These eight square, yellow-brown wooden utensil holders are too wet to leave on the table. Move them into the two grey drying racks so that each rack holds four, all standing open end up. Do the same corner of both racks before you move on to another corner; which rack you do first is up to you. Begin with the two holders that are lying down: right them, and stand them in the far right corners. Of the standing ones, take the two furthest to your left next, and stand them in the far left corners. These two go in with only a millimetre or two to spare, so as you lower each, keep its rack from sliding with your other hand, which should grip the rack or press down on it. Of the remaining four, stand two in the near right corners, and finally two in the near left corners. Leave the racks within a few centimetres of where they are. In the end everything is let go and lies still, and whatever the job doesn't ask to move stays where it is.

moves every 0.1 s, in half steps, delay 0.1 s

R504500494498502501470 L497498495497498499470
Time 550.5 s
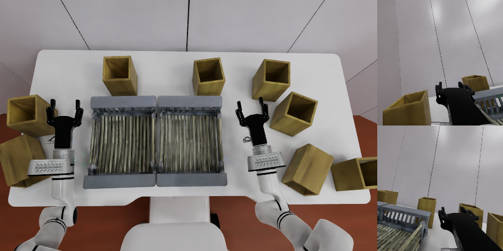C572 R554683327483491598598484515062e574642222 L413679323497485599598517505062e427644218

R509500487496504502470 L495498489495498498470
R522502471491508504480 L486496471491496495481
R528504462487510504500 L480494463488494495500
R534504447483514506500 L473492451483492493500
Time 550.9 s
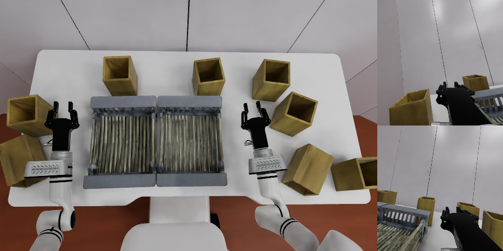C572 R557683322488496599598487512032e579641213 L411678319494491599599515508033e424643204

R540504440479516508500 L472492444480490492500
R542504437480516510500 L471494441480490492500e487468406
R543504438480516510500 L471498441479490490500e489466419
R540506438479518508500 L472504443479490490500
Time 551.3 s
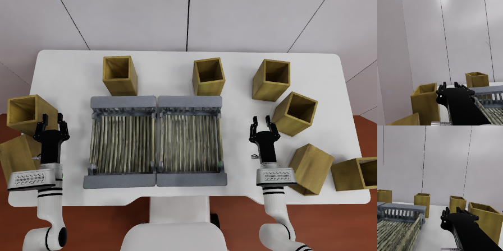C572 R564684312497508600600492503032e584637198 L406677309487504599599511512033e423639187

R540504438479518508500 L472508443479490490500
R540502436480516510500e502466432 L471512441479490490500
R541502435482516509500e501462435 L468512440480490492500
R538504437481516507500 L469512442479490493500
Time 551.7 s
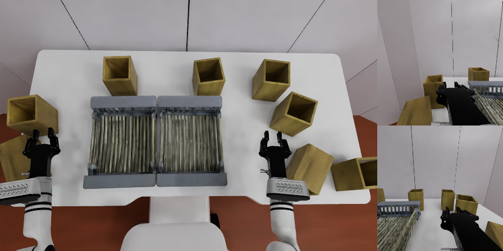C572 R572685299509522597600497492032e584631183 L400679298482519596598506518033e424633174

R538506437479518508500 L469512442478488491500
R540502436480518510500 L469512442479488490500
R540504436480518510500 L471512441480490492500
R538504437480516510500 L471512441480490492500
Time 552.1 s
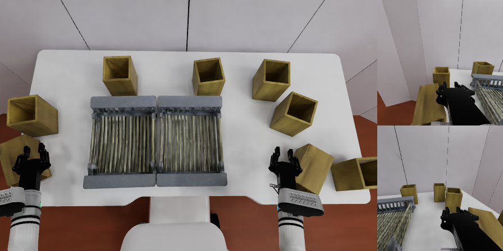C572 R579686286518536591598500480032e581623171 L394682286476534591597503524033e427627165

R538502437482516509500 L469512442479490490500
R538502437481516507500 L470514444479490490500
R538502437479518508500 L470512444479490493500
R538502437480518510500 L472514443479488493500
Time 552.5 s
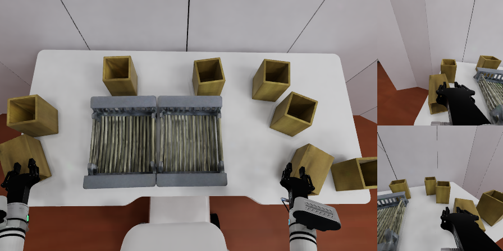C572 R587686273526550583595501469032e578615162 L388685275473549583595500531033e429622160

R538504437483518511500e524452486 L471512441480488492500
R540510436481518507500 L473516442479490490500
R533514441481514507500 L473520446480492492500
R520508463489510505500 L482514469489496496500
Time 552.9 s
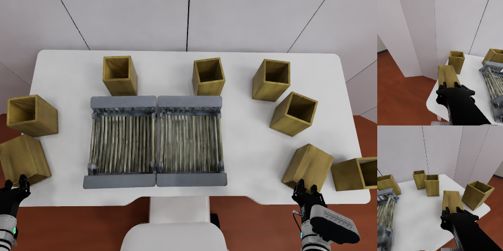C572 R594688261532562572591502458032e581607159 L383688263470562573592499538033e430619157

R520512472492508502500 L487516478492496497500
R519518475492508502500 L487520478491494495500
R520520472490506503500 L486520476489494496500
R515514481494504501500 L488514486493498499500
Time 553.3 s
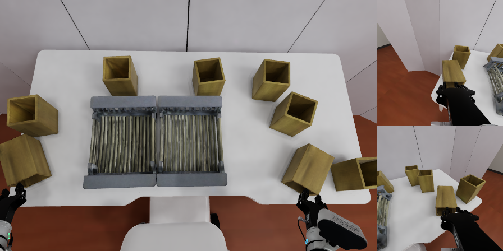C572 R598691255534567566588501452032e583604159 L380691258470567567591499542033e429618157

R514512488496504500500 L492512493496498497500
R512514492 L494514496
R513514494496502502500 L492512497497498499500
R511514495e516502510 L492512497
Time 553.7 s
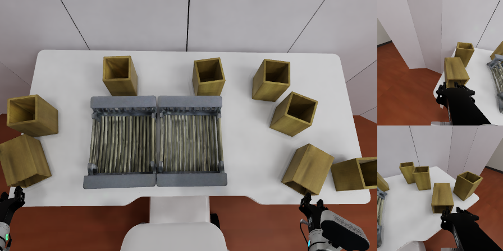C572 R600694252535570563587501450032e584603159 L378694256470570565590499543033e427618158

R510510497498502501500 L495510498497500499500
R508510498 L496510502
R506512504 L496510506
R505510502497502499500 L496508504
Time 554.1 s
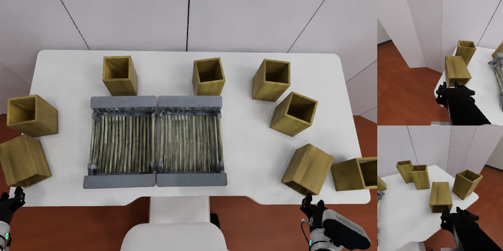C572 R602696252536570562586501449032e586604161 L377696257470571564590500543033e426619159

R503504501 L498504501
hold
hold
hold
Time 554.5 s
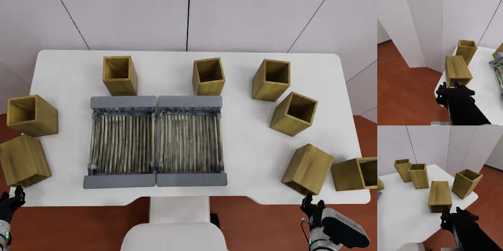C572 R603697252536571560586500449032e587605162 L377697257470571564590500543033e426620159

R501506506 L498506505
R504512509 L495510509
R512524516 L490522521500498500500
R516532523 L485530528
R517536530 L485536532500496500500
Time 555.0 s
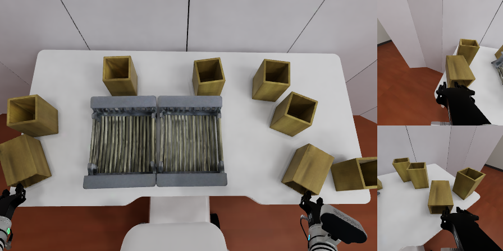C572 R604700254536571560586500449032e588608164 L375700260469571564590500543033e425623162

R516538528501500502500 L483534533
R512528521 L490526525
R509518513 L493518517
R505510506500500500468 L495508507498498501467
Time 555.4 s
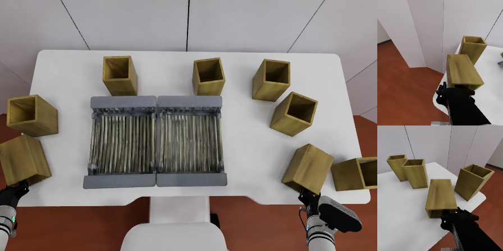C572 R606706259536571561586501449032e590613169 L373706265468571563589500545033e424629168

R504504503500502500468 L497502504500498500467
R503500501500502500481 L501500502500500500480
R503500501500500500493 L500500500500500500494
R500500500500500500493 L500500500500500500494
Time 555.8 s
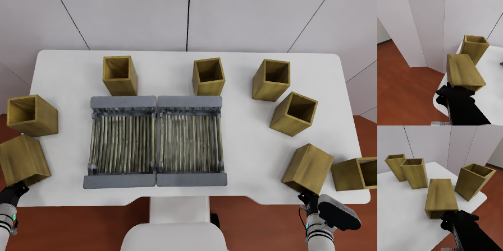C572 R607707260536571561586501448007e591614170 L372706266468571563589500546008e424630169

R500500500500500500493 L500500500500500500494
R501494502 L502494499
R501490502 L503490501
R497478508496494506493 L511474499500500496494
R495468512495490512493e564448526 L518460500500500491494
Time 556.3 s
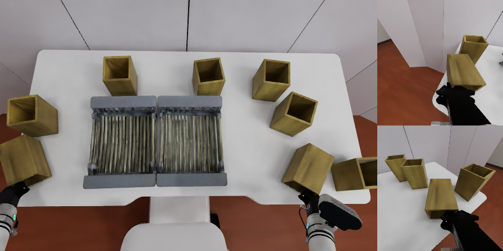C572 R606706260535572560586502449007e593612171 L373705265469572562589500545008e424629169

R490458521490484516493 L527448500501502488494
R483456524486480521493 L536444500500502487494
R475456530482478522493 L543442501497500481494
R470458530478480524493 L547442506496500479494
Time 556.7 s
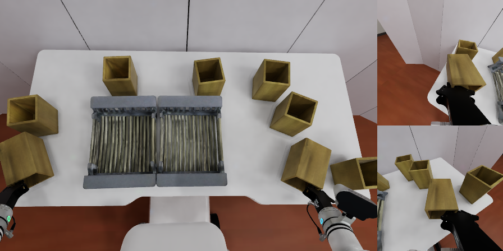C572 R603699263518581556590510457007e608597182 L380696265476575561589491545008e421625166

R461460530477484525493 L547444510493502477494
R456462528476488523493 L550446515493502472494
R446468527477494520493 L548448521490498471494
R444470528477500516493 L549454523488496470494
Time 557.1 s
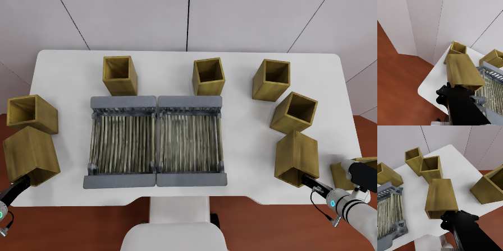C572 R594692268498591542591519463007e618576206 L390686266491582557584476548008e411620169

R441472525478506515493 L552458528486494471494
R439470526481510516493 L550460529483492470494
R438472524483514515493 L552460528481490471494
R439470526485518514493 L549460527480486474494
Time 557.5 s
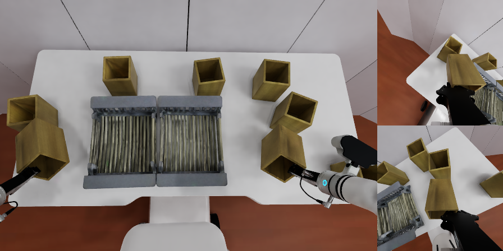C572 R582687272488595527586523455007e615566225 L402679270507588546573464558008e397616181

R440470523487520513493 L553460525480486477494
R441468520487520513493 L555458526480486478494
R442466522487520515493 L556458528480486478494
R442464527488522517493 L558460527480486478494
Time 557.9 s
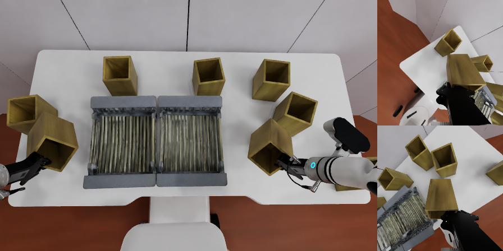C572 R569681276482596519576526441007e612563233 L413671275519592534558461572008e388612199

R444464526488522517493 L559464529480486478494
R443462524488520517493 L559468529480486478494
R442462527487520518493 L560472531482486478494
R442462527487522518493 L562476532481484476494
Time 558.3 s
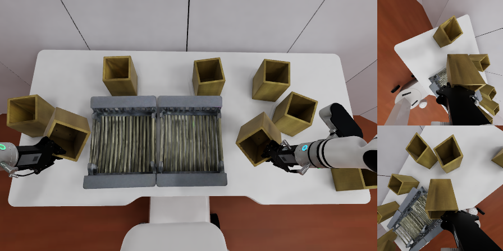C572 R558674280473595514563528427007e610563238 L425665280530592523543465583008e386608216

R443462528486522521493 L565484532479484475494
R442462527484522521493 L568488533479484475494
R443466528484522521493 L570494532479484475494
R438470528484522521493 L571496532478484473494
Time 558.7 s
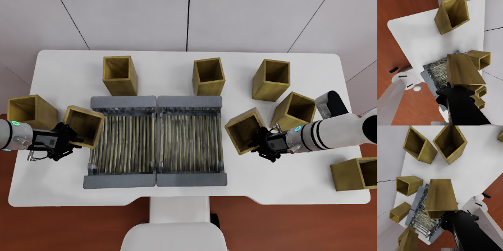C572 R546666285461592508546527415007e609566242 L437662286543589514526472593008e389608229

R438476528482524522493 L571500532478482473494
R436480529481522525493e492544529 L571502532478482473494
R438488528478522524493e490552529 L573504531478484473494
R440494528478522524493 L571504530478484473494
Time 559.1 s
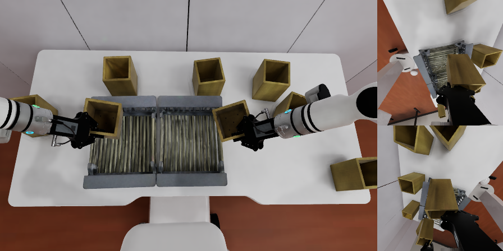C572 R532661292446584504524520405007e607573248 L452663293559580506508487599008e396610239

R462498514487514515493 L546500520486490485494
R465502515488512512493 L534500514489492487494
R463504520485514514493 L534500514489492487494
R461506517485514514493 L534500514489492487494
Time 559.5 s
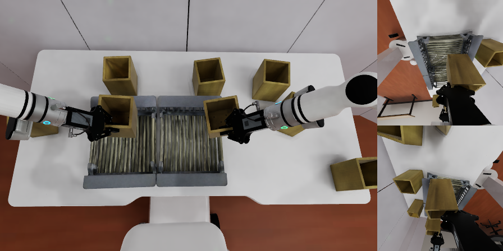C572 R526662295439579501514513402007e605579252 L459663296566575503501495600008e400612244

R478504509491508509493 L522498509496496491494
R481504507495506507493 L514498506497498495494
R482504509493506508493 L511498504497498495494
R480502510493506508493 L512496505
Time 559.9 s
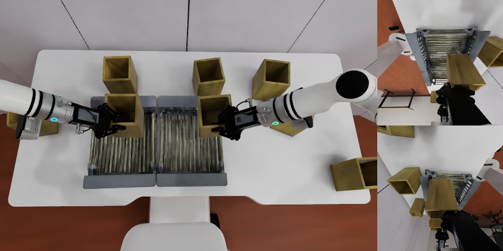C572 R521663297434575500507507400007e603584255 L463664298569572502498499600008e402613246

R484502508494506505493 L511498504498498496494
R484500508494506505493 L511496504
R489500505497504504493 L508498503
R491502504497504504493 L505496502
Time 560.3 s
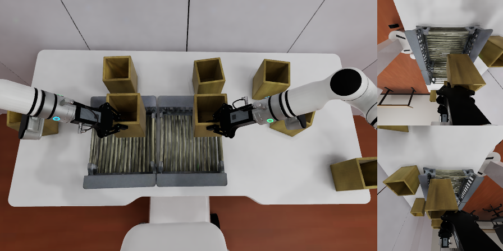C572 R518663299431572500503503400007e601586256 L464664298570571502497500600008e403613246

R489504505496504504493 L505496502
R489504505496504504493 L504498500
R495500503 L503498501
hold
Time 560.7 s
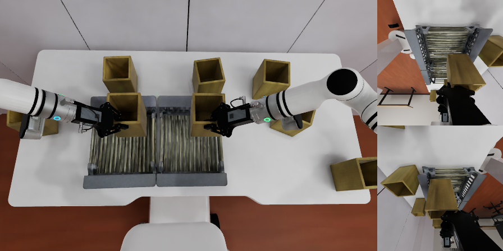C572 R516664299429571500501501400007e601588257 L465664299570571502497500600008e403613246

hold
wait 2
R498514501 L506516499
R495530503 L513534498500504500494
R500548504 L511550499
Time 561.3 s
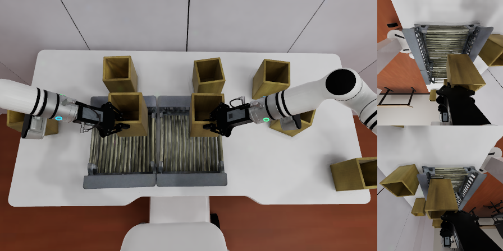C572 R515665300429570499501500400007e600589257 L466665299571571502497499600008e404614247

R505552506 L507550505
R506542504 L505538506
R504532504 L504530504
R505528506 L505528506
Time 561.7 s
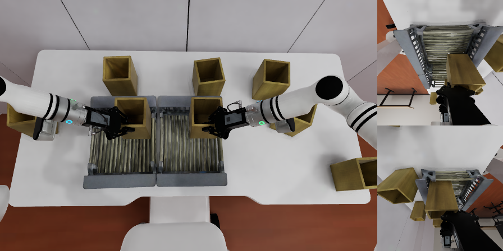C572 R516674301429570500501500400007e598595258 L467674299571571501498500600008e407617248

R507526505 L504524507
R505522502 L503520505
R504516500 L502514504
R504516498 L503512501
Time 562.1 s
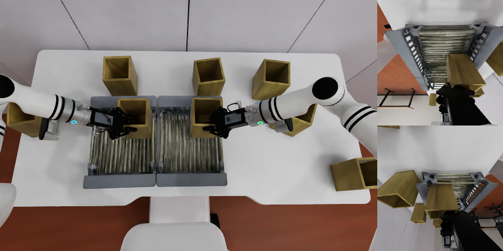C572 R517678302429570500501500400007e596598258 L468679301571571501498500600008e409618249

R504516498 L502514499
R504518498 L502516499
R505516497 L504514498
R504512496 L502508499
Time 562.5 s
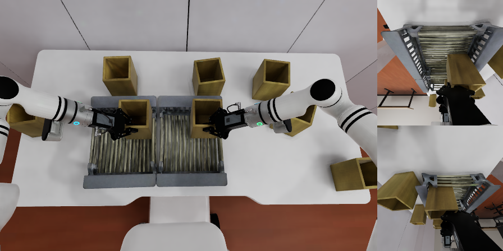C572 R517680302429570500501500400007e596600258 L468681301570571501498500600008e410618249

R503506496
R502504499
R502504499
R502504499
R504502498
hold
L500500500500500500526
L500500500500500500526
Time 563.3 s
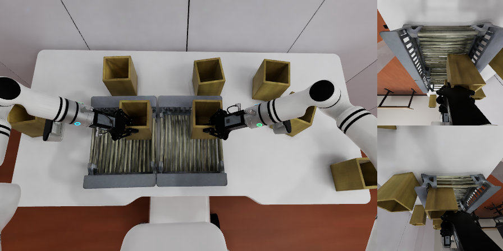C572 R517681302429570500501500400007e596600258 L468682301570571501498500600010e410619249

L497494499500500500520
L493488499
L484474499500498500500
L474464502498496501500
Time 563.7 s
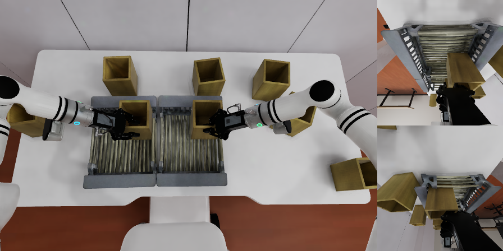C572 R517681302429570500501500400007e596600258 L468680301571571501499500600032e409618249

L460462504497488504500
L450462507497482504500
R500500500500500500525 L438476506496476506500
R500500500500500500525 L430488508495470507500
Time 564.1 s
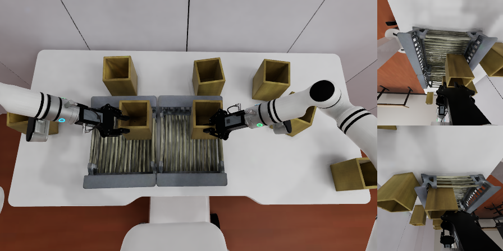C572 R517681302429570500501500400009e596600258 L461672302570572506489502599032e404616246

R502494499500500500520 L425496510495466507500
R504486500 L421500512493464508500
R508474498499498498500 L421504512493462508500
R509462496501498497500 L423504511493462508500
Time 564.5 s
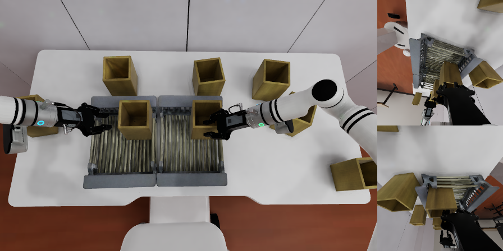C572 R519680302430571499501500400031e597598258 L447671304563575518465507594032e397614238

R497458486505494491500 L422504510493464508500
R490460476506490486500 L422502510495464507500
R475470463511484481530 L420502510495464507500
R465484457515482477530 L422504510493464508500
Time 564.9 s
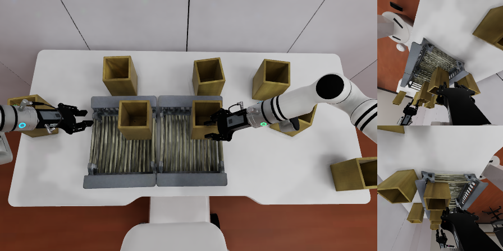C572 R518672298435576498506502400036e598590258 L433672306554579530442509581032e393613231

R454494452516482479520 L422504510493462508500
R450498453516486483500e477462520 L422502510493464508500
R446504455514490488500e474476520 L422502510493464508500
R440506456514490493500 L423502511493464508500
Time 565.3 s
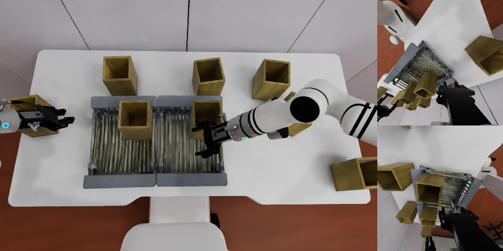C572 R509672288447585500515510402061e595580262 L418672308541583537422511562032e390611226

R437508458510494497500 L421502508493464508500
R435508459505496502500 L421502508493464508500
R434512461499498503500 L421502508493464508500
R434512461496500502500e455528527 L422502510493464508500
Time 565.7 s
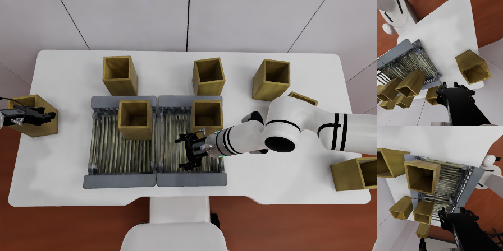C572 R497674281449586504516514402061e587577267 L404673310527587542409510540032e388609225

R432514462495504503500e456540524 L421502508493464508500
R432516462492504502500 L424502509493464508500
R435520463489506501500 L424502509491464509500
R438522468489508501500 L427500510493466508500
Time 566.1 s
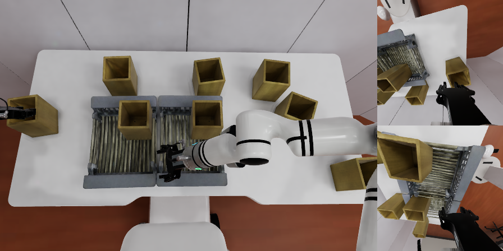C572 R484676273448585501512509401061e577583272 L389673312512590542401507514032e387606226

R463516478496504500500e472534507 L454498507496480506500
R471516483496504500500e479536502 L462502503496484504500
R470520484494506501500 L459504503496480504500
R465518479494504501500 L454504503496480504500
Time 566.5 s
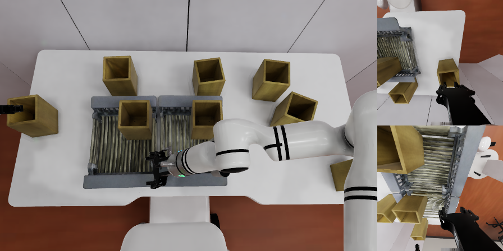C572 R477680269448585500507504400061e570589274 L379674314502592540400504497032e388604229

R478512487 L470502502497488504500
R484512490498502501500 L477502503497490504500
R486514494498504501500 L479506502497490504500
R488514493 L480506501499492503500
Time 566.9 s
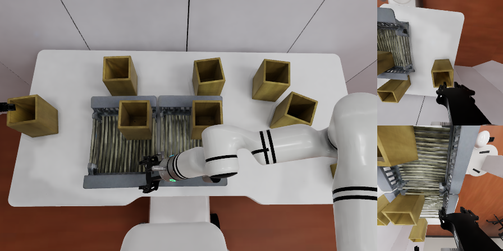C572 R472683267447585499505502400061e566593274 L374674314497593538401502488032e388603231

R488512493497502499500 L484506499498494501500
R490512494 L485506501498494501500
R493512495e496522496 L487508500498494501500
R494514496500502500500e497524495 L491512500
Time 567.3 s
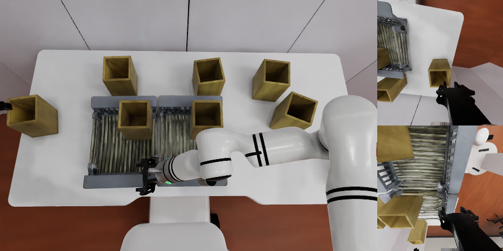C572 R470685266447585499504501400061e564596274 L371675315495593537401501483032e389603233

R495510498 L495510498
R496504497 L496504497
L496502497
L496502500
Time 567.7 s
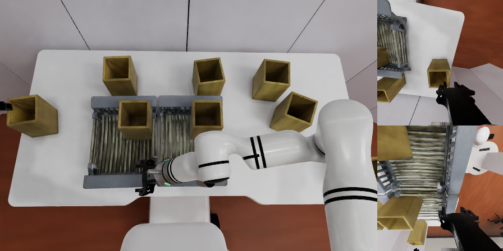C572 R469686265447585499503501400061e564598274 L371677315495593537402501483032e389603233

L495502498
L496500497
hold
hold
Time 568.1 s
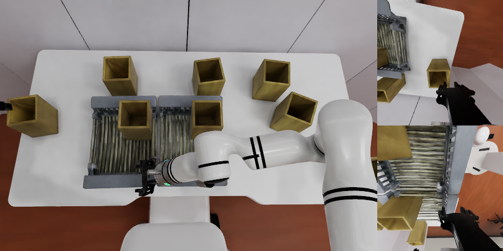C572 R469686265447585499503501400061e564598274 L370677315494593537401501483032e389603233

hold
R500506500 L497508499
R500510500 L500514500
R499520498 L501526502
R497528499 L503536501
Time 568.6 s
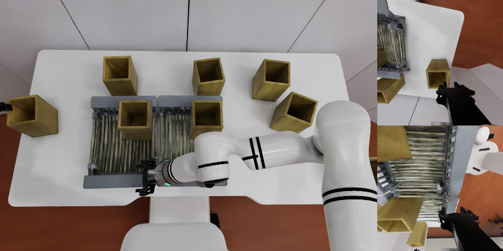C572 R470688265447585499502500400061e564599273 L370678315494593537402500482032e389604233

R499532498500502500500 L503542501
R499532498e503538487 L504542503
R498524496e503534487 L503534501
R499516498 L504522503
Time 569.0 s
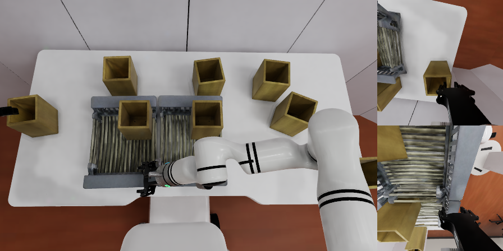C572 R470695265447585500501500400061e564605272 L370687315494593536402500482032e391607234

R498506501500500500460 L504510503502500499468
R498502501500500500460 L504502503502500499468
R497500499500500500460 L503500501500500500481
R498498496500500500461 L501500502500500500494
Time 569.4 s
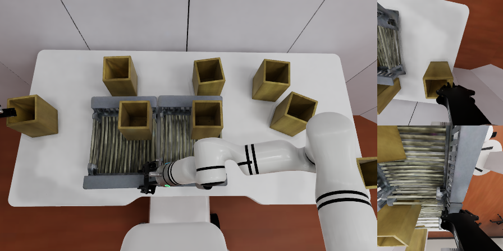C572 R469696265447585500501501400040e564606271 L370688315494593537402501482008e392608234

R498498496500500500460 L501500502500500500494
R499498498500500500460 L501500502500500500494
L503494501
L504488500
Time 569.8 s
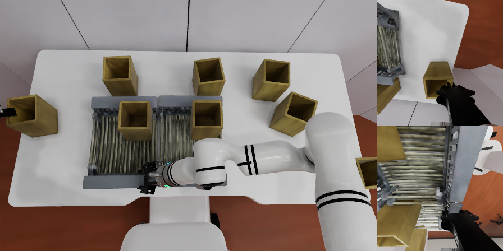C572 R469696265447585500501501400040e564607271 L370688315494593536402501482008e391608234

L513476500
Re506512495 L518468500503502501494
Re506512495 L530460498503506501494
L540454496
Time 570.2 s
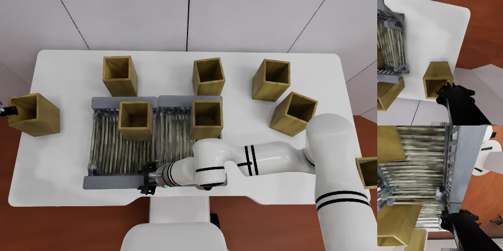C572 R469696265448585500501501400040e564607270 L375683314495593537401501483008e390607232

L550450498500504500494
L553450498501506502494
L553452498501506502494
L553452498501506502494
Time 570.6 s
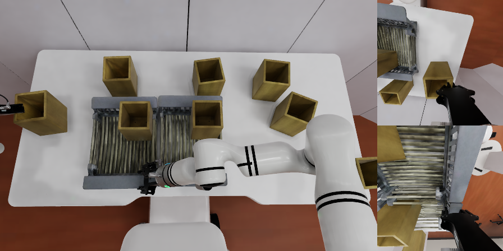C572 R469696265448585500501501400040e564608270 L385675313496593536401501485008e389605230

L552452497501506502494
L554448500503508501494
L555452499503508501494
L558456500501506502494
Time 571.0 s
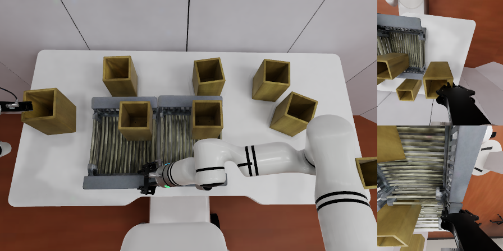C572 R469696265448585500501501400040e564608270 L395667312497593536401501489008e388603231

L562466498501506502494
L564474499503508501494
L567486496501508502494
L570494497500506500494
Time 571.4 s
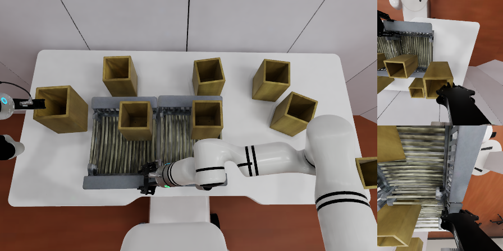C572 R469696265448585500501500400040e564608270 L408661311498593537400501492008e389601234

L546498497
L538500499503506501494
Re504508496 L538504499
Re504508496 L544504498
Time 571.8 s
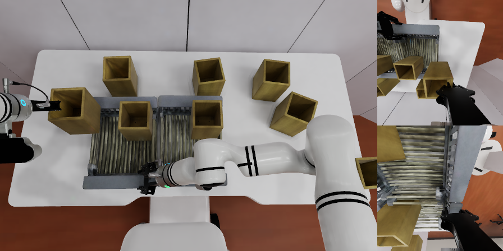C572 R469696265448585500501500400040e564608270 L417661310498593537400501494008e391603237

L527502500500504500494
L521504501
L520506499
L521504498
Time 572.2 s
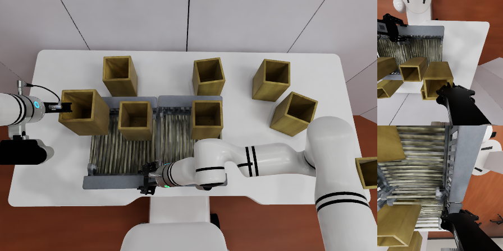C572 R469696265448585500501500400040e564609270 L423662310499593537400501496008e393604239

L518502500
L514502502500504500494
L510502502
L510504502
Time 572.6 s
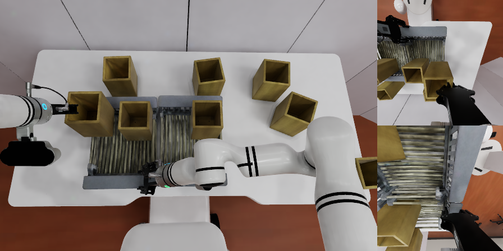C572 R469696265448585500501500400040e564609270 L426663309500593537400501498008e394605241

L512506501
L510504502
L506500504
L502498504
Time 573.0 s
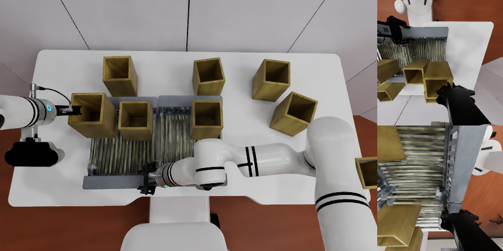C572 R469696265448585500501500400040e564609270 L428664309500593536400501498008e395606241

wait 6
L514504502
L526510503501502502494
L529514504
L520516504
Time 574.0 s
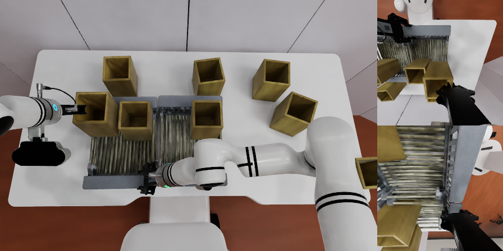C572 R469696265448585500501500400040e564609269 L431665310500593537400500498008e396607243

L509520505
L504524503
L500534500
L499542498
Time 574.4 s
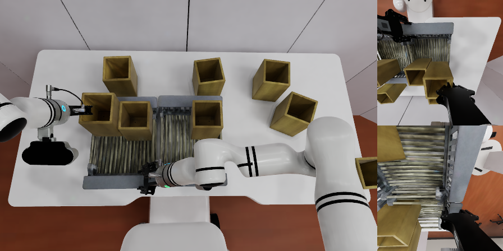C572 R469696265448585500501500400040e564609269 L433669311500593538400500499008e398609243

L500530496
L501526497
L500528500
L500530496
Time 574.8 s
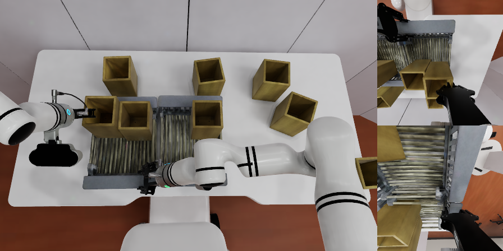C572 R469696265448585500501500400040e564609269 L433675311500593538400500499008e398612242

L500522496
L499516498
L499516498
L499518498
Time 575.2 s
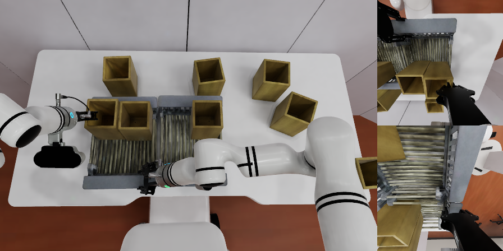C572 R469696265448585500501500400040e564609269 L433679311500593538400500499008e399614240

L501518497
L499518498
L499512498
L499506498
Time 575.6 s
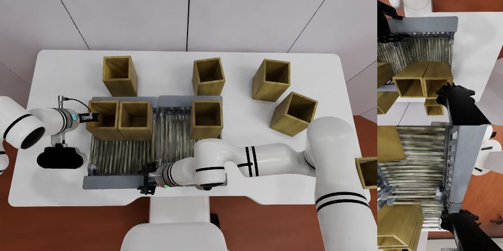C572 R469696265448585500501500400040e564609269 L433682311500593537400500499008e399616239

hold
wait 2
L499502498500500500526
L499500498500500500526
L501492497500500500520
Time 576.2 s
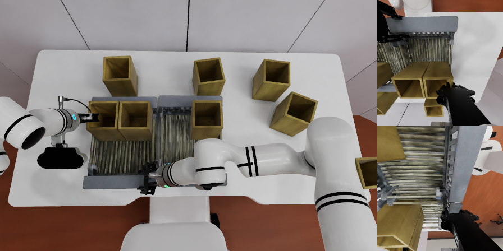C572 R469696265448585500501500400040e564609269 L433682311500593537400500499020e399616239

L500486496
R500500500500500500523 L499468498
R500500500500500500523 L497456499
R500494500500500500520 L501454515503500501500
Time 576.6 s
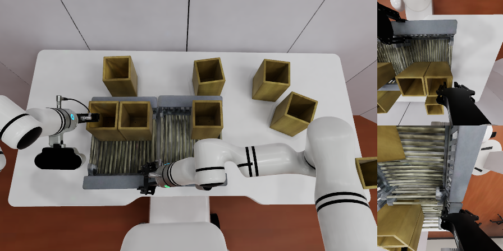C572 R469696265447585500501501400049e565609270 L433678310500593537400500499032e399615240

R504488498 L503458528504498500500
R513476500 L504472549507498501500
R522472500 L504486563507498501500
R538472501 L508496570509498500500
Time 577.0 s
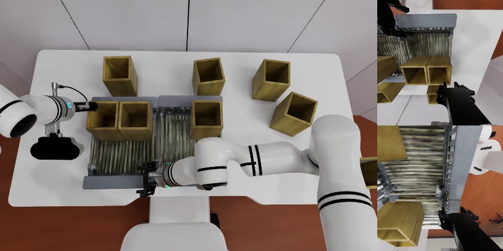C572 R470692265447585500501501400061e566607270 L433672317499591540400500498032e400612245

R550474502 L510500571509498500500
R566484503 L510504571509498500500
R573490504 L511506572508498498500
R577496502 L510508571508498498500
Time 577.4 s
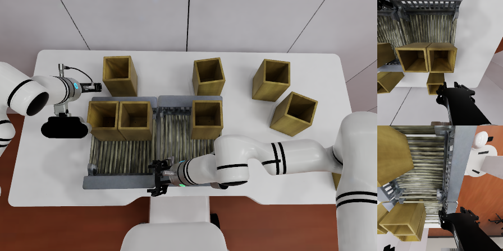C572 R480687265447585500501501400061e576602269 L435671332499588547400500497032e406611251

R576496500e573482471 L510506571509496500500
R578496499e570482465 L511508568507498501500
R576496500 L512510565507498501500
R575496503 L507514555506498499500
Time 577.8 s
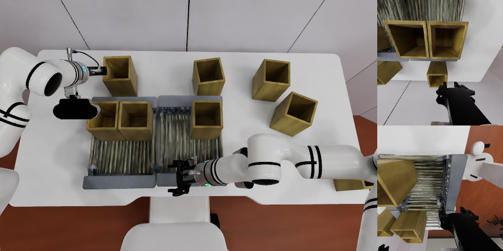C572 R495686265447585500502501400061e590598263 L437673346498585552400500495032e413611256

R576496500 L507520541504500500500
R576496500 L503518523
R572496500 L504514512
R547498499 L502508504
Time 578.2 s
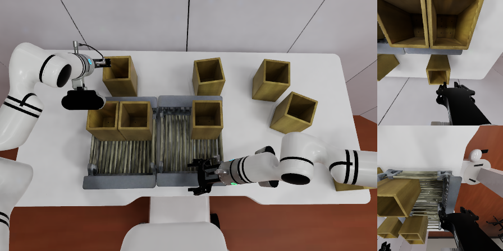C572 R509684266447585500502502400061e600591256 L438676354498584554400501495032e418611259

R539502498 L500504500
R538502497
R542502499
R530502503
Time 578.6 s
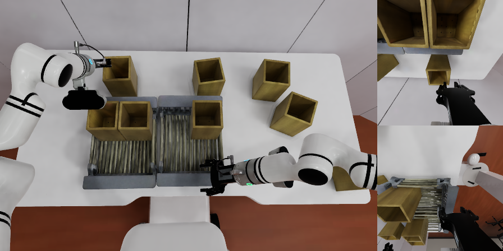C572 R517684266447585500502501400061e605588251 L438677354498584554400501495032e418611260

R523504502
R521506501
R519506502
R517506503
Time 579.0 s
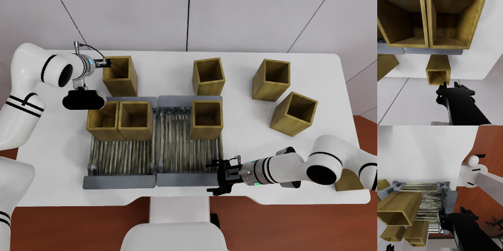C572 R521685266447585500502501400061e608587248 L438677354498584554400500495032e418611260

R515506499e508508485
R513510498e507512488
R511514499
R506510499
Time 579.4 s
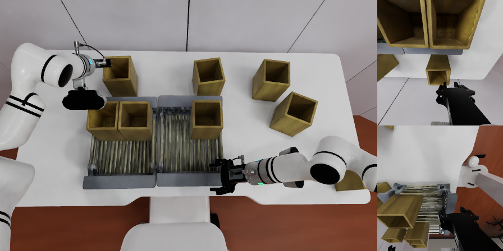C572 R523686266447585500501501400061e609588246 L438677354498584554400500495032e418611260

R504506498
R503502496
R503502496
R503502496
R503502496
R503502496
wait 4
R500506500 L500506500
R500510500 L500512500
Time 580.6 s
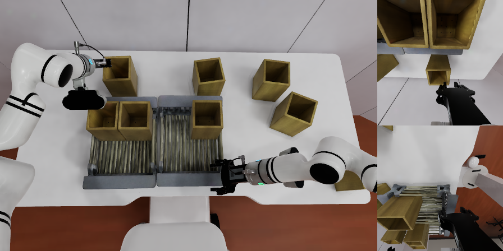C572 R524687266447585500501501400061e609589246 L438677354498584554400500495032e419612259

R500522500 L500526500
R501530502 L499538498
R501532502 L500544496
R499532503 L500542496
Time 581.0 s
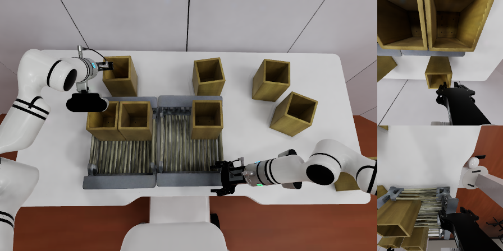C572 R524691266448585500501500400061e609592246 L438682354498584554400500495032e420614259

R498524501 L499530498
R498516501501502502500 L499522498
R497508504501502502460 L498510501502498499468
R499504503501500502460 L497506499500498500468
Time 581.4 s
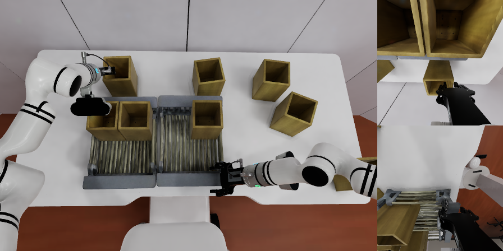C572 R524696266447585500500500400055e608595245 L438687354498584554400501495026e421616258

R499500503503500501460 L500502500500500500481
R497500499500500500461 L500500500500500500494
R498500501500500500461 L500500500500500500494
R500500500500500500461 L500500500500500500494
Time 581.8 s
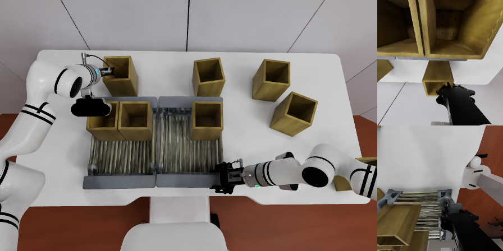C572 R524696266447585501500501400040e608595245 L438688354497584555400500495008e421616258

L502494499
L502488499
L506468499
L509452500
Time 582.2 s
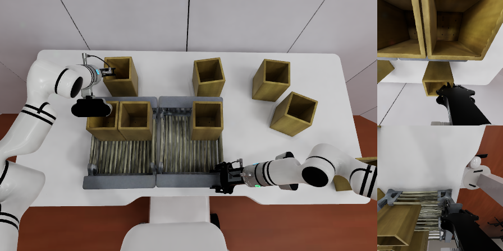C572 R524696266447585501500501400040e608595245 L439687353497584554400500495008e421616258

L521436503
L530428501
L530424498
L530424497
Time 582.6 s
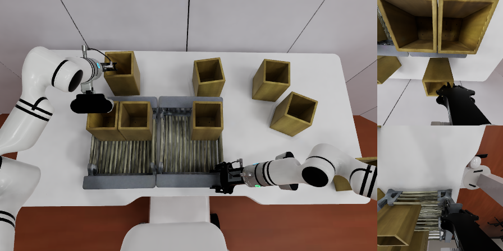C572 R524696266447585501500501400040e608595245 L443676351497584553400500494008e420613260

L533428495
L538432492502502499494
L543438488
L546440484
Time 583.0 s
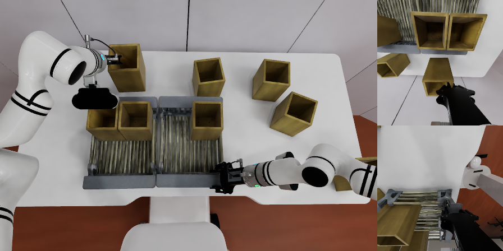C572 R524696266447585501500501400040e608595245 L450664349497585553400500494008e422608263

L548442481503504501494
L550444480
L548446476
L549446473
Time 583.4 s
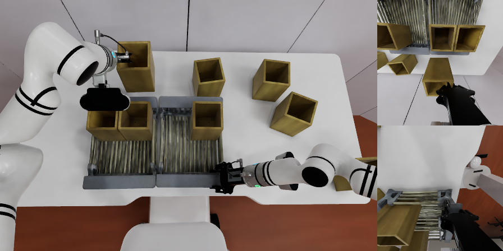C572 R524696266447585501500501400040e608595245 L459654344497584554400500495008e425605265

L550452466502504499494
L550458462
L548470456
L550478453502504499494
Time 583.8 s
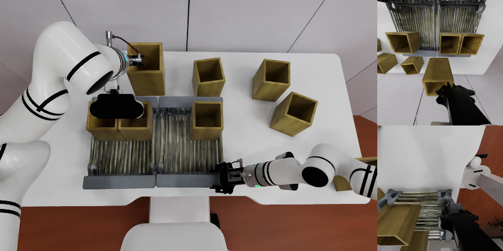C572 R524696266447585501500501400040e608595245 L468646336498584554400500496008e429602268

L548488447
L544494445
L540502442502504499494
L536506442e512502501
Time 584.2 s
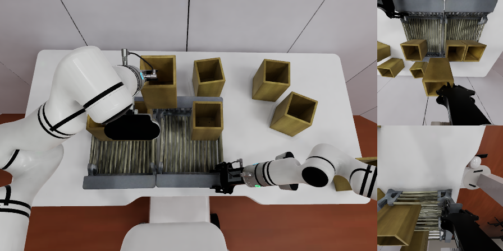C572 R524696266447585501500501400040e608595245 L478644324499584554400501498008e434604268

L529522450e504506498
L520534459502504504494
L514546471
L509548478
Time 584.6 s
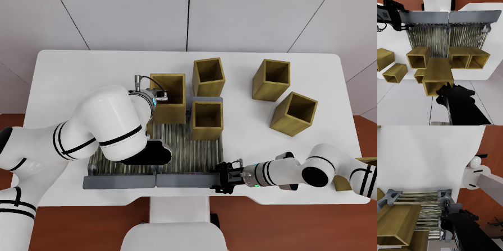C572 R524696266447585501500501400040e608595245 L482650316500584554400500499008e436606267

L505540487
L505532491e486508494
L504526496e485502496
L501520497
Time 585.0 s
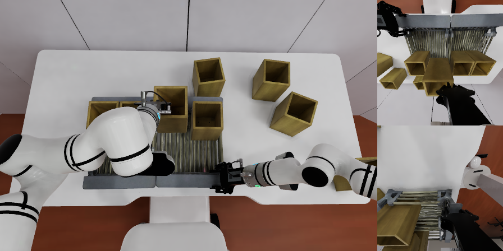C572 R524696266447585501500501400040e608595245 L483658312500584554400500499008e435611265

L500514500
L502514499
L502510499
L502510499
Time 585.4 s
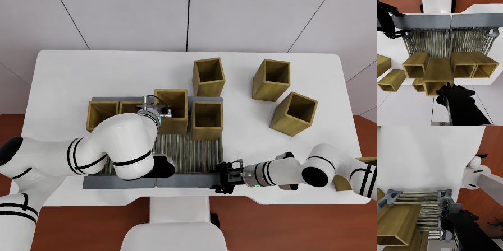C572 R524696266447585501500501400040e608595245 L483662312500584554400500499008e434612265

L503510501
L502512499e490500498
L500506500e491496500
hold
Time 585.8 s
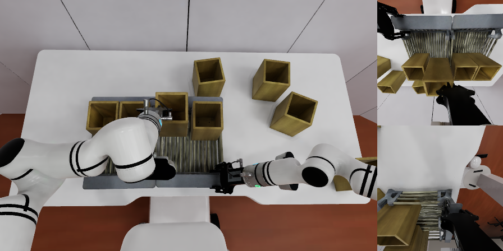C572 R524696266447585501500501400040e608595245 L484664311500584554400500499008e434613264

L500496504
L500496504
L500496504
L499496503
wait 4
L511504504500502500494
L521508505
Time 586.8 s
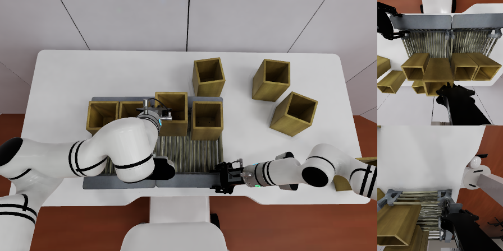C572 R524696266447585501500501400040e608595245 L484664312500584555400500499008e434612264

L524514504
L521518503
L510522502
L504526500
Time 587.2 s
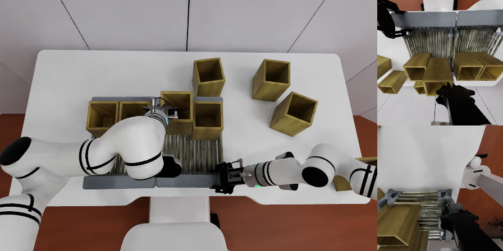C572 R524696266447585501500501400040e608595245 L487666313500584555400500500008e436613264

L501538497
L501544497
L500532496
L500528496
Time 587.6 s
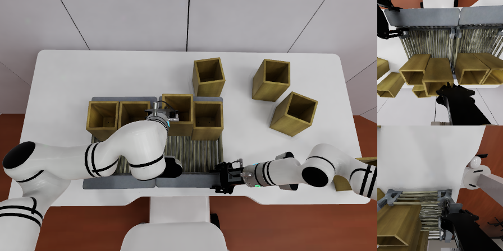C572 R524696266447585501500501400040e608595245 L487672313500584555400500500008e435616263

L501528497
L500532496
L500524496
L500520496
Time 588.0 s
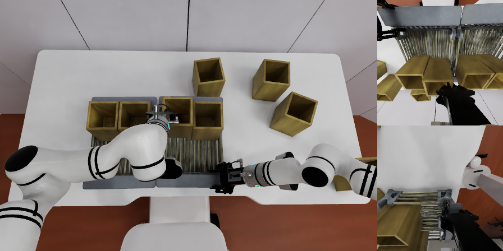C572 R524696266447585501500501400040e608595245 L487677313500584555400500500008e435618261

L501518497
L501518497
L501518497
L500520496
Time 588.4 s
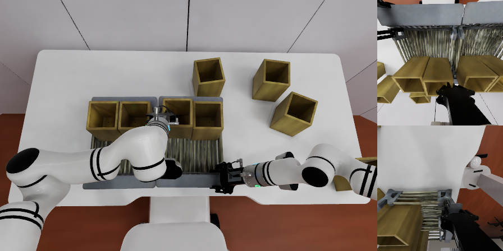C572 R524696266447585501500501400040e608595245 L487680313500584555400500500008e435619260

L500514496
L500508496
L501504497
L501504497
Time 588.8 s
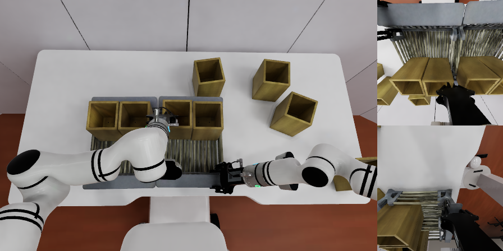C572 R524696266447585501500501400040e608595245 L487682313500584555400500500008e434620260

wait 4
L500500500500502500526
L500500500500502500526
L499494498501500502520
L498490496
R500500500500500500523 L501478493
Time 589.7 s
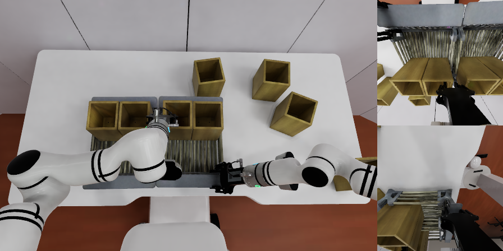C572 R524696266447585501500501400040e608595245 L487681313500584555400500500032e434620260

R500500500500500500523 L502468490
R500492500500500500520 L494460492
R501484502500500500505 L486458494
R509472505500502500500 L473466495500500500530
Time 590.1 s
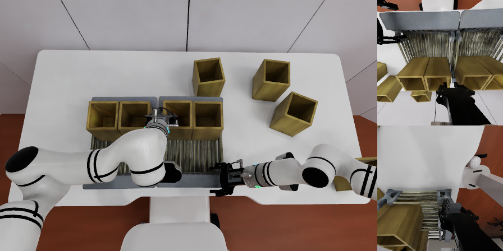C572 R524695265447585500500500400061e609595244 L487675311500584555400500500032e434618261

R516464505500506500500 L463476498500500500530
R536466505503514501500 L450486502500500500520
R551470504504520503500 L444492503
R565480506504526503470 L442494504
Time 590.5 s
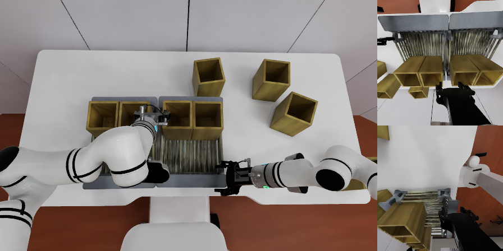C572 R529689266446584504494501400061e612589240 L479671311500584555400500501061e428616261

R569486508504530503470 L442496504
R574490506502530504481 L443496506
R573488508502530504500e519484412 L442496504
R576490509502532504500 L444496503
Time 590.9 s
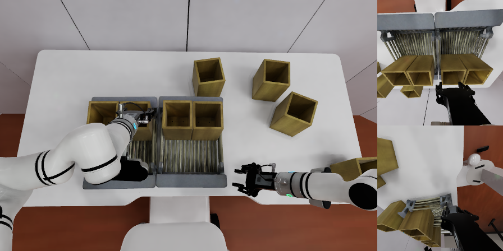C572 R542686266446582517475503403032e618583224 L468670312500584555400500501062e417615256

R576492505504530503500 L442496504e454502465
R578492504502532504500 L442496504e455502464
R578490508502532504500 L443498502
R579490506502532504500 L444496503
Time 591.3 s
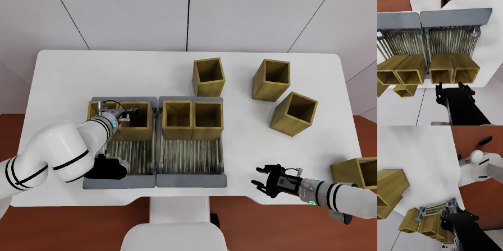C572 R557683268448580530456505410032e619581208 L457670312501584555400500501062e408614250

R578492504502532504500 L442496504
R576492505502532504500 L442496504
R573490504502530504500 L441496502
R573490504502530504500e482514442 L442496504
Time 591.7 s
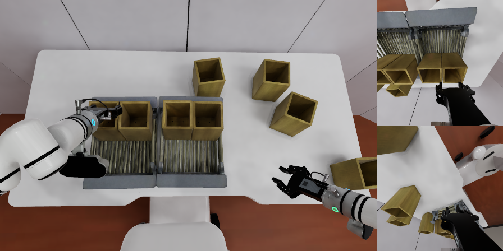C572 R572682269454579541438505422032e616580195 L446669313501584555400500501062e399612243

R576490505502530504500e480518445 L439496503
R576490505504530503500 L439496503
R576490505504530504500 L439496503e476492461
R573490504504530504500 L442496504e479494461
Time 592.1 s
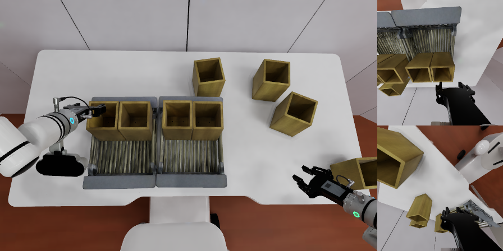C572 R589679269463576553422505438032e613582184 L434668314501584555400500502062e392609235

R573490504502530504500 L444498503
R573490504502528504500 L442496504
R576490505504528504500e486518476 L439496503
R576490505504530504500e484522477 L439496503
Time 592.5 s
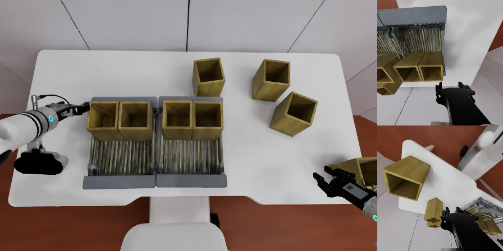C572 R601678270471575560412504453032e610583180 L424668315501584555400500502062e389607229

R575490503504530503500 L441496502
R575488503504528503500 L442496504
R573488504504528503500 L444496503
R546492504504518503500 L463496503
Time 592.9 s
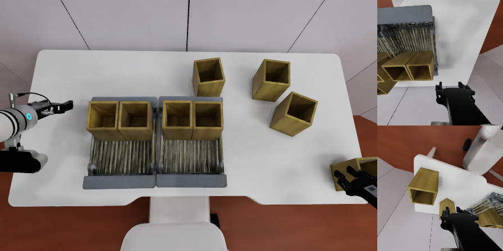C572 R616676271482573566404502472032e608586177 L413667315501584555400500502062e386604224

R538496504503516501500 L470496502
R540496505501516502500 L471496501
R544496503503516501500e496514496 L465496502
R533496504503512501500e496516496 L474498502
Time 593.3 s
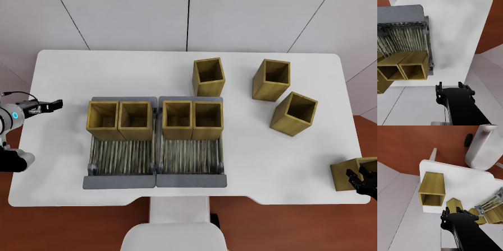C572 R624675271489572569401501483032e608586176 L407667316501584555400500501062e385602221

R523500502501508502500 L479498502
R521502501501508502500 L480498501
R520502504503508501500 L483496502
R518502505503506501500 L483496502
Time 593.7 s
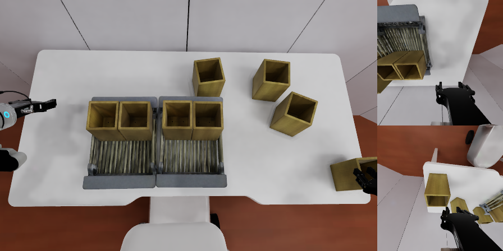C572 R629675271492571570401500489032e607588176 L403666316500584555400500501062e384601220

R518500505502506499500 L485498501
R513504503 L485498501
R510508502500504500500 L487498500
R507508501 L489498501
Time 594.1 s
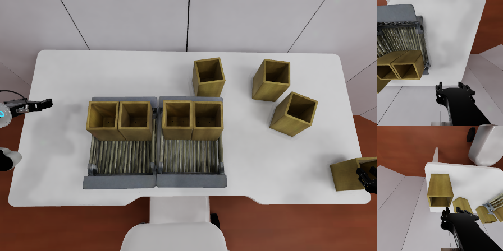C572 R631676271495571571400500492032e607590176 L400666316500584555400500501062e384601220

R505502502 L496498500
R504500503
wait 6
R502506499
R500512500
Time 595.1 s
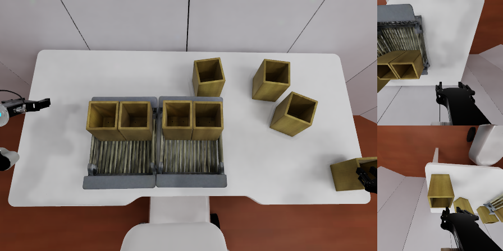C572 R632677272495571570400500493032e608591177 L399666316500584555400500501062e384601219

R498526501
R496536502
R496540502
R496540502500502500500
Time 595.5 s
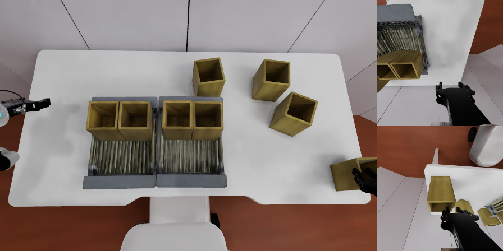C572 R632682272495571570400500493032e607594177 L399666316500584555400500501062e384601219

R499530503
R496520502
R498508501500500500468
R500504500500500500468
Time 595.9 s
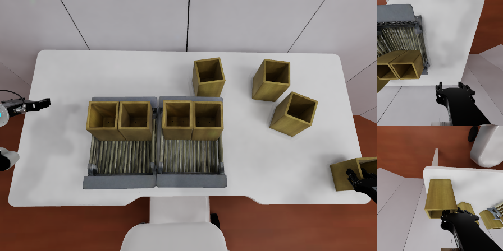C572 R631687272496571570400500494026e607599178 L399666316500584555400500501062e384601219

R500502500500500500480
R500502500500500500493
R499502498500500500493
R499502498500500500493
R497496499
R496490497
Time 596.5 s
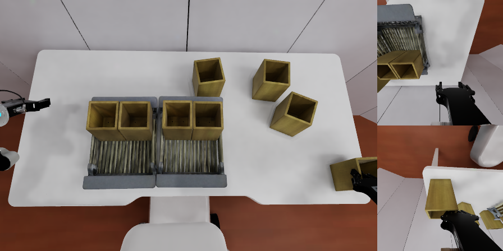C572 R631688272496571571400500494007e607599178 L399666316500584555400500501062e384601219

R482482495500492500493
R471474495500488500493
R452470493500482500493
R441470489502478499493e487492478
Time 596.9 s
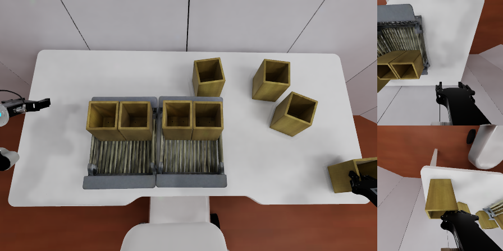C572 R627685271492571570401500489007e606596177 L399666316500584555400500501062e384601219

R434472488503476501493e485496478
R429476488501476502493
R428476489501474502493
R430474490502474499493
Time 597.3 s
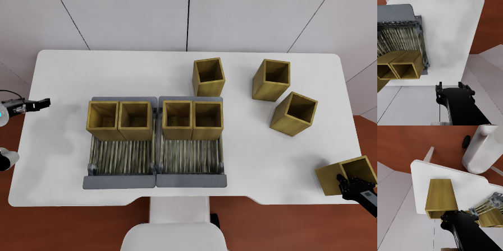C572 R613680268480571568404500472007e604594173 L399666316500584555400500501062e384601219

R431474492500474500493
R428474493500474500493
R428474495502474499493e495498494
R428476493500472500493e496502496
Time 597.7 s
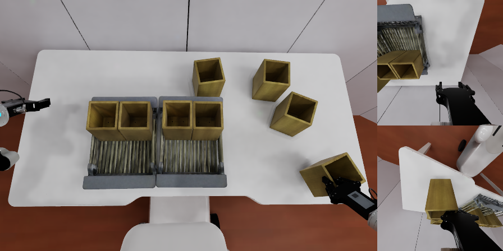C572 R600676266469571563410500456007e604590172 L399666316500584555400500501062e384601219

R427476496501472502493
R428476498502474499493
R428474498502474499493
R428474498500474500493
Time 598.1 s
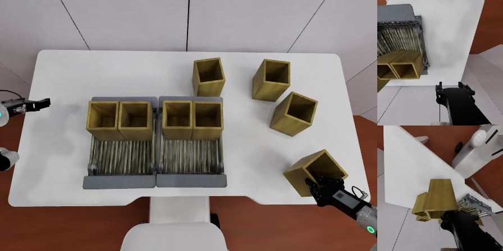C572 R585672265458571556420500440007e605590173 L399666316500584555400500501062e384601219

R428476500500472500493
R425476502500472500493e514504520
R427476501500472500493e515508522
R426474503503472501493
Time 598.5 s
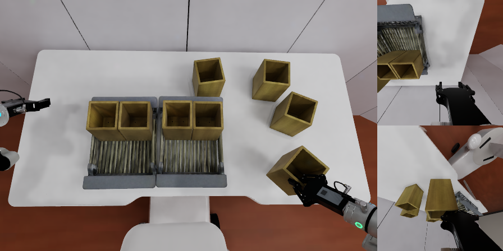C572 R571668264448571547432500426007e608588176 L399666316500584555400500501062e384601219

R427476505503472501493
R427476505500472500493
R428476507500472500493
R428478509502472499493
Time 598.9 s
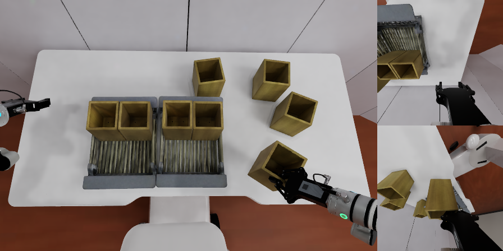C572 R557663265440571537447499415007e612589184 L399666316500584555400500501062e384601219

R428482509502472499493
R427484510502472499493e519524569
R428490511502472499493e514532578
R424494513503472501493
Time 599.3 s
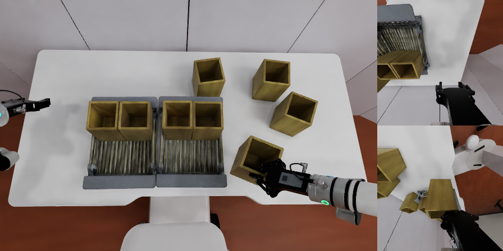C572 R543660267435571525464500407007e617591198 L399666316500584555400500501062e384601219

R426496512501472502493
R427496516501472502493
R456496511502484499493
R462500510502486499493
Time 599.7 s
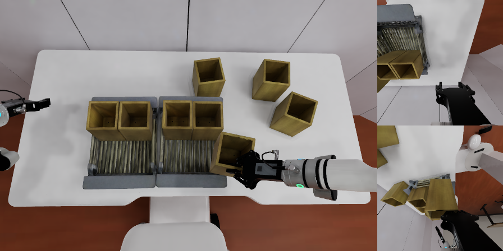C572 R529660270431571513481500402007e617597216 L399666316500584555400500501062e384601219

R460504509500484500493
R454500511501484502493
R474500506501490502493
R479502504500492500493
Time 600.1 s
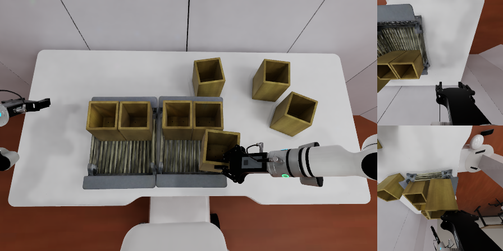C572 R522661272430571507490500400007e615599226 L399666316500584555400500501062e384601219

R480506505500492500493
R478504504501492502493e486520525
R482504504500494500493
R484500504500494500493
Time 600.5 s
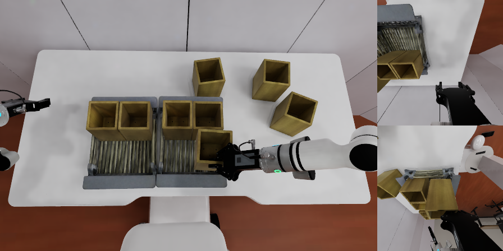C572 R518662273430571503495500400007e613602231 L399666316500584555400500501062e384601219

R488500504
R490504503500496500493
R487506502
R490502503501496502493
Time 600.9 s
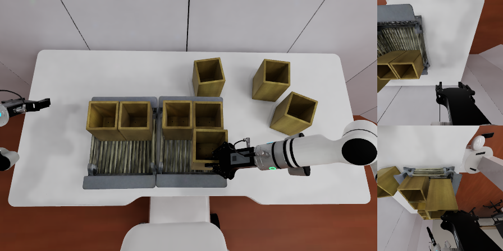C572 R516663273430571501498500400007e611603234 L399666316500584555400500501062e384601219

R494500501
R496498502
R497496499
R497496499
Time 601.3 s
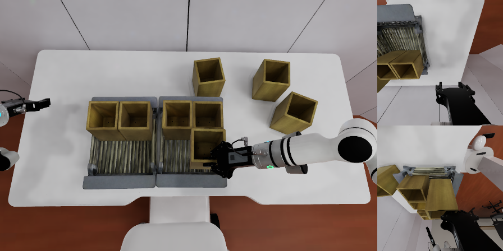C572 R515664274429571501499500400007e611605235 L399666316500584555400500501062e384601219

R497496499
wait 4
R502516499
R504534498
R506552499
R505552502
R505540502
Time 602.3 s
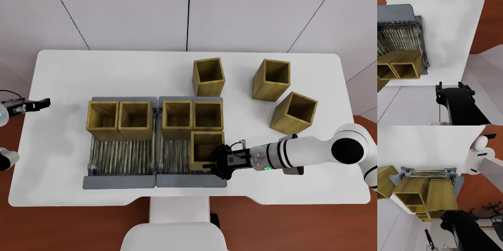C572 R516671273429571500501501400007e610608233 L399666316500584555400500501062e384601219

R505532502
R505528502
R505526502
R504522500
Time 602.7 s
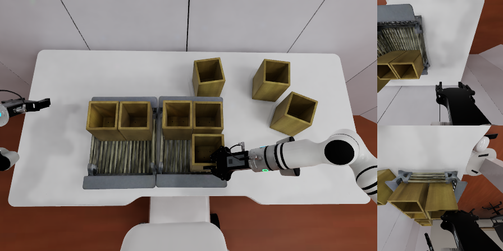C572 R517676273429571500500501400007e609611232 L399666316500584555400500501062e384601219

R504516500
R504514500
R504516503
R504518503e492518493
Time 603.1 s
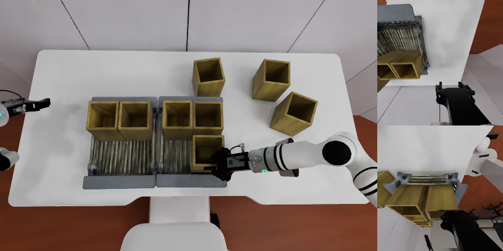C572 R517679273429571500500501400007e608613231 L399666316500584555400500501062e384601219

R503518501e492518493
R502510499
R502506499
R504504498
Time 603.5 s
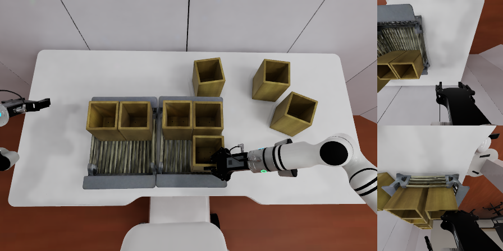C572 R517681274429570501500501400007e607615231 L399666316500584555400500501062e384601219

R504504498
R502504499
R502504499
R502504499
R502502499498500501525
R502500499500500500525
R504492498500500500520
R506484499
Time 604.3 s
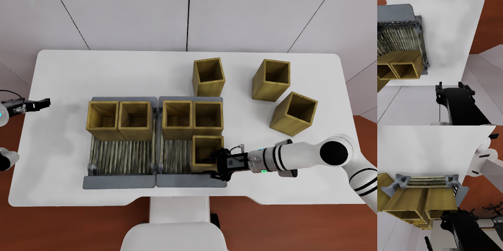C572 R518681273429570500500500400029e607615230 L399666316500584555400500501062e384601219

R518468505
R526456503
R540460514498504496500
R547466519498506492500
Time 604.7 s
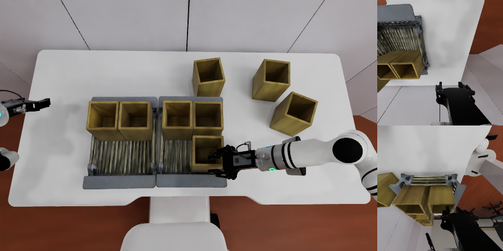C572 R521675274429571501499500400031e610611230 L399666316500584555400500501062e384601219

R557480530499508489500
R562490534499510489500
R567498536497510490500e505486502
R567500536497510490500e502490504
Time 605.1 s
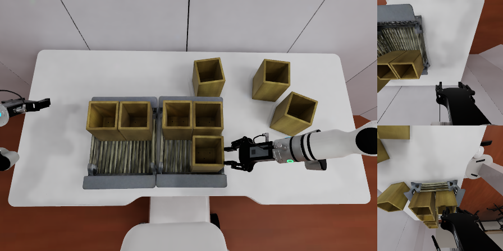C572 R533671280434575504493499400031e612604230 L399666316500584555400500501062e384601219

R565502537497510490500
R564502535499510489500
R565502537499510489500
R564502535496510488500
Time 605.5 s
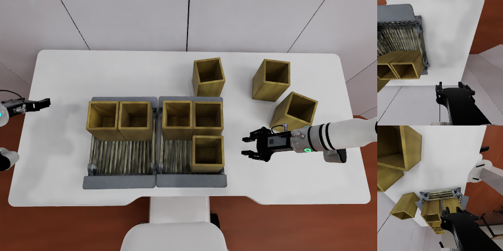C572 R546672287440580508485499401031e613602232 L399666316500584555400500501062e384601219

R565500537496510488500
R565500537499510489500
R564502535499510489500
R564502535496510488500
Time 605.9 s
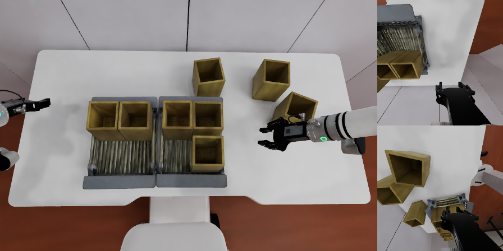C572 R559673295447584510478498402031e613598235 L399666316500584555400500501062e384601219

R565502537496510488500e491496522
R567502536499510489500e491498522
R562502534497510490500
R562502534497510490500
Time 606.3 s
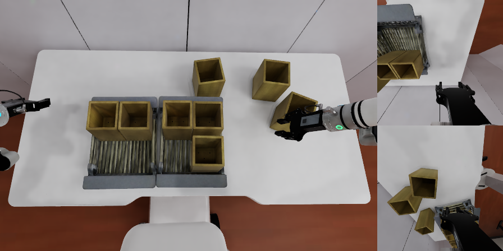C572 R572673302455588513471499404031e611597239 L399666316500584555400500501062e384601219

R537500522499506494500
R533500517499506494500
R536502518497506495500
R539502521499506494500
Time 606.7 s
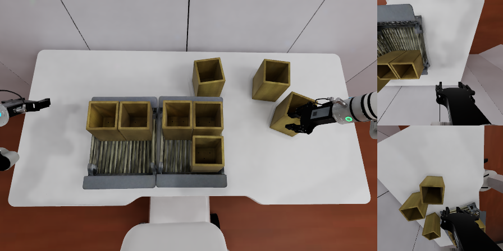C572 R581673307460591514466500406031e610595243 L399666316500584555400500501062e384601219

R523502511
R515504508499502498500
R515508508498502496500
R515508508
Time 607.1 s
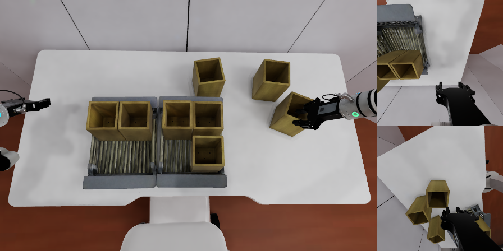C572 R586674310463592515463500407031e608594246 L399666316500584555400500501062e384601219

R512506507499502498500
R512506505
R506504504
R504508503
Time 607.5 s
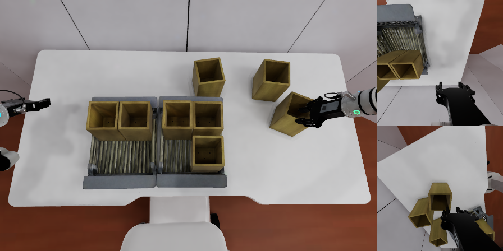C572 R589675311465592515462500408031e607594248 L399666316500584555400500501062e384601219

R504512503499502498500
R503510501
hold
hold
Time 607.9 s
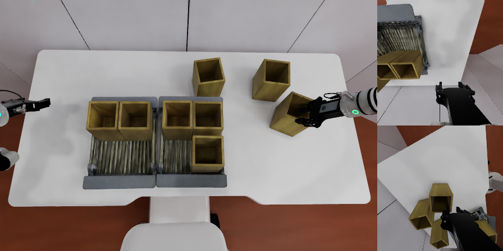C572 R589677312466593515461500408031e606595249 L399666316500584555400500501062e384601219

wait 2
R500506500
R500512500
R499528498
R501538497
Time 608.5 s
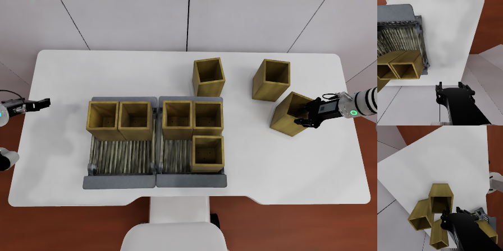C572 R589679312466593515461501408031e606596249 L399666316500584555400500501062e384601219

R500542496
R499542498
R499532498
R500520500
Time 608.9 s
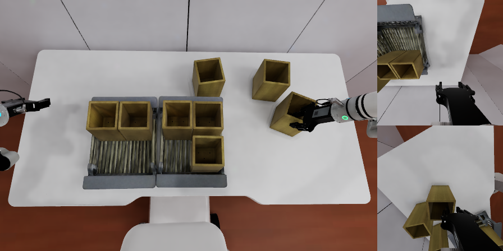C572 R589687311465593515461500408031e604600249 L399666316500584555400500501062e384601219

R503510501500502500468
R500504500500502500468
R500500500502500499481
R500500500502500499494
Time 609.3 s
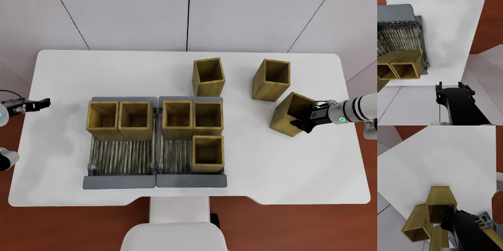C572 R589689311466593515461500408007e604601249 L399666316500584555400500501062e384601219

R503500501500500500493
R503500501500500500493
R498494501
R497488499
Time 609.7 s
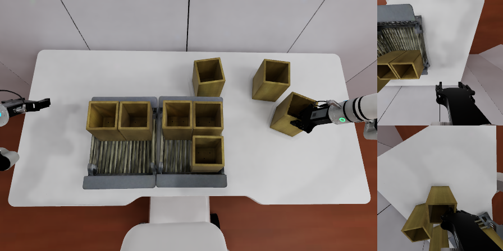C572 R589689311466593515461501408007e604601249 L399666316500584555400500501062e384601219

R489476496
R482464495500498500493
R467454492501494502493
R458448492501494502493
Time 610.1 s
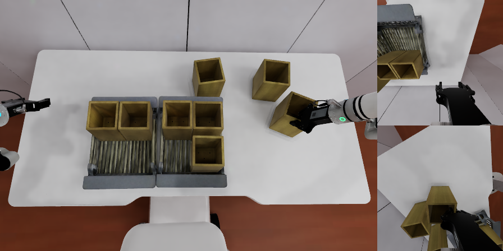C572 R586684310466593514461500408007e606599247 L399666316500584555400500501062e384601219

R451446486501494502493
R449446487502494499493
R448448485502492499493e508490489
R449448487503492501493e504492496
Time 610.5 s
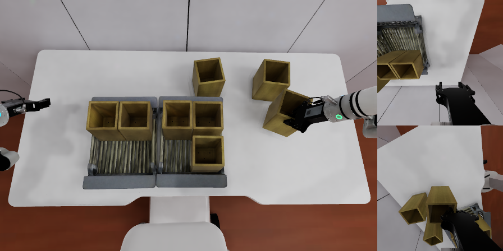C572 R577674307466593513464500407007e609595244 L399666316500584555400500501062e384601219

R449448487503494501493
R448448485500494500493
R448446485500492500493
R447446488503492501493
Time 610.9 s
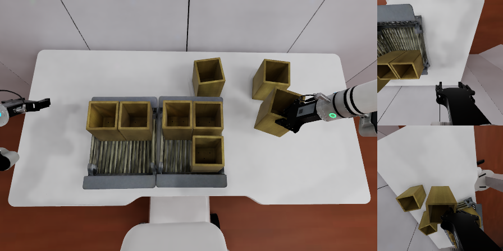C572 R566665304465593512467500406007e610592244 L399666316500584555400500501062e384601219

R446446486503494501493
R446446486500494500493
R448446485500492500493
R447446488503492501493
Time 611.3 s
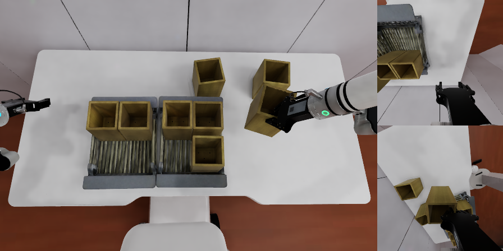C572 R556655301465593511470500405007e609587246 L399666316500584555400500501062e384601219

R445454485503494501493e486490521
R443458484502492499493e481494525
R437472482500490500493
R433478482501492502493
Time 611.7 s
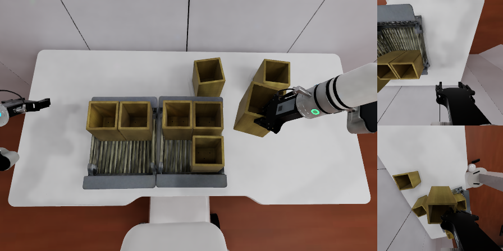C572 R545646298465593510473500404007e606585251 L399666316500584555400500501062e384601219

R429490479501492502493
R427494478503490501493
R426496481502490499493
R428496480500492500493
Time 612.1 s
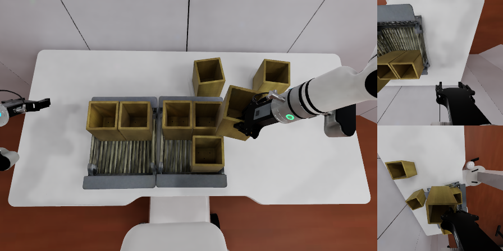C572 R532645294464593508478500402007e601584257 L399666316500584555400500501062e384601219

R428496480501492502493
R428498480501490502493
R428498480503490501493
R428498480503492501493
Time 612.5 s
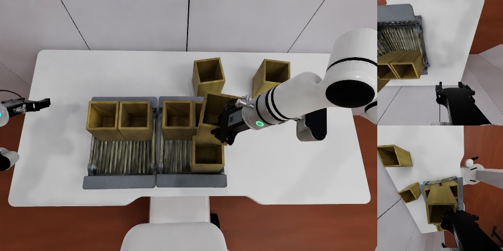C572 R518644290464593506482500402007e593584264 L399666316500584555400500501062e384601219

R428496480500492500493e444510535
R428496480500492500493e438510533
R427498478501492502493
R429498479501492502493
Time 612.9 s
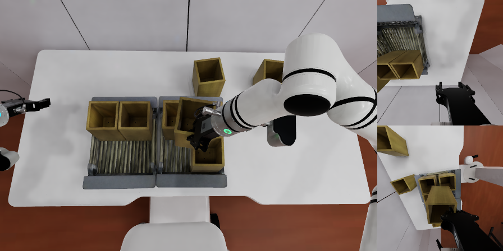C572 R502644285463593505487500401007e580585271 L399666316500584555400500501062e384601219

R428498480500492500493
R428496480500492500493
R427496478501492502493
R428498480501492502493
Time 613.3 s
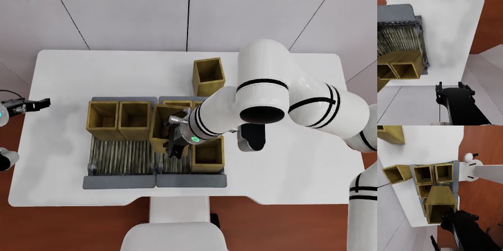C572 R488644281463593503492500400007e568584275 L399666316500584555400500501062e384601219

R428500480500492500493
R429500479500494500493
R431504478500494500493
R432512480501492502493e435512499
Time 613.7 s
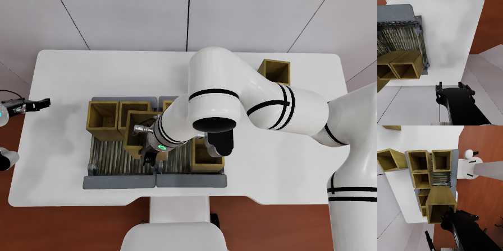C572 R476645277463593502496500400007e557583276 L399666316500584555400500501062e384601219

R443526484501494502493e446524495
R452538484
R466546490500496500493
R477546494
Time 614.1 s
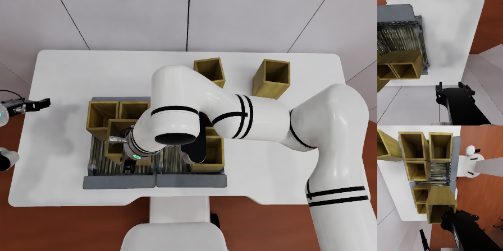C572 R465651274463593501500501400007e548587276 L399666316500584555400500501062e384601219

R486540498
R492522497
R495516498
R494518501
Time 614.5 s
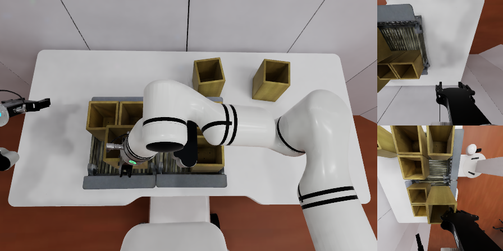C572 R463658273463593500501501400007e545591275 L399666316500584555400500501062e384601219

R495520498
R496516500
R496514500
R496510502
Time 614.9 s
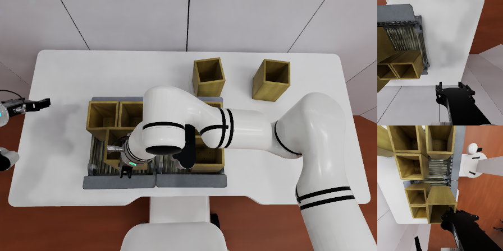C572 R462661273463593500501501400007e545593274 L399666316500584555400500501062e384601219

R496508500
R496512502
R496510500
R498504501
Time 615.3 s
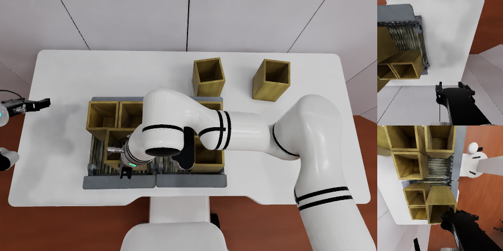C572 R462664273463593500501501400007e545595274 L399666316500584555400500501062e384601219

hold
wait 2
R498518501
R500538500
R505552497
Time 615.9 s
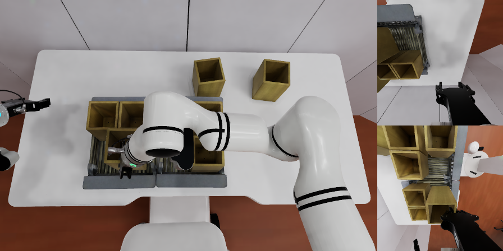C572 R462666273463593500501501400007e545596274 L399666316500584555400500501062e384601219

R506550499
R504538500
R503530501
R503526501
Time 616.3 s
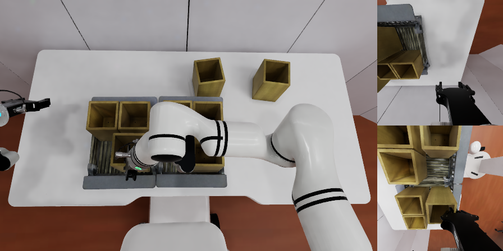C572 R463675273463593500501501400007e547602273 L399666316500584555400500501062e384601219

R504522500
R504518498
R502512499
R502512499
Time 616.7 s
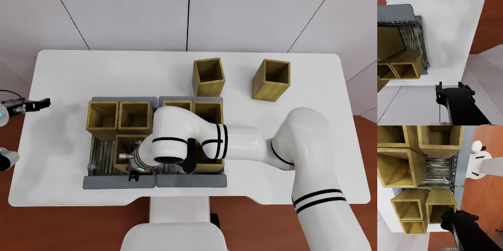C572 R464679273463593500501501400007e548604272 L399666316500584555400500501062e384601219

R500512500
R502514499
R501514502
R501508502
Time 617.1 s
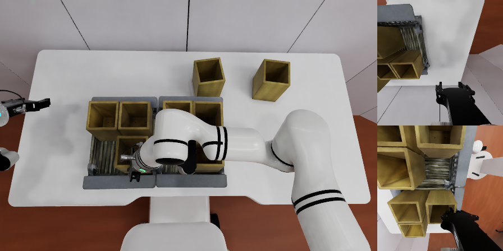C572 R464682273463593500501501400007e548605271 L399666316500584555400500501062e384601219

Re499492503
hold
hold
hold
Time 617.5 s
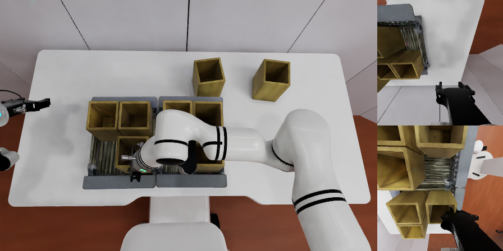C572 R464683273463593500501501400007e548605272 L399666316500584555400500501062e384601219

hold
R500498500500500500525
R500498500500500500525
R502492499500500500520
R504486498
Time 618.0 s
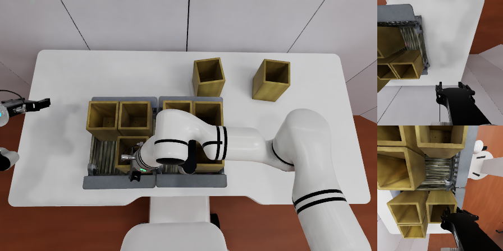C572 R464682273463593500501501400029e548605272 L399666316500584555400500501062e384601219

R509472500
R513462503
R522460513500506500500
R532462520500510500500
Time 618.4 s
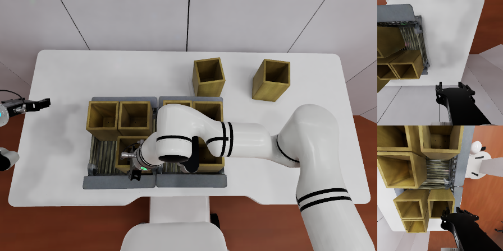C572 R465676273462593500500501400031e550602273 L399666316500584555400500501062e384601219

R546474531502516499500
R552486537503522501500
R557496543503524501500
R559500547503526501500
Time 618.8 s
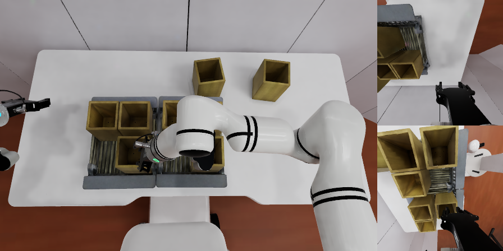C572 R474671279462592506487501401031e559599274 L399666316500584555400500501062e384601219

R560502549503526501500
R559502547504526503500
R559500547504526503500
R558500545503526501500
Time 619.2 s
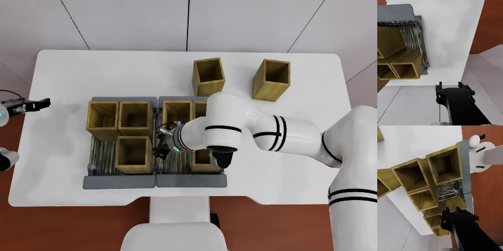C572 R485671289462591515469502405031e569600272 L399666316500584555400500501062e384601219

R556500546503526501500
R558500545504526503500e539516480
R558500545504526503500e539518479
R560502544503526501500
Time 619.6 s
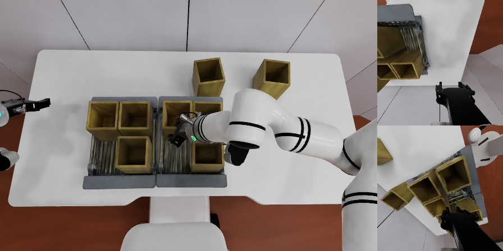C572 R496671298464590524451503413031e578602269 L399666316500584555400500501062e384601219

R560502544503526501500
R561502546503526501500
R558500545503526501500
R557500548503526501500
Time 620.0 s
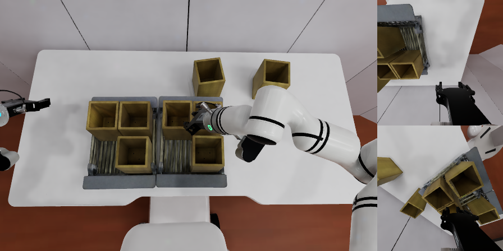C572 R508671307468589531436504423031e585603265 L399666316500584555400500501062e384601219

R559502547503526501500
R561502546503528501500
R561502546504528503500
R559500547504526503500
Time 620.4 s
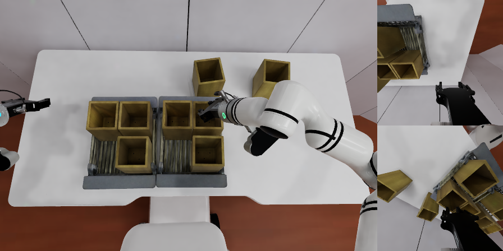C572 R519671316473588539423504437031e589603262 L399666316500584555400500501062e384601219

R561502546503526501500
R559502547503528501500e507514488
R561502546503528501500e505516488
R559506542501526502500
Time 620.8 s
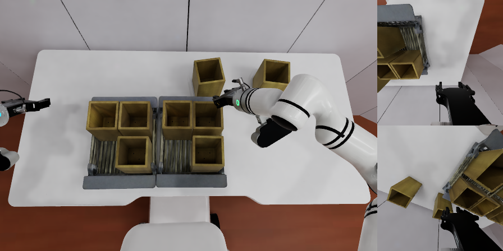C572 R530670326480587545412504453031e592604260 L399666316500584555400500501062e384601219

R559506542501526502500
R559506542501528502500
R560506544503528501500
R560508544503526501500
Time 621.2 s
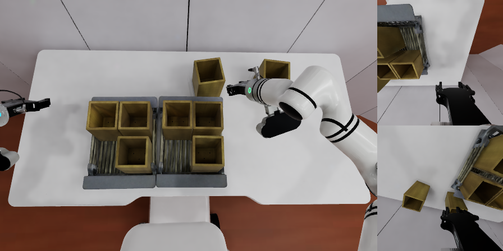C572 R543671336489586550404503473031e592606259 L399666316500584555400500501062e384601219

R557508543504526503500
R557508543502526504500
R557508543501526502500
R554506542503526501500
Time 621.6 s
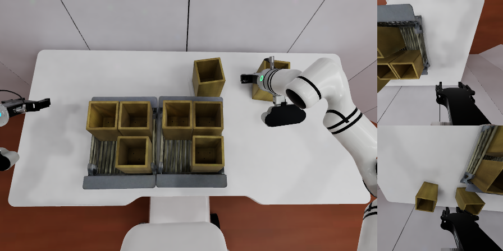C572 R554673344496585552401502489031e592606259 L399666316500584555400500501062e384601219

R530504525503516501500
R525506519500512500500
R527506522501512502500
R529506523501514502500
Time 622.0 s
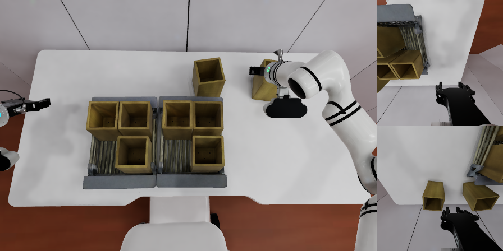C572 R561673350501584554400501501031e590606260 L399666316500584555400500501062e384601219

R521506514500510500500
R514508511500506500500e488510504
R513510509500506500500e489512501
R512512507500506500500
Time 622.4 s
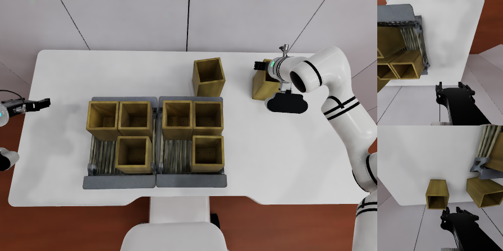C572 R565674353504584554400500508031e588606261 L399666316500584555400500501062e384601219

R512510507500506500500
R508506507
R507510505
R504514504500502500500
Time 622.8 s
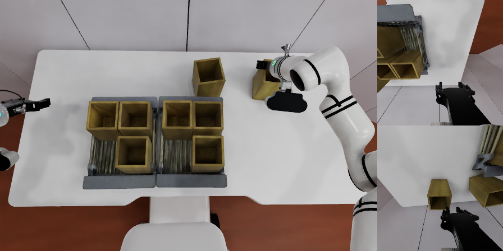C572 R567676355506584554401500511031e587607262 L399666316500584555400500501062e384601219

R503510501
R500504500
hold
hold
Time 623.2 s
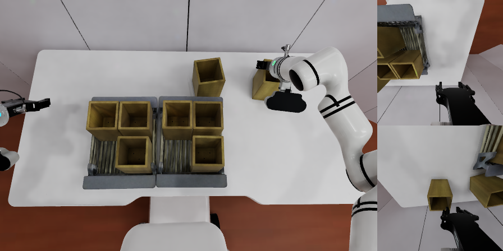C572 R568677355506584554401500512031e586608262 L399666316500584555400500501062e384601219

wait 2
R501508497
R502514499
R502528499
R502538499
R502544499
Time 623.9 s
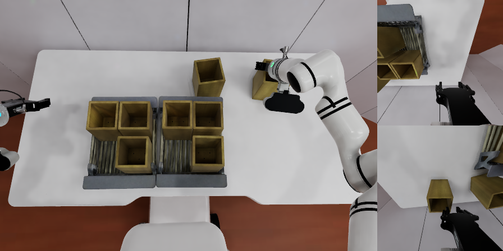C572 R568680355506584555401500512031e585609262 L399666316500584555400500501062e384601219

R502542499
R502532499
R502522499
R502510499499500498468
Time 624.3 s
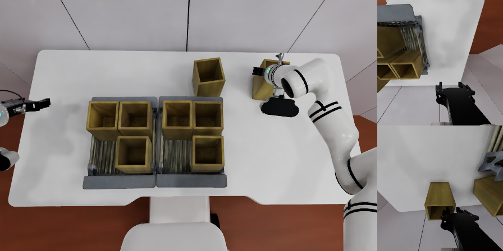C572 R568687356506584554401500512031e583612261 L399666316500584555400500501062e384601219

R501506497499500498468
R499502498500500500481
R499502498498500501493
R499502498498500501493
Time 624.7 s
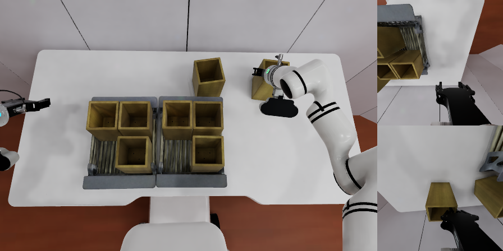C572 R568688356507584554401500512007e583612261 L399666316500584555400500501062e384601219

R501502497500502500493
R501496497
R498490496500498500493
R491478491500494500493
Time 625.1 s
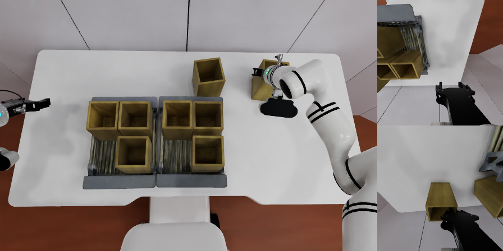C572 R568688355507584554401500512007e583612261 L399666316500584555400500501062e384601219

R489466487500490500493
R479454481500486500493
R476448474502482499493
R469446469502480499493
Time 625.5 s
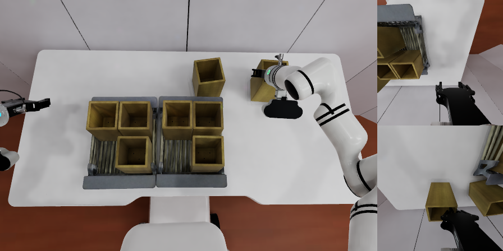C572 R563680350501584554400500502007e588610259 L399666316500584555400500501062e384601219

R470446466502478499493
R468444467503478501493
R468446467501478502493e522490487
R467446465500478500493e517490489
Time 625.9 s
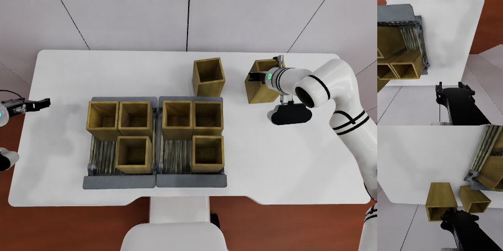C572 R557671344494584554401500488007e594607257 L399666316500584555400500501062e384601219

R467446465500478500493
R467446465502478499493
R468446467503478501493
R464446464503478501493
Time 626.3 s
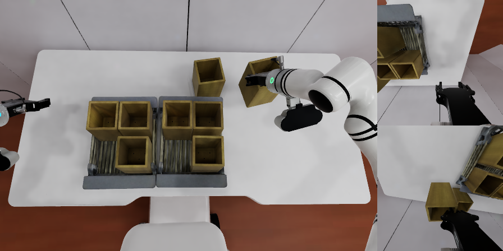C572 R550662336485584551404500472007e597604255 L399666316500584555400500501062e384601219

R467446465502478499493
R467446465502478499493
R466444468503478501493
R464452464503476501493
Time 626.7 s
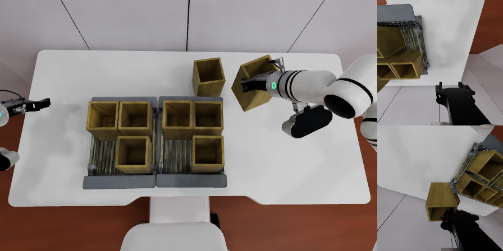C572 R543652328477584549410500457007e600599255 L399666316500584555400500501062e384601219

R461458461502476499493
R456468457500474500493
R454476456503470501493
R454486452503470501493
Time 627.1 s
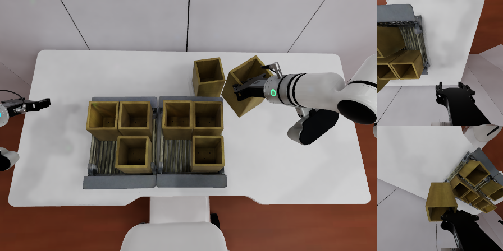C572 R534645319468584544419500441007e600596255 L399666316500584555400500501062e384601219

R453492450500470500493
R452496448500470500493e491512504
R450496449501470502493e488514508
R447496448501468502493
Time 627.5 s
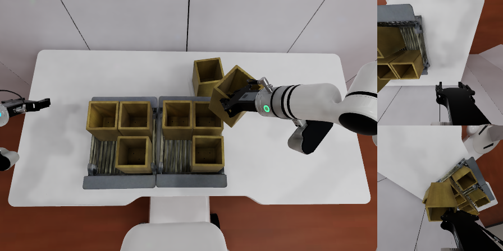C572 R525644308460584536434500425007e600597255 L399666316500584555400500501062e384601219

R450496449500468500493
R447496448500468500493
R449498447501470502493
R449498447501470502493
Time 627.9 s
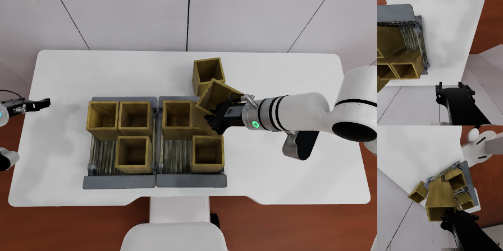C572 R515644298453584526452500412007e597598258 L399666316500584555400500501062e384601219

R449496447500468500493
R449496447500468500493
R450498449501470502493
R469498469501482502493
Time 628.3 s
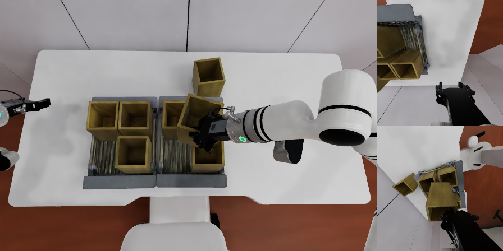C572 R505644287448584515473500404007e593599261 L399666316500584555400500501062e384601219

R472496471500484500493
R470496470500482500493
R469498469500480500493
R482498482500488500493
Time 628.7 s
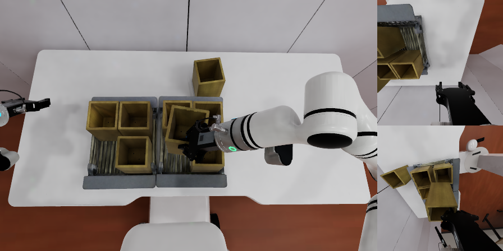C572 R499644280447584508486500401007e589599264 L399666316500584555400500501062e384601219

R484498486501492502493
R484500486501492502493e485510505
R484498486500490500493
R486496489500492500493
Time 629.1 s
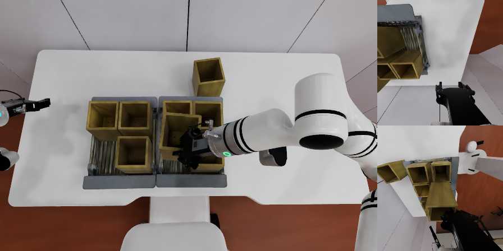C572 R496644277446584504493500400007e587600265 L399666316500584555400500501062e384601219

R487496491501494502493
R492500493
R489500492501496502493
R487498491500494500493
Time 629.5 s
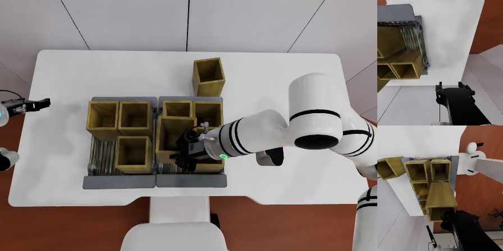C572 R495645275446584502497500400007e585600266 L399666316500584555400500501062e384601219

R490498494
R495498498
hold
hold
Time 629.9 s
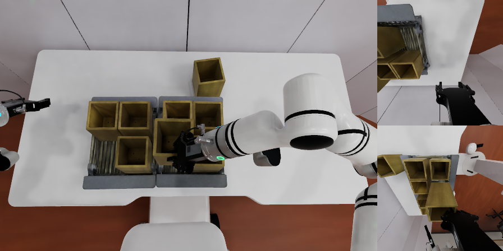C572 R493645274446584501499500400007e584600266 L399666316500584555400500501062e384601219

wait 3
R496508502501500502493
R494518501499498503493
R497542499
R500558500
R506568499
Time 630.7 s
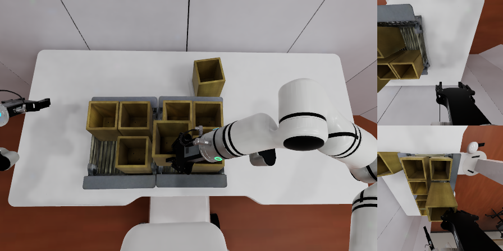C572 R493650274445584500500500400007e584604264 L399666316500584555400500501062e384601219

R506568499
R508560498
R506552499
R503542501
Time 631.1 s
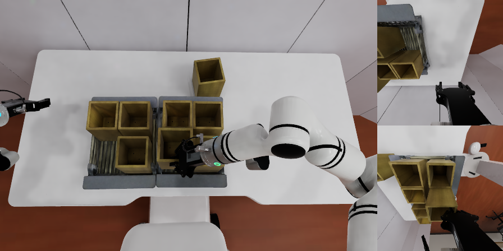C572 R494663273445584500501500400007e586613259 L399666316500584555400500501062e384601219

R501536502
R500538500
R500542500
R500526500
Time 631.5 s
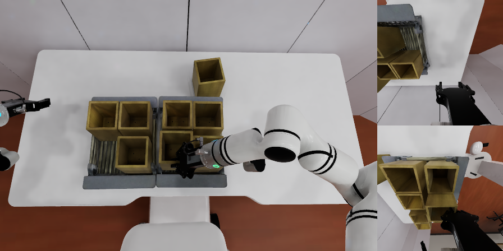C572 R495672273445584500500500400007e587618255 L399666316500584555400500501062e384601219

R498522501e496520484
R498524501e496522482
R500526500
R500518500
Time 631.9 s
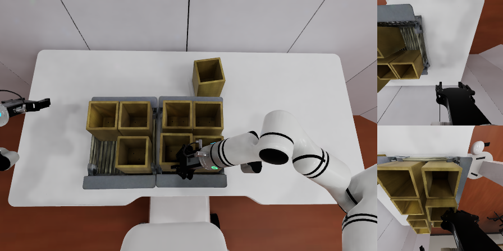C572 R495677273445584500500500400007e586621252 L399666316500584555400500501062e384601219

R498516501
R500514500
R500516500
R500516500
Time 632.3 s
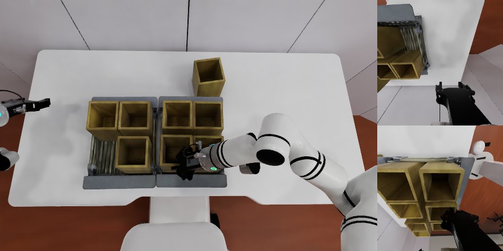C572 R495680274445584500500500400007e586622251 L399666316500584555400500501062e384601219

R500516500
R500510500
hold
hold
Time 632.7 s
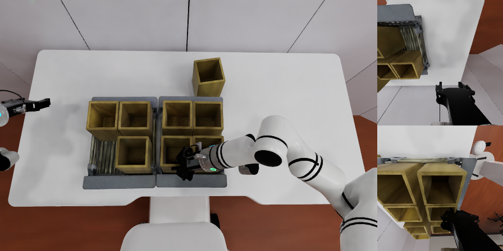C572 R495682273445584500500500400007e586624250 L399666316500584555400500501062e384601219

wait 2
R498500501501502502525
R500500500500502500525
R502492499500500500520
R506486499
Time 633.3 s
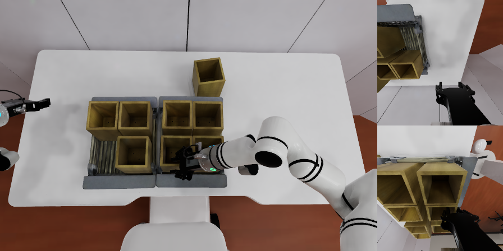C572 R494682274445583500499500400029e586624250 L399666316500584555400500501062e384601219

R511474504
R516464505499502498500
R516460519500510500500
R518462531502516499500
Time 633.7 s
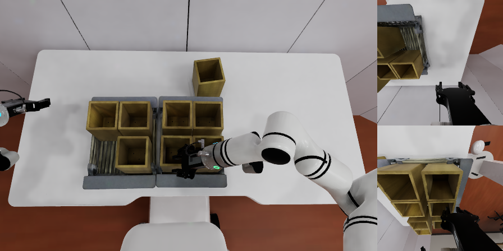C572 R496676275445583501498500400031e588621251 L399666316500584555400500501062e384601219

R519474547502524499500
R515484557500530500500
R516494568499532498500
R516498573501534497500
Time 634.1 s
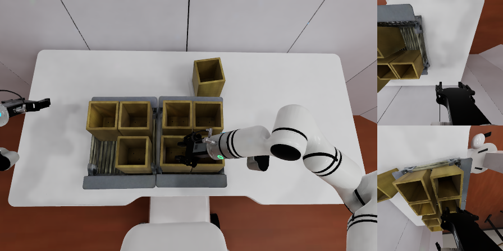C572 R499671284446583511480499402031e588619252 L399666316500584555400500501062e384601219

R513500572502536499500
R512500570500536500500
R512500570500534500500
R513498572502534499500e475510508
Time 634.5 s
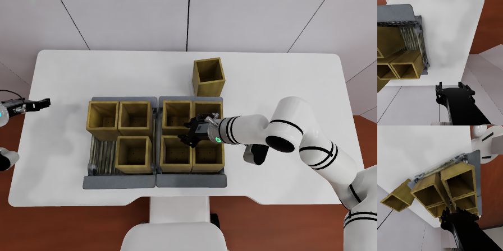C572 R502671299451584524456500410031e586619254 L399666316500584555400500501062e384601219

R512498570500536500500e471512510
R511500568500536500500
R514502569500534500500
R514502569500534500500
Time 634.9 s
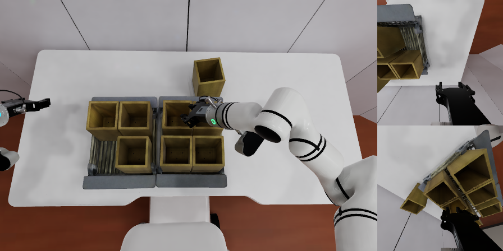C572 R504671313458584536435500424031e580620257 L399666316500584555400500501062e384601219

R513500572500536500500
R510500571502534499500
R512502570502534499500
R513504567500536500500
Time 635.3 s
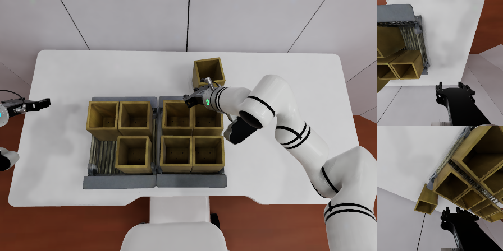C572 R507671328469584545418500443031e573619261 L399666316500584555400500501062e384601219

R511506568500536500500
R510506566500532500500
R507504541500520500500
R508506534500518500500
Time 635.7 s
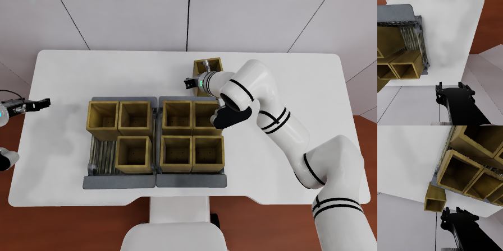C572 R509672340480584551407500463031e565617265 L399666316500584555400500501062e384601219

R508508534500520500500
R506506535500518500500
R503506525500512500500
R505506520500510500500
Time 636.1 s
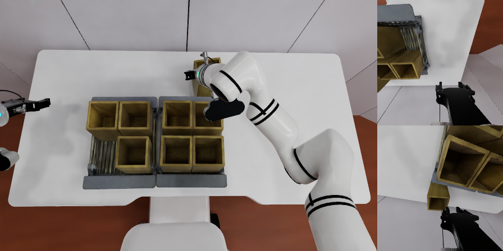C572 R510674347486584553403500475031e560615267 L399666316500584555400500501062e384601219

R504508516500508500500
R504508516500508500500
R504508513500508500500
R504506512500506500500
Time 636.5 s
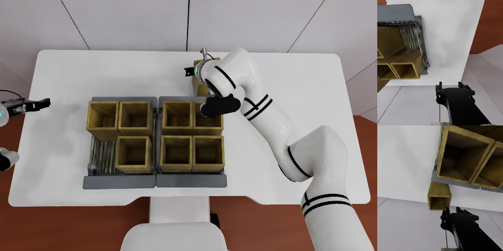C572 R511675350490584553402500481031e557613268 L399666316500584555400500501062e384601219

R503508510500506500500
R502510508
R502508504
hold
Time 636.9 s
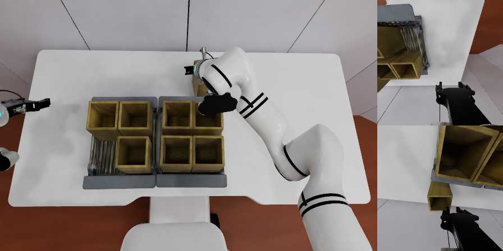C572 R511677352491584553401500483031e555613268 L399666316500584555400500501062e384601219

hold
hold
R503506501
R503512501
R503526501
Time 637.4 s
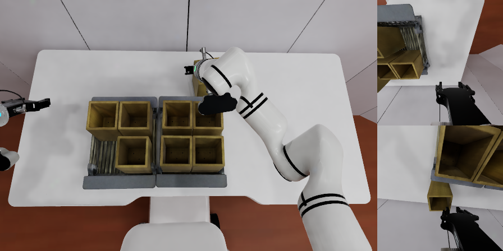C572 R511677352491584554401500483031e555613268 L399666316500584555400500501062e384601219

R501536502
R502542499
R502540499
R502532499
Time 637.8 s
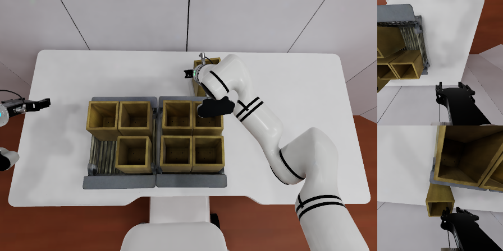C572 R511684352491584554401500483031e554615267 L399666316500584555400500501062e384601219

R502522499
R502510499500502500468
R503504501500502500468e507490505
R500502500500500500481e508490507
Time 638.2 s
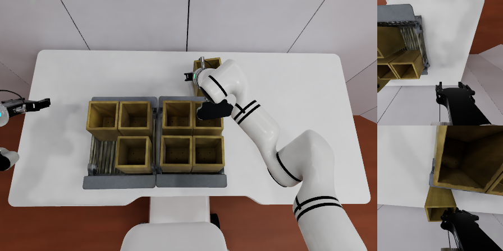C572 R511688352491584554401500484013e553616266 L399666316500584555400500501062e384601219

R503500501500500500493
R503500501500500500493
R502500499500500500493
R500494500
R500490500502498499493
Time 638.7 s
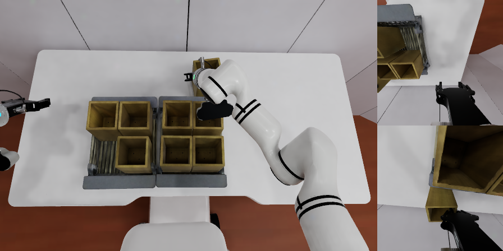C572 R511688352491584554401500484007e554615267 L399666316500584555400500501062e384601219

R495480498505492497493
R489472496510488497493
R486466494513480496493
R482462491517472494493
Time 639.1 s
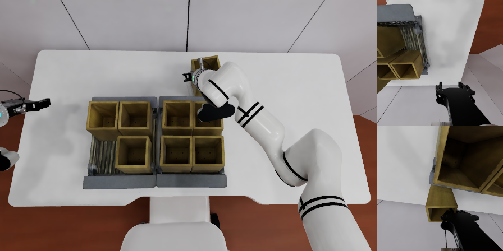C572 R510684351489582556403502477007e557616266 L399666316500584555400500501062e384601219

R479462488521468492493
R475464486521468492493
R471464483521468492493e541500493
R471460481521466492493e539496494
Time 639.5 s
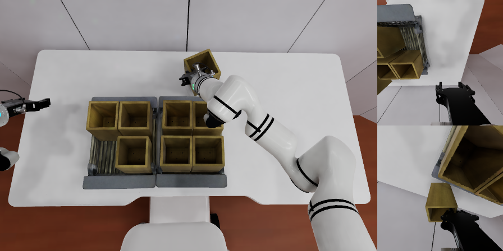C572 R505677348480575563410512457007e565619264 L399666316500584555400500501062e384601219

R471462478522466489493
R472462476520468490493
R467462469520466490493
R466460468520466490493
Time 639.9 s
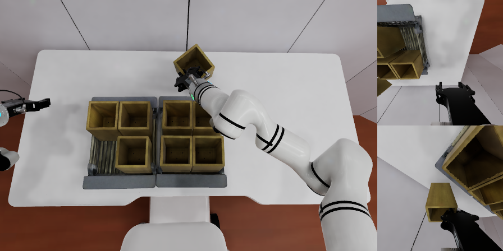C572 R499670343469568567424525440007e572618262 L399666316500584555400500501062e384601219

R463462462518466491493
R463460461517466489493
R459460458517466489493
R456458457516466488493
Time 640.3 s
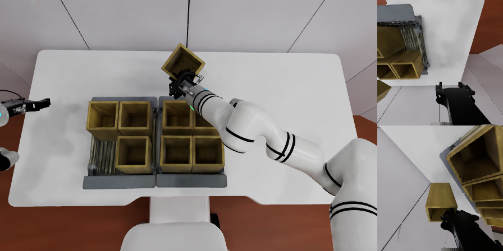C572 R492663335459562566442539428007e577616262 L399666316500584555400500501062e384601219

R455458455513468489493
R455460455513470489493
R456464452510472488493
R454466452507472488493
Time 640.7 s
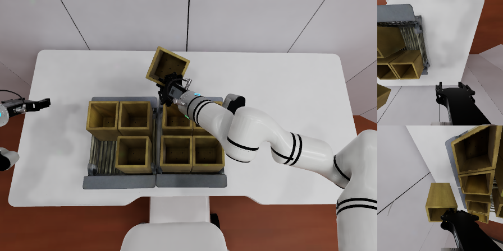C572 R484655327450560562463549421007e578610265 L399666316500584555400500501062e384601219

R454468452504474489493
R455472451502476490493
R456474448500478491493
R456474448498480492493
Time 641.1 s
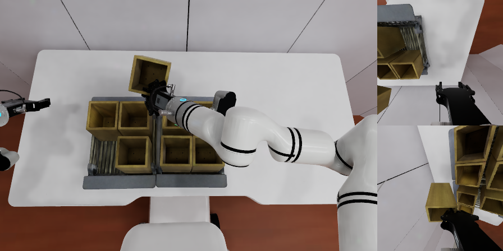C572 R475650316444563553481553417007e574602270 L399666316500584555400500501062e384601219

R455478446494484492493
R455480446490486494493
R455480444488488495493e452478515
R457482445486490494493
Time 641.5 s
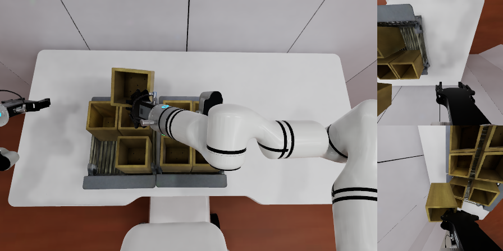C572 R466646306442569544493549413007e567595274 L399666316500584555400500501062e384601219

R455486442483492493493
R456486443481494494493
R454490443478496495493
R455492444476496496493
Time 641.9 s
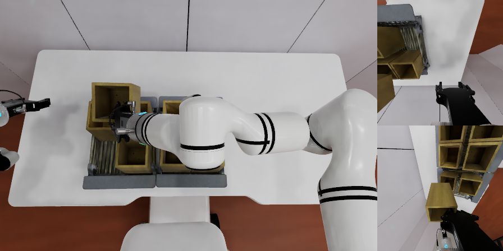C572 R457643294444576531500538407007e556590276 L399666316500584555400500501062e384601219

R454496443476498496493
R453498445474500497493
R470500466484498499493
R475502472487498500493
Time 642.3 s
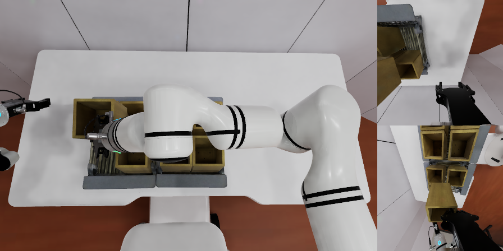C572 R449643284445582517501522402007e545588275 L399666316500584555400500501062e384601219

R473504469484500499493
R470504461482500500493
R482502478488500499493
R488502484491500500493
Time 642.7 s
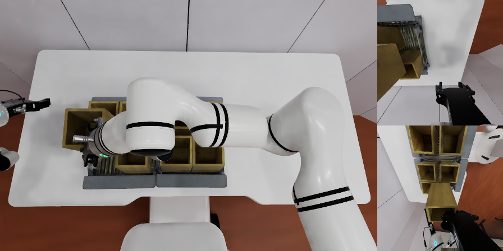C572 R444643278446583509501512401007e540588274 L399666316500584555400500501062e384601219

R485502483491500500493
R484502481491500500493
R486500485492500502493
R488500486494500501493e488510495
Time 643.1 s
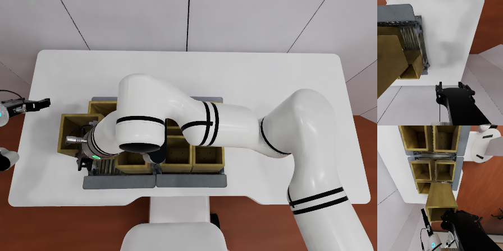C572 R442644275446584504501506400007e538588273 L399666316500584555400500501062e384601219

R490500489
R493502490496500500493
R491502491494500501493
R491500491
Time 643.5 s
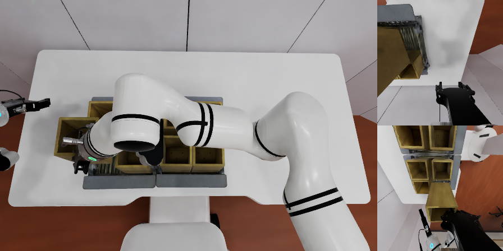C572 R440644273446584502501502400007e536589273 L399666316500584555400500501062e384601219

R494498492
R496498496
R496498497
R496498497
R497498499
R497498499
hold
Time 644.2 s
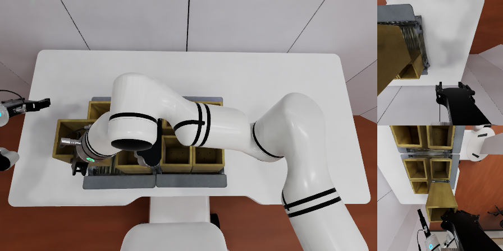C572 R439645272446584500501501400007e535590273 L399666316500584555400500501062e384601219

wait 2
R502510499
R503520501497500499493
R505542502
R504558503
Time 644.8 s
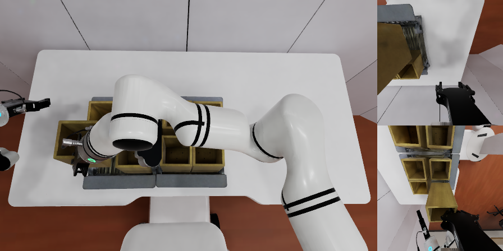C572 R439647272445584499501500400007e536592272 L399666316500584555400500501062e384601219

R507570501
R508570498
R508564498
R508554498
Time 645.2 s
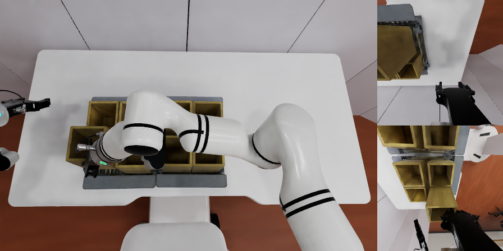C572 R441660273446584499501500400007e538599271 L399666316500584555400500501062e384601219

R504542498
R502536499
R500538500e506506499
R501544502e506504499
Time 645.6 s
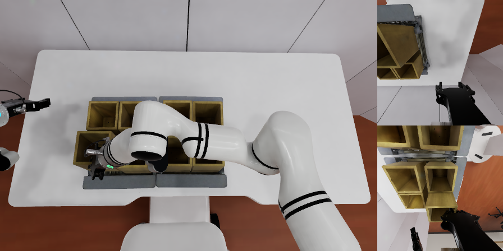C572 R441669272446584499501500400007e539604270 L399666316500584555400500501062e384601219

R503526501
R501522502
R500526500
R502530499
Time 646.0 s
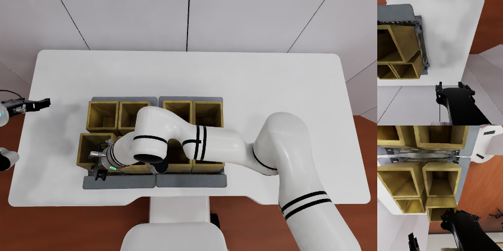C572 R441675272446584499501500400007e540605270 L399666316500584555400500501062e384601219

R502520499e504494503
R500516500e503488505
R502514504
R502514504
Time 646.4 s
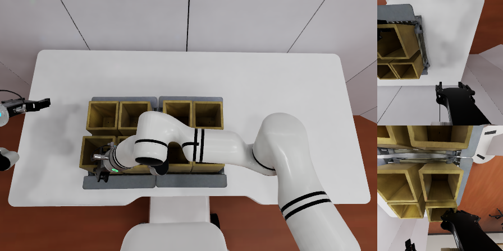C572 R441679272446584499501500400007e540605270 L399666316500584555400500501062e384601219

R503516501
R501518502
R501512502e500490504
R500504500e501486506
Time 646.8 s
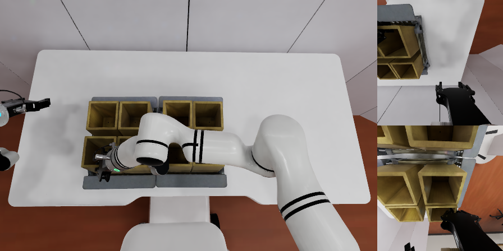C572 R441682272446584499501500400007e539606269 L399666316500584555400500501062e384601219

R501500502
hold
hold
R503500501500500500525
R501500502500500500525
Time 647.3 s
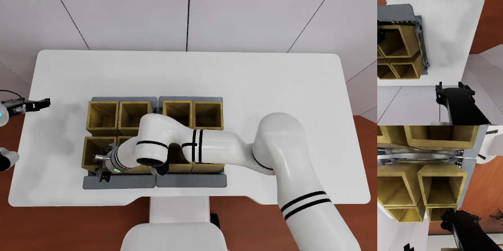C572 R441682272446584499501500400011e539605270 L399666316500584555400500501062e384601219

R503492501500500500520
R506486499
R511470499
R515458499e515462517
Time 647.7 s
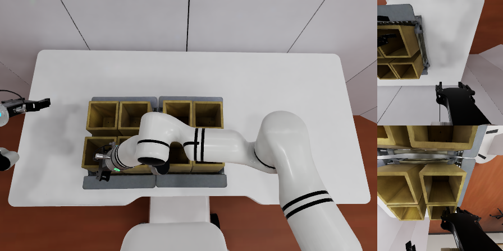C572 R441680272445584499501500400031e540603271 L399666316500584555400500501062e384601219

R519442502500500500530e520456517
R521434503502500499531
R521430501502498499520
R520430499
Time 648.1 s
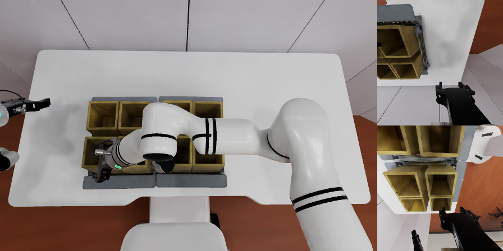C572 R445668272445584499501500400059e544596274 L399666316500584555400500501062e384601219

R519440502
R516448501
R513464500
R509476500
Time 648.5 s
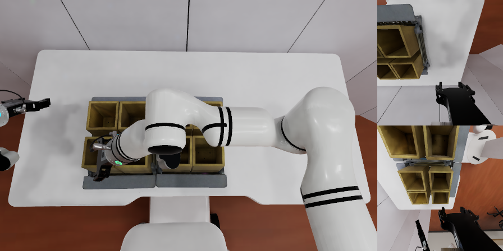C572 R448656273445584499501500400061e547589275 L399666316500584555400500501062e384601219

R506490499e502504499
R504498500e500508500
R504504498
R504504498
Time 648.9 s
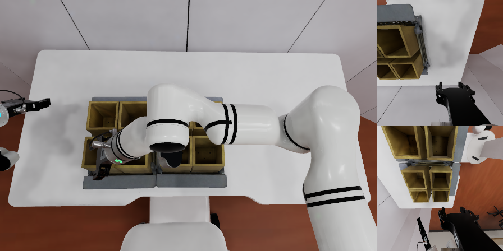C572 R448653273445583499501500400061e547588275 L399666316500584555400500501062e384601219

R504504498
R502504499
R502502499
hold
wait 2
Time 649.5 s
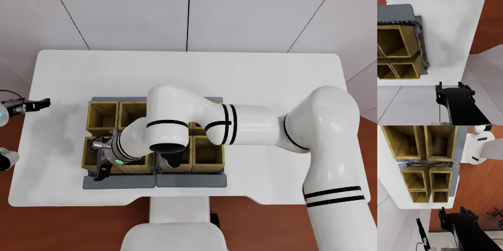C572 R449654273445584499502500400061e547588275 L399666316500584555400500501062e384601219

hold
hold
hold
hold
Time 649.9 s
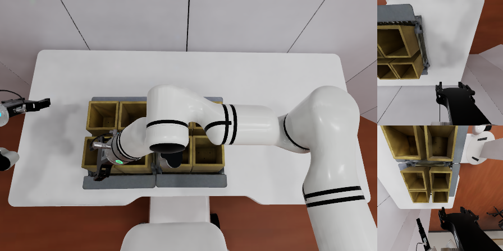C572 R449654273445584499502500400061e547588275 L399666316500584555400500501062e384601219

hold
hold
hold
hold
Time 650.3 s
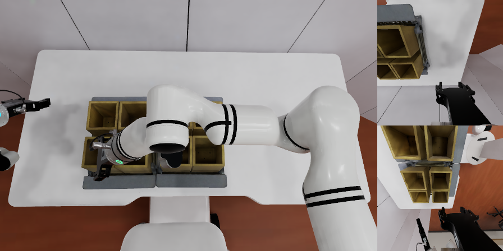C572 R449654273445584499502500400061e547588275 L399666316500584555400500501062e384601219

hold
hold
hold
hold
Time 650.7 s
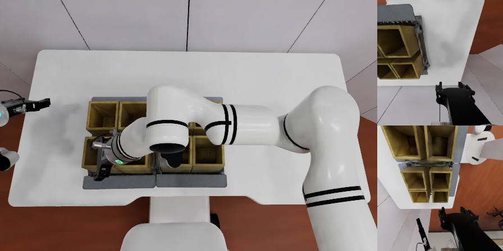C572 R449654273445584499502500400061e547588275 L399666316500584555400500501062e384601219

done
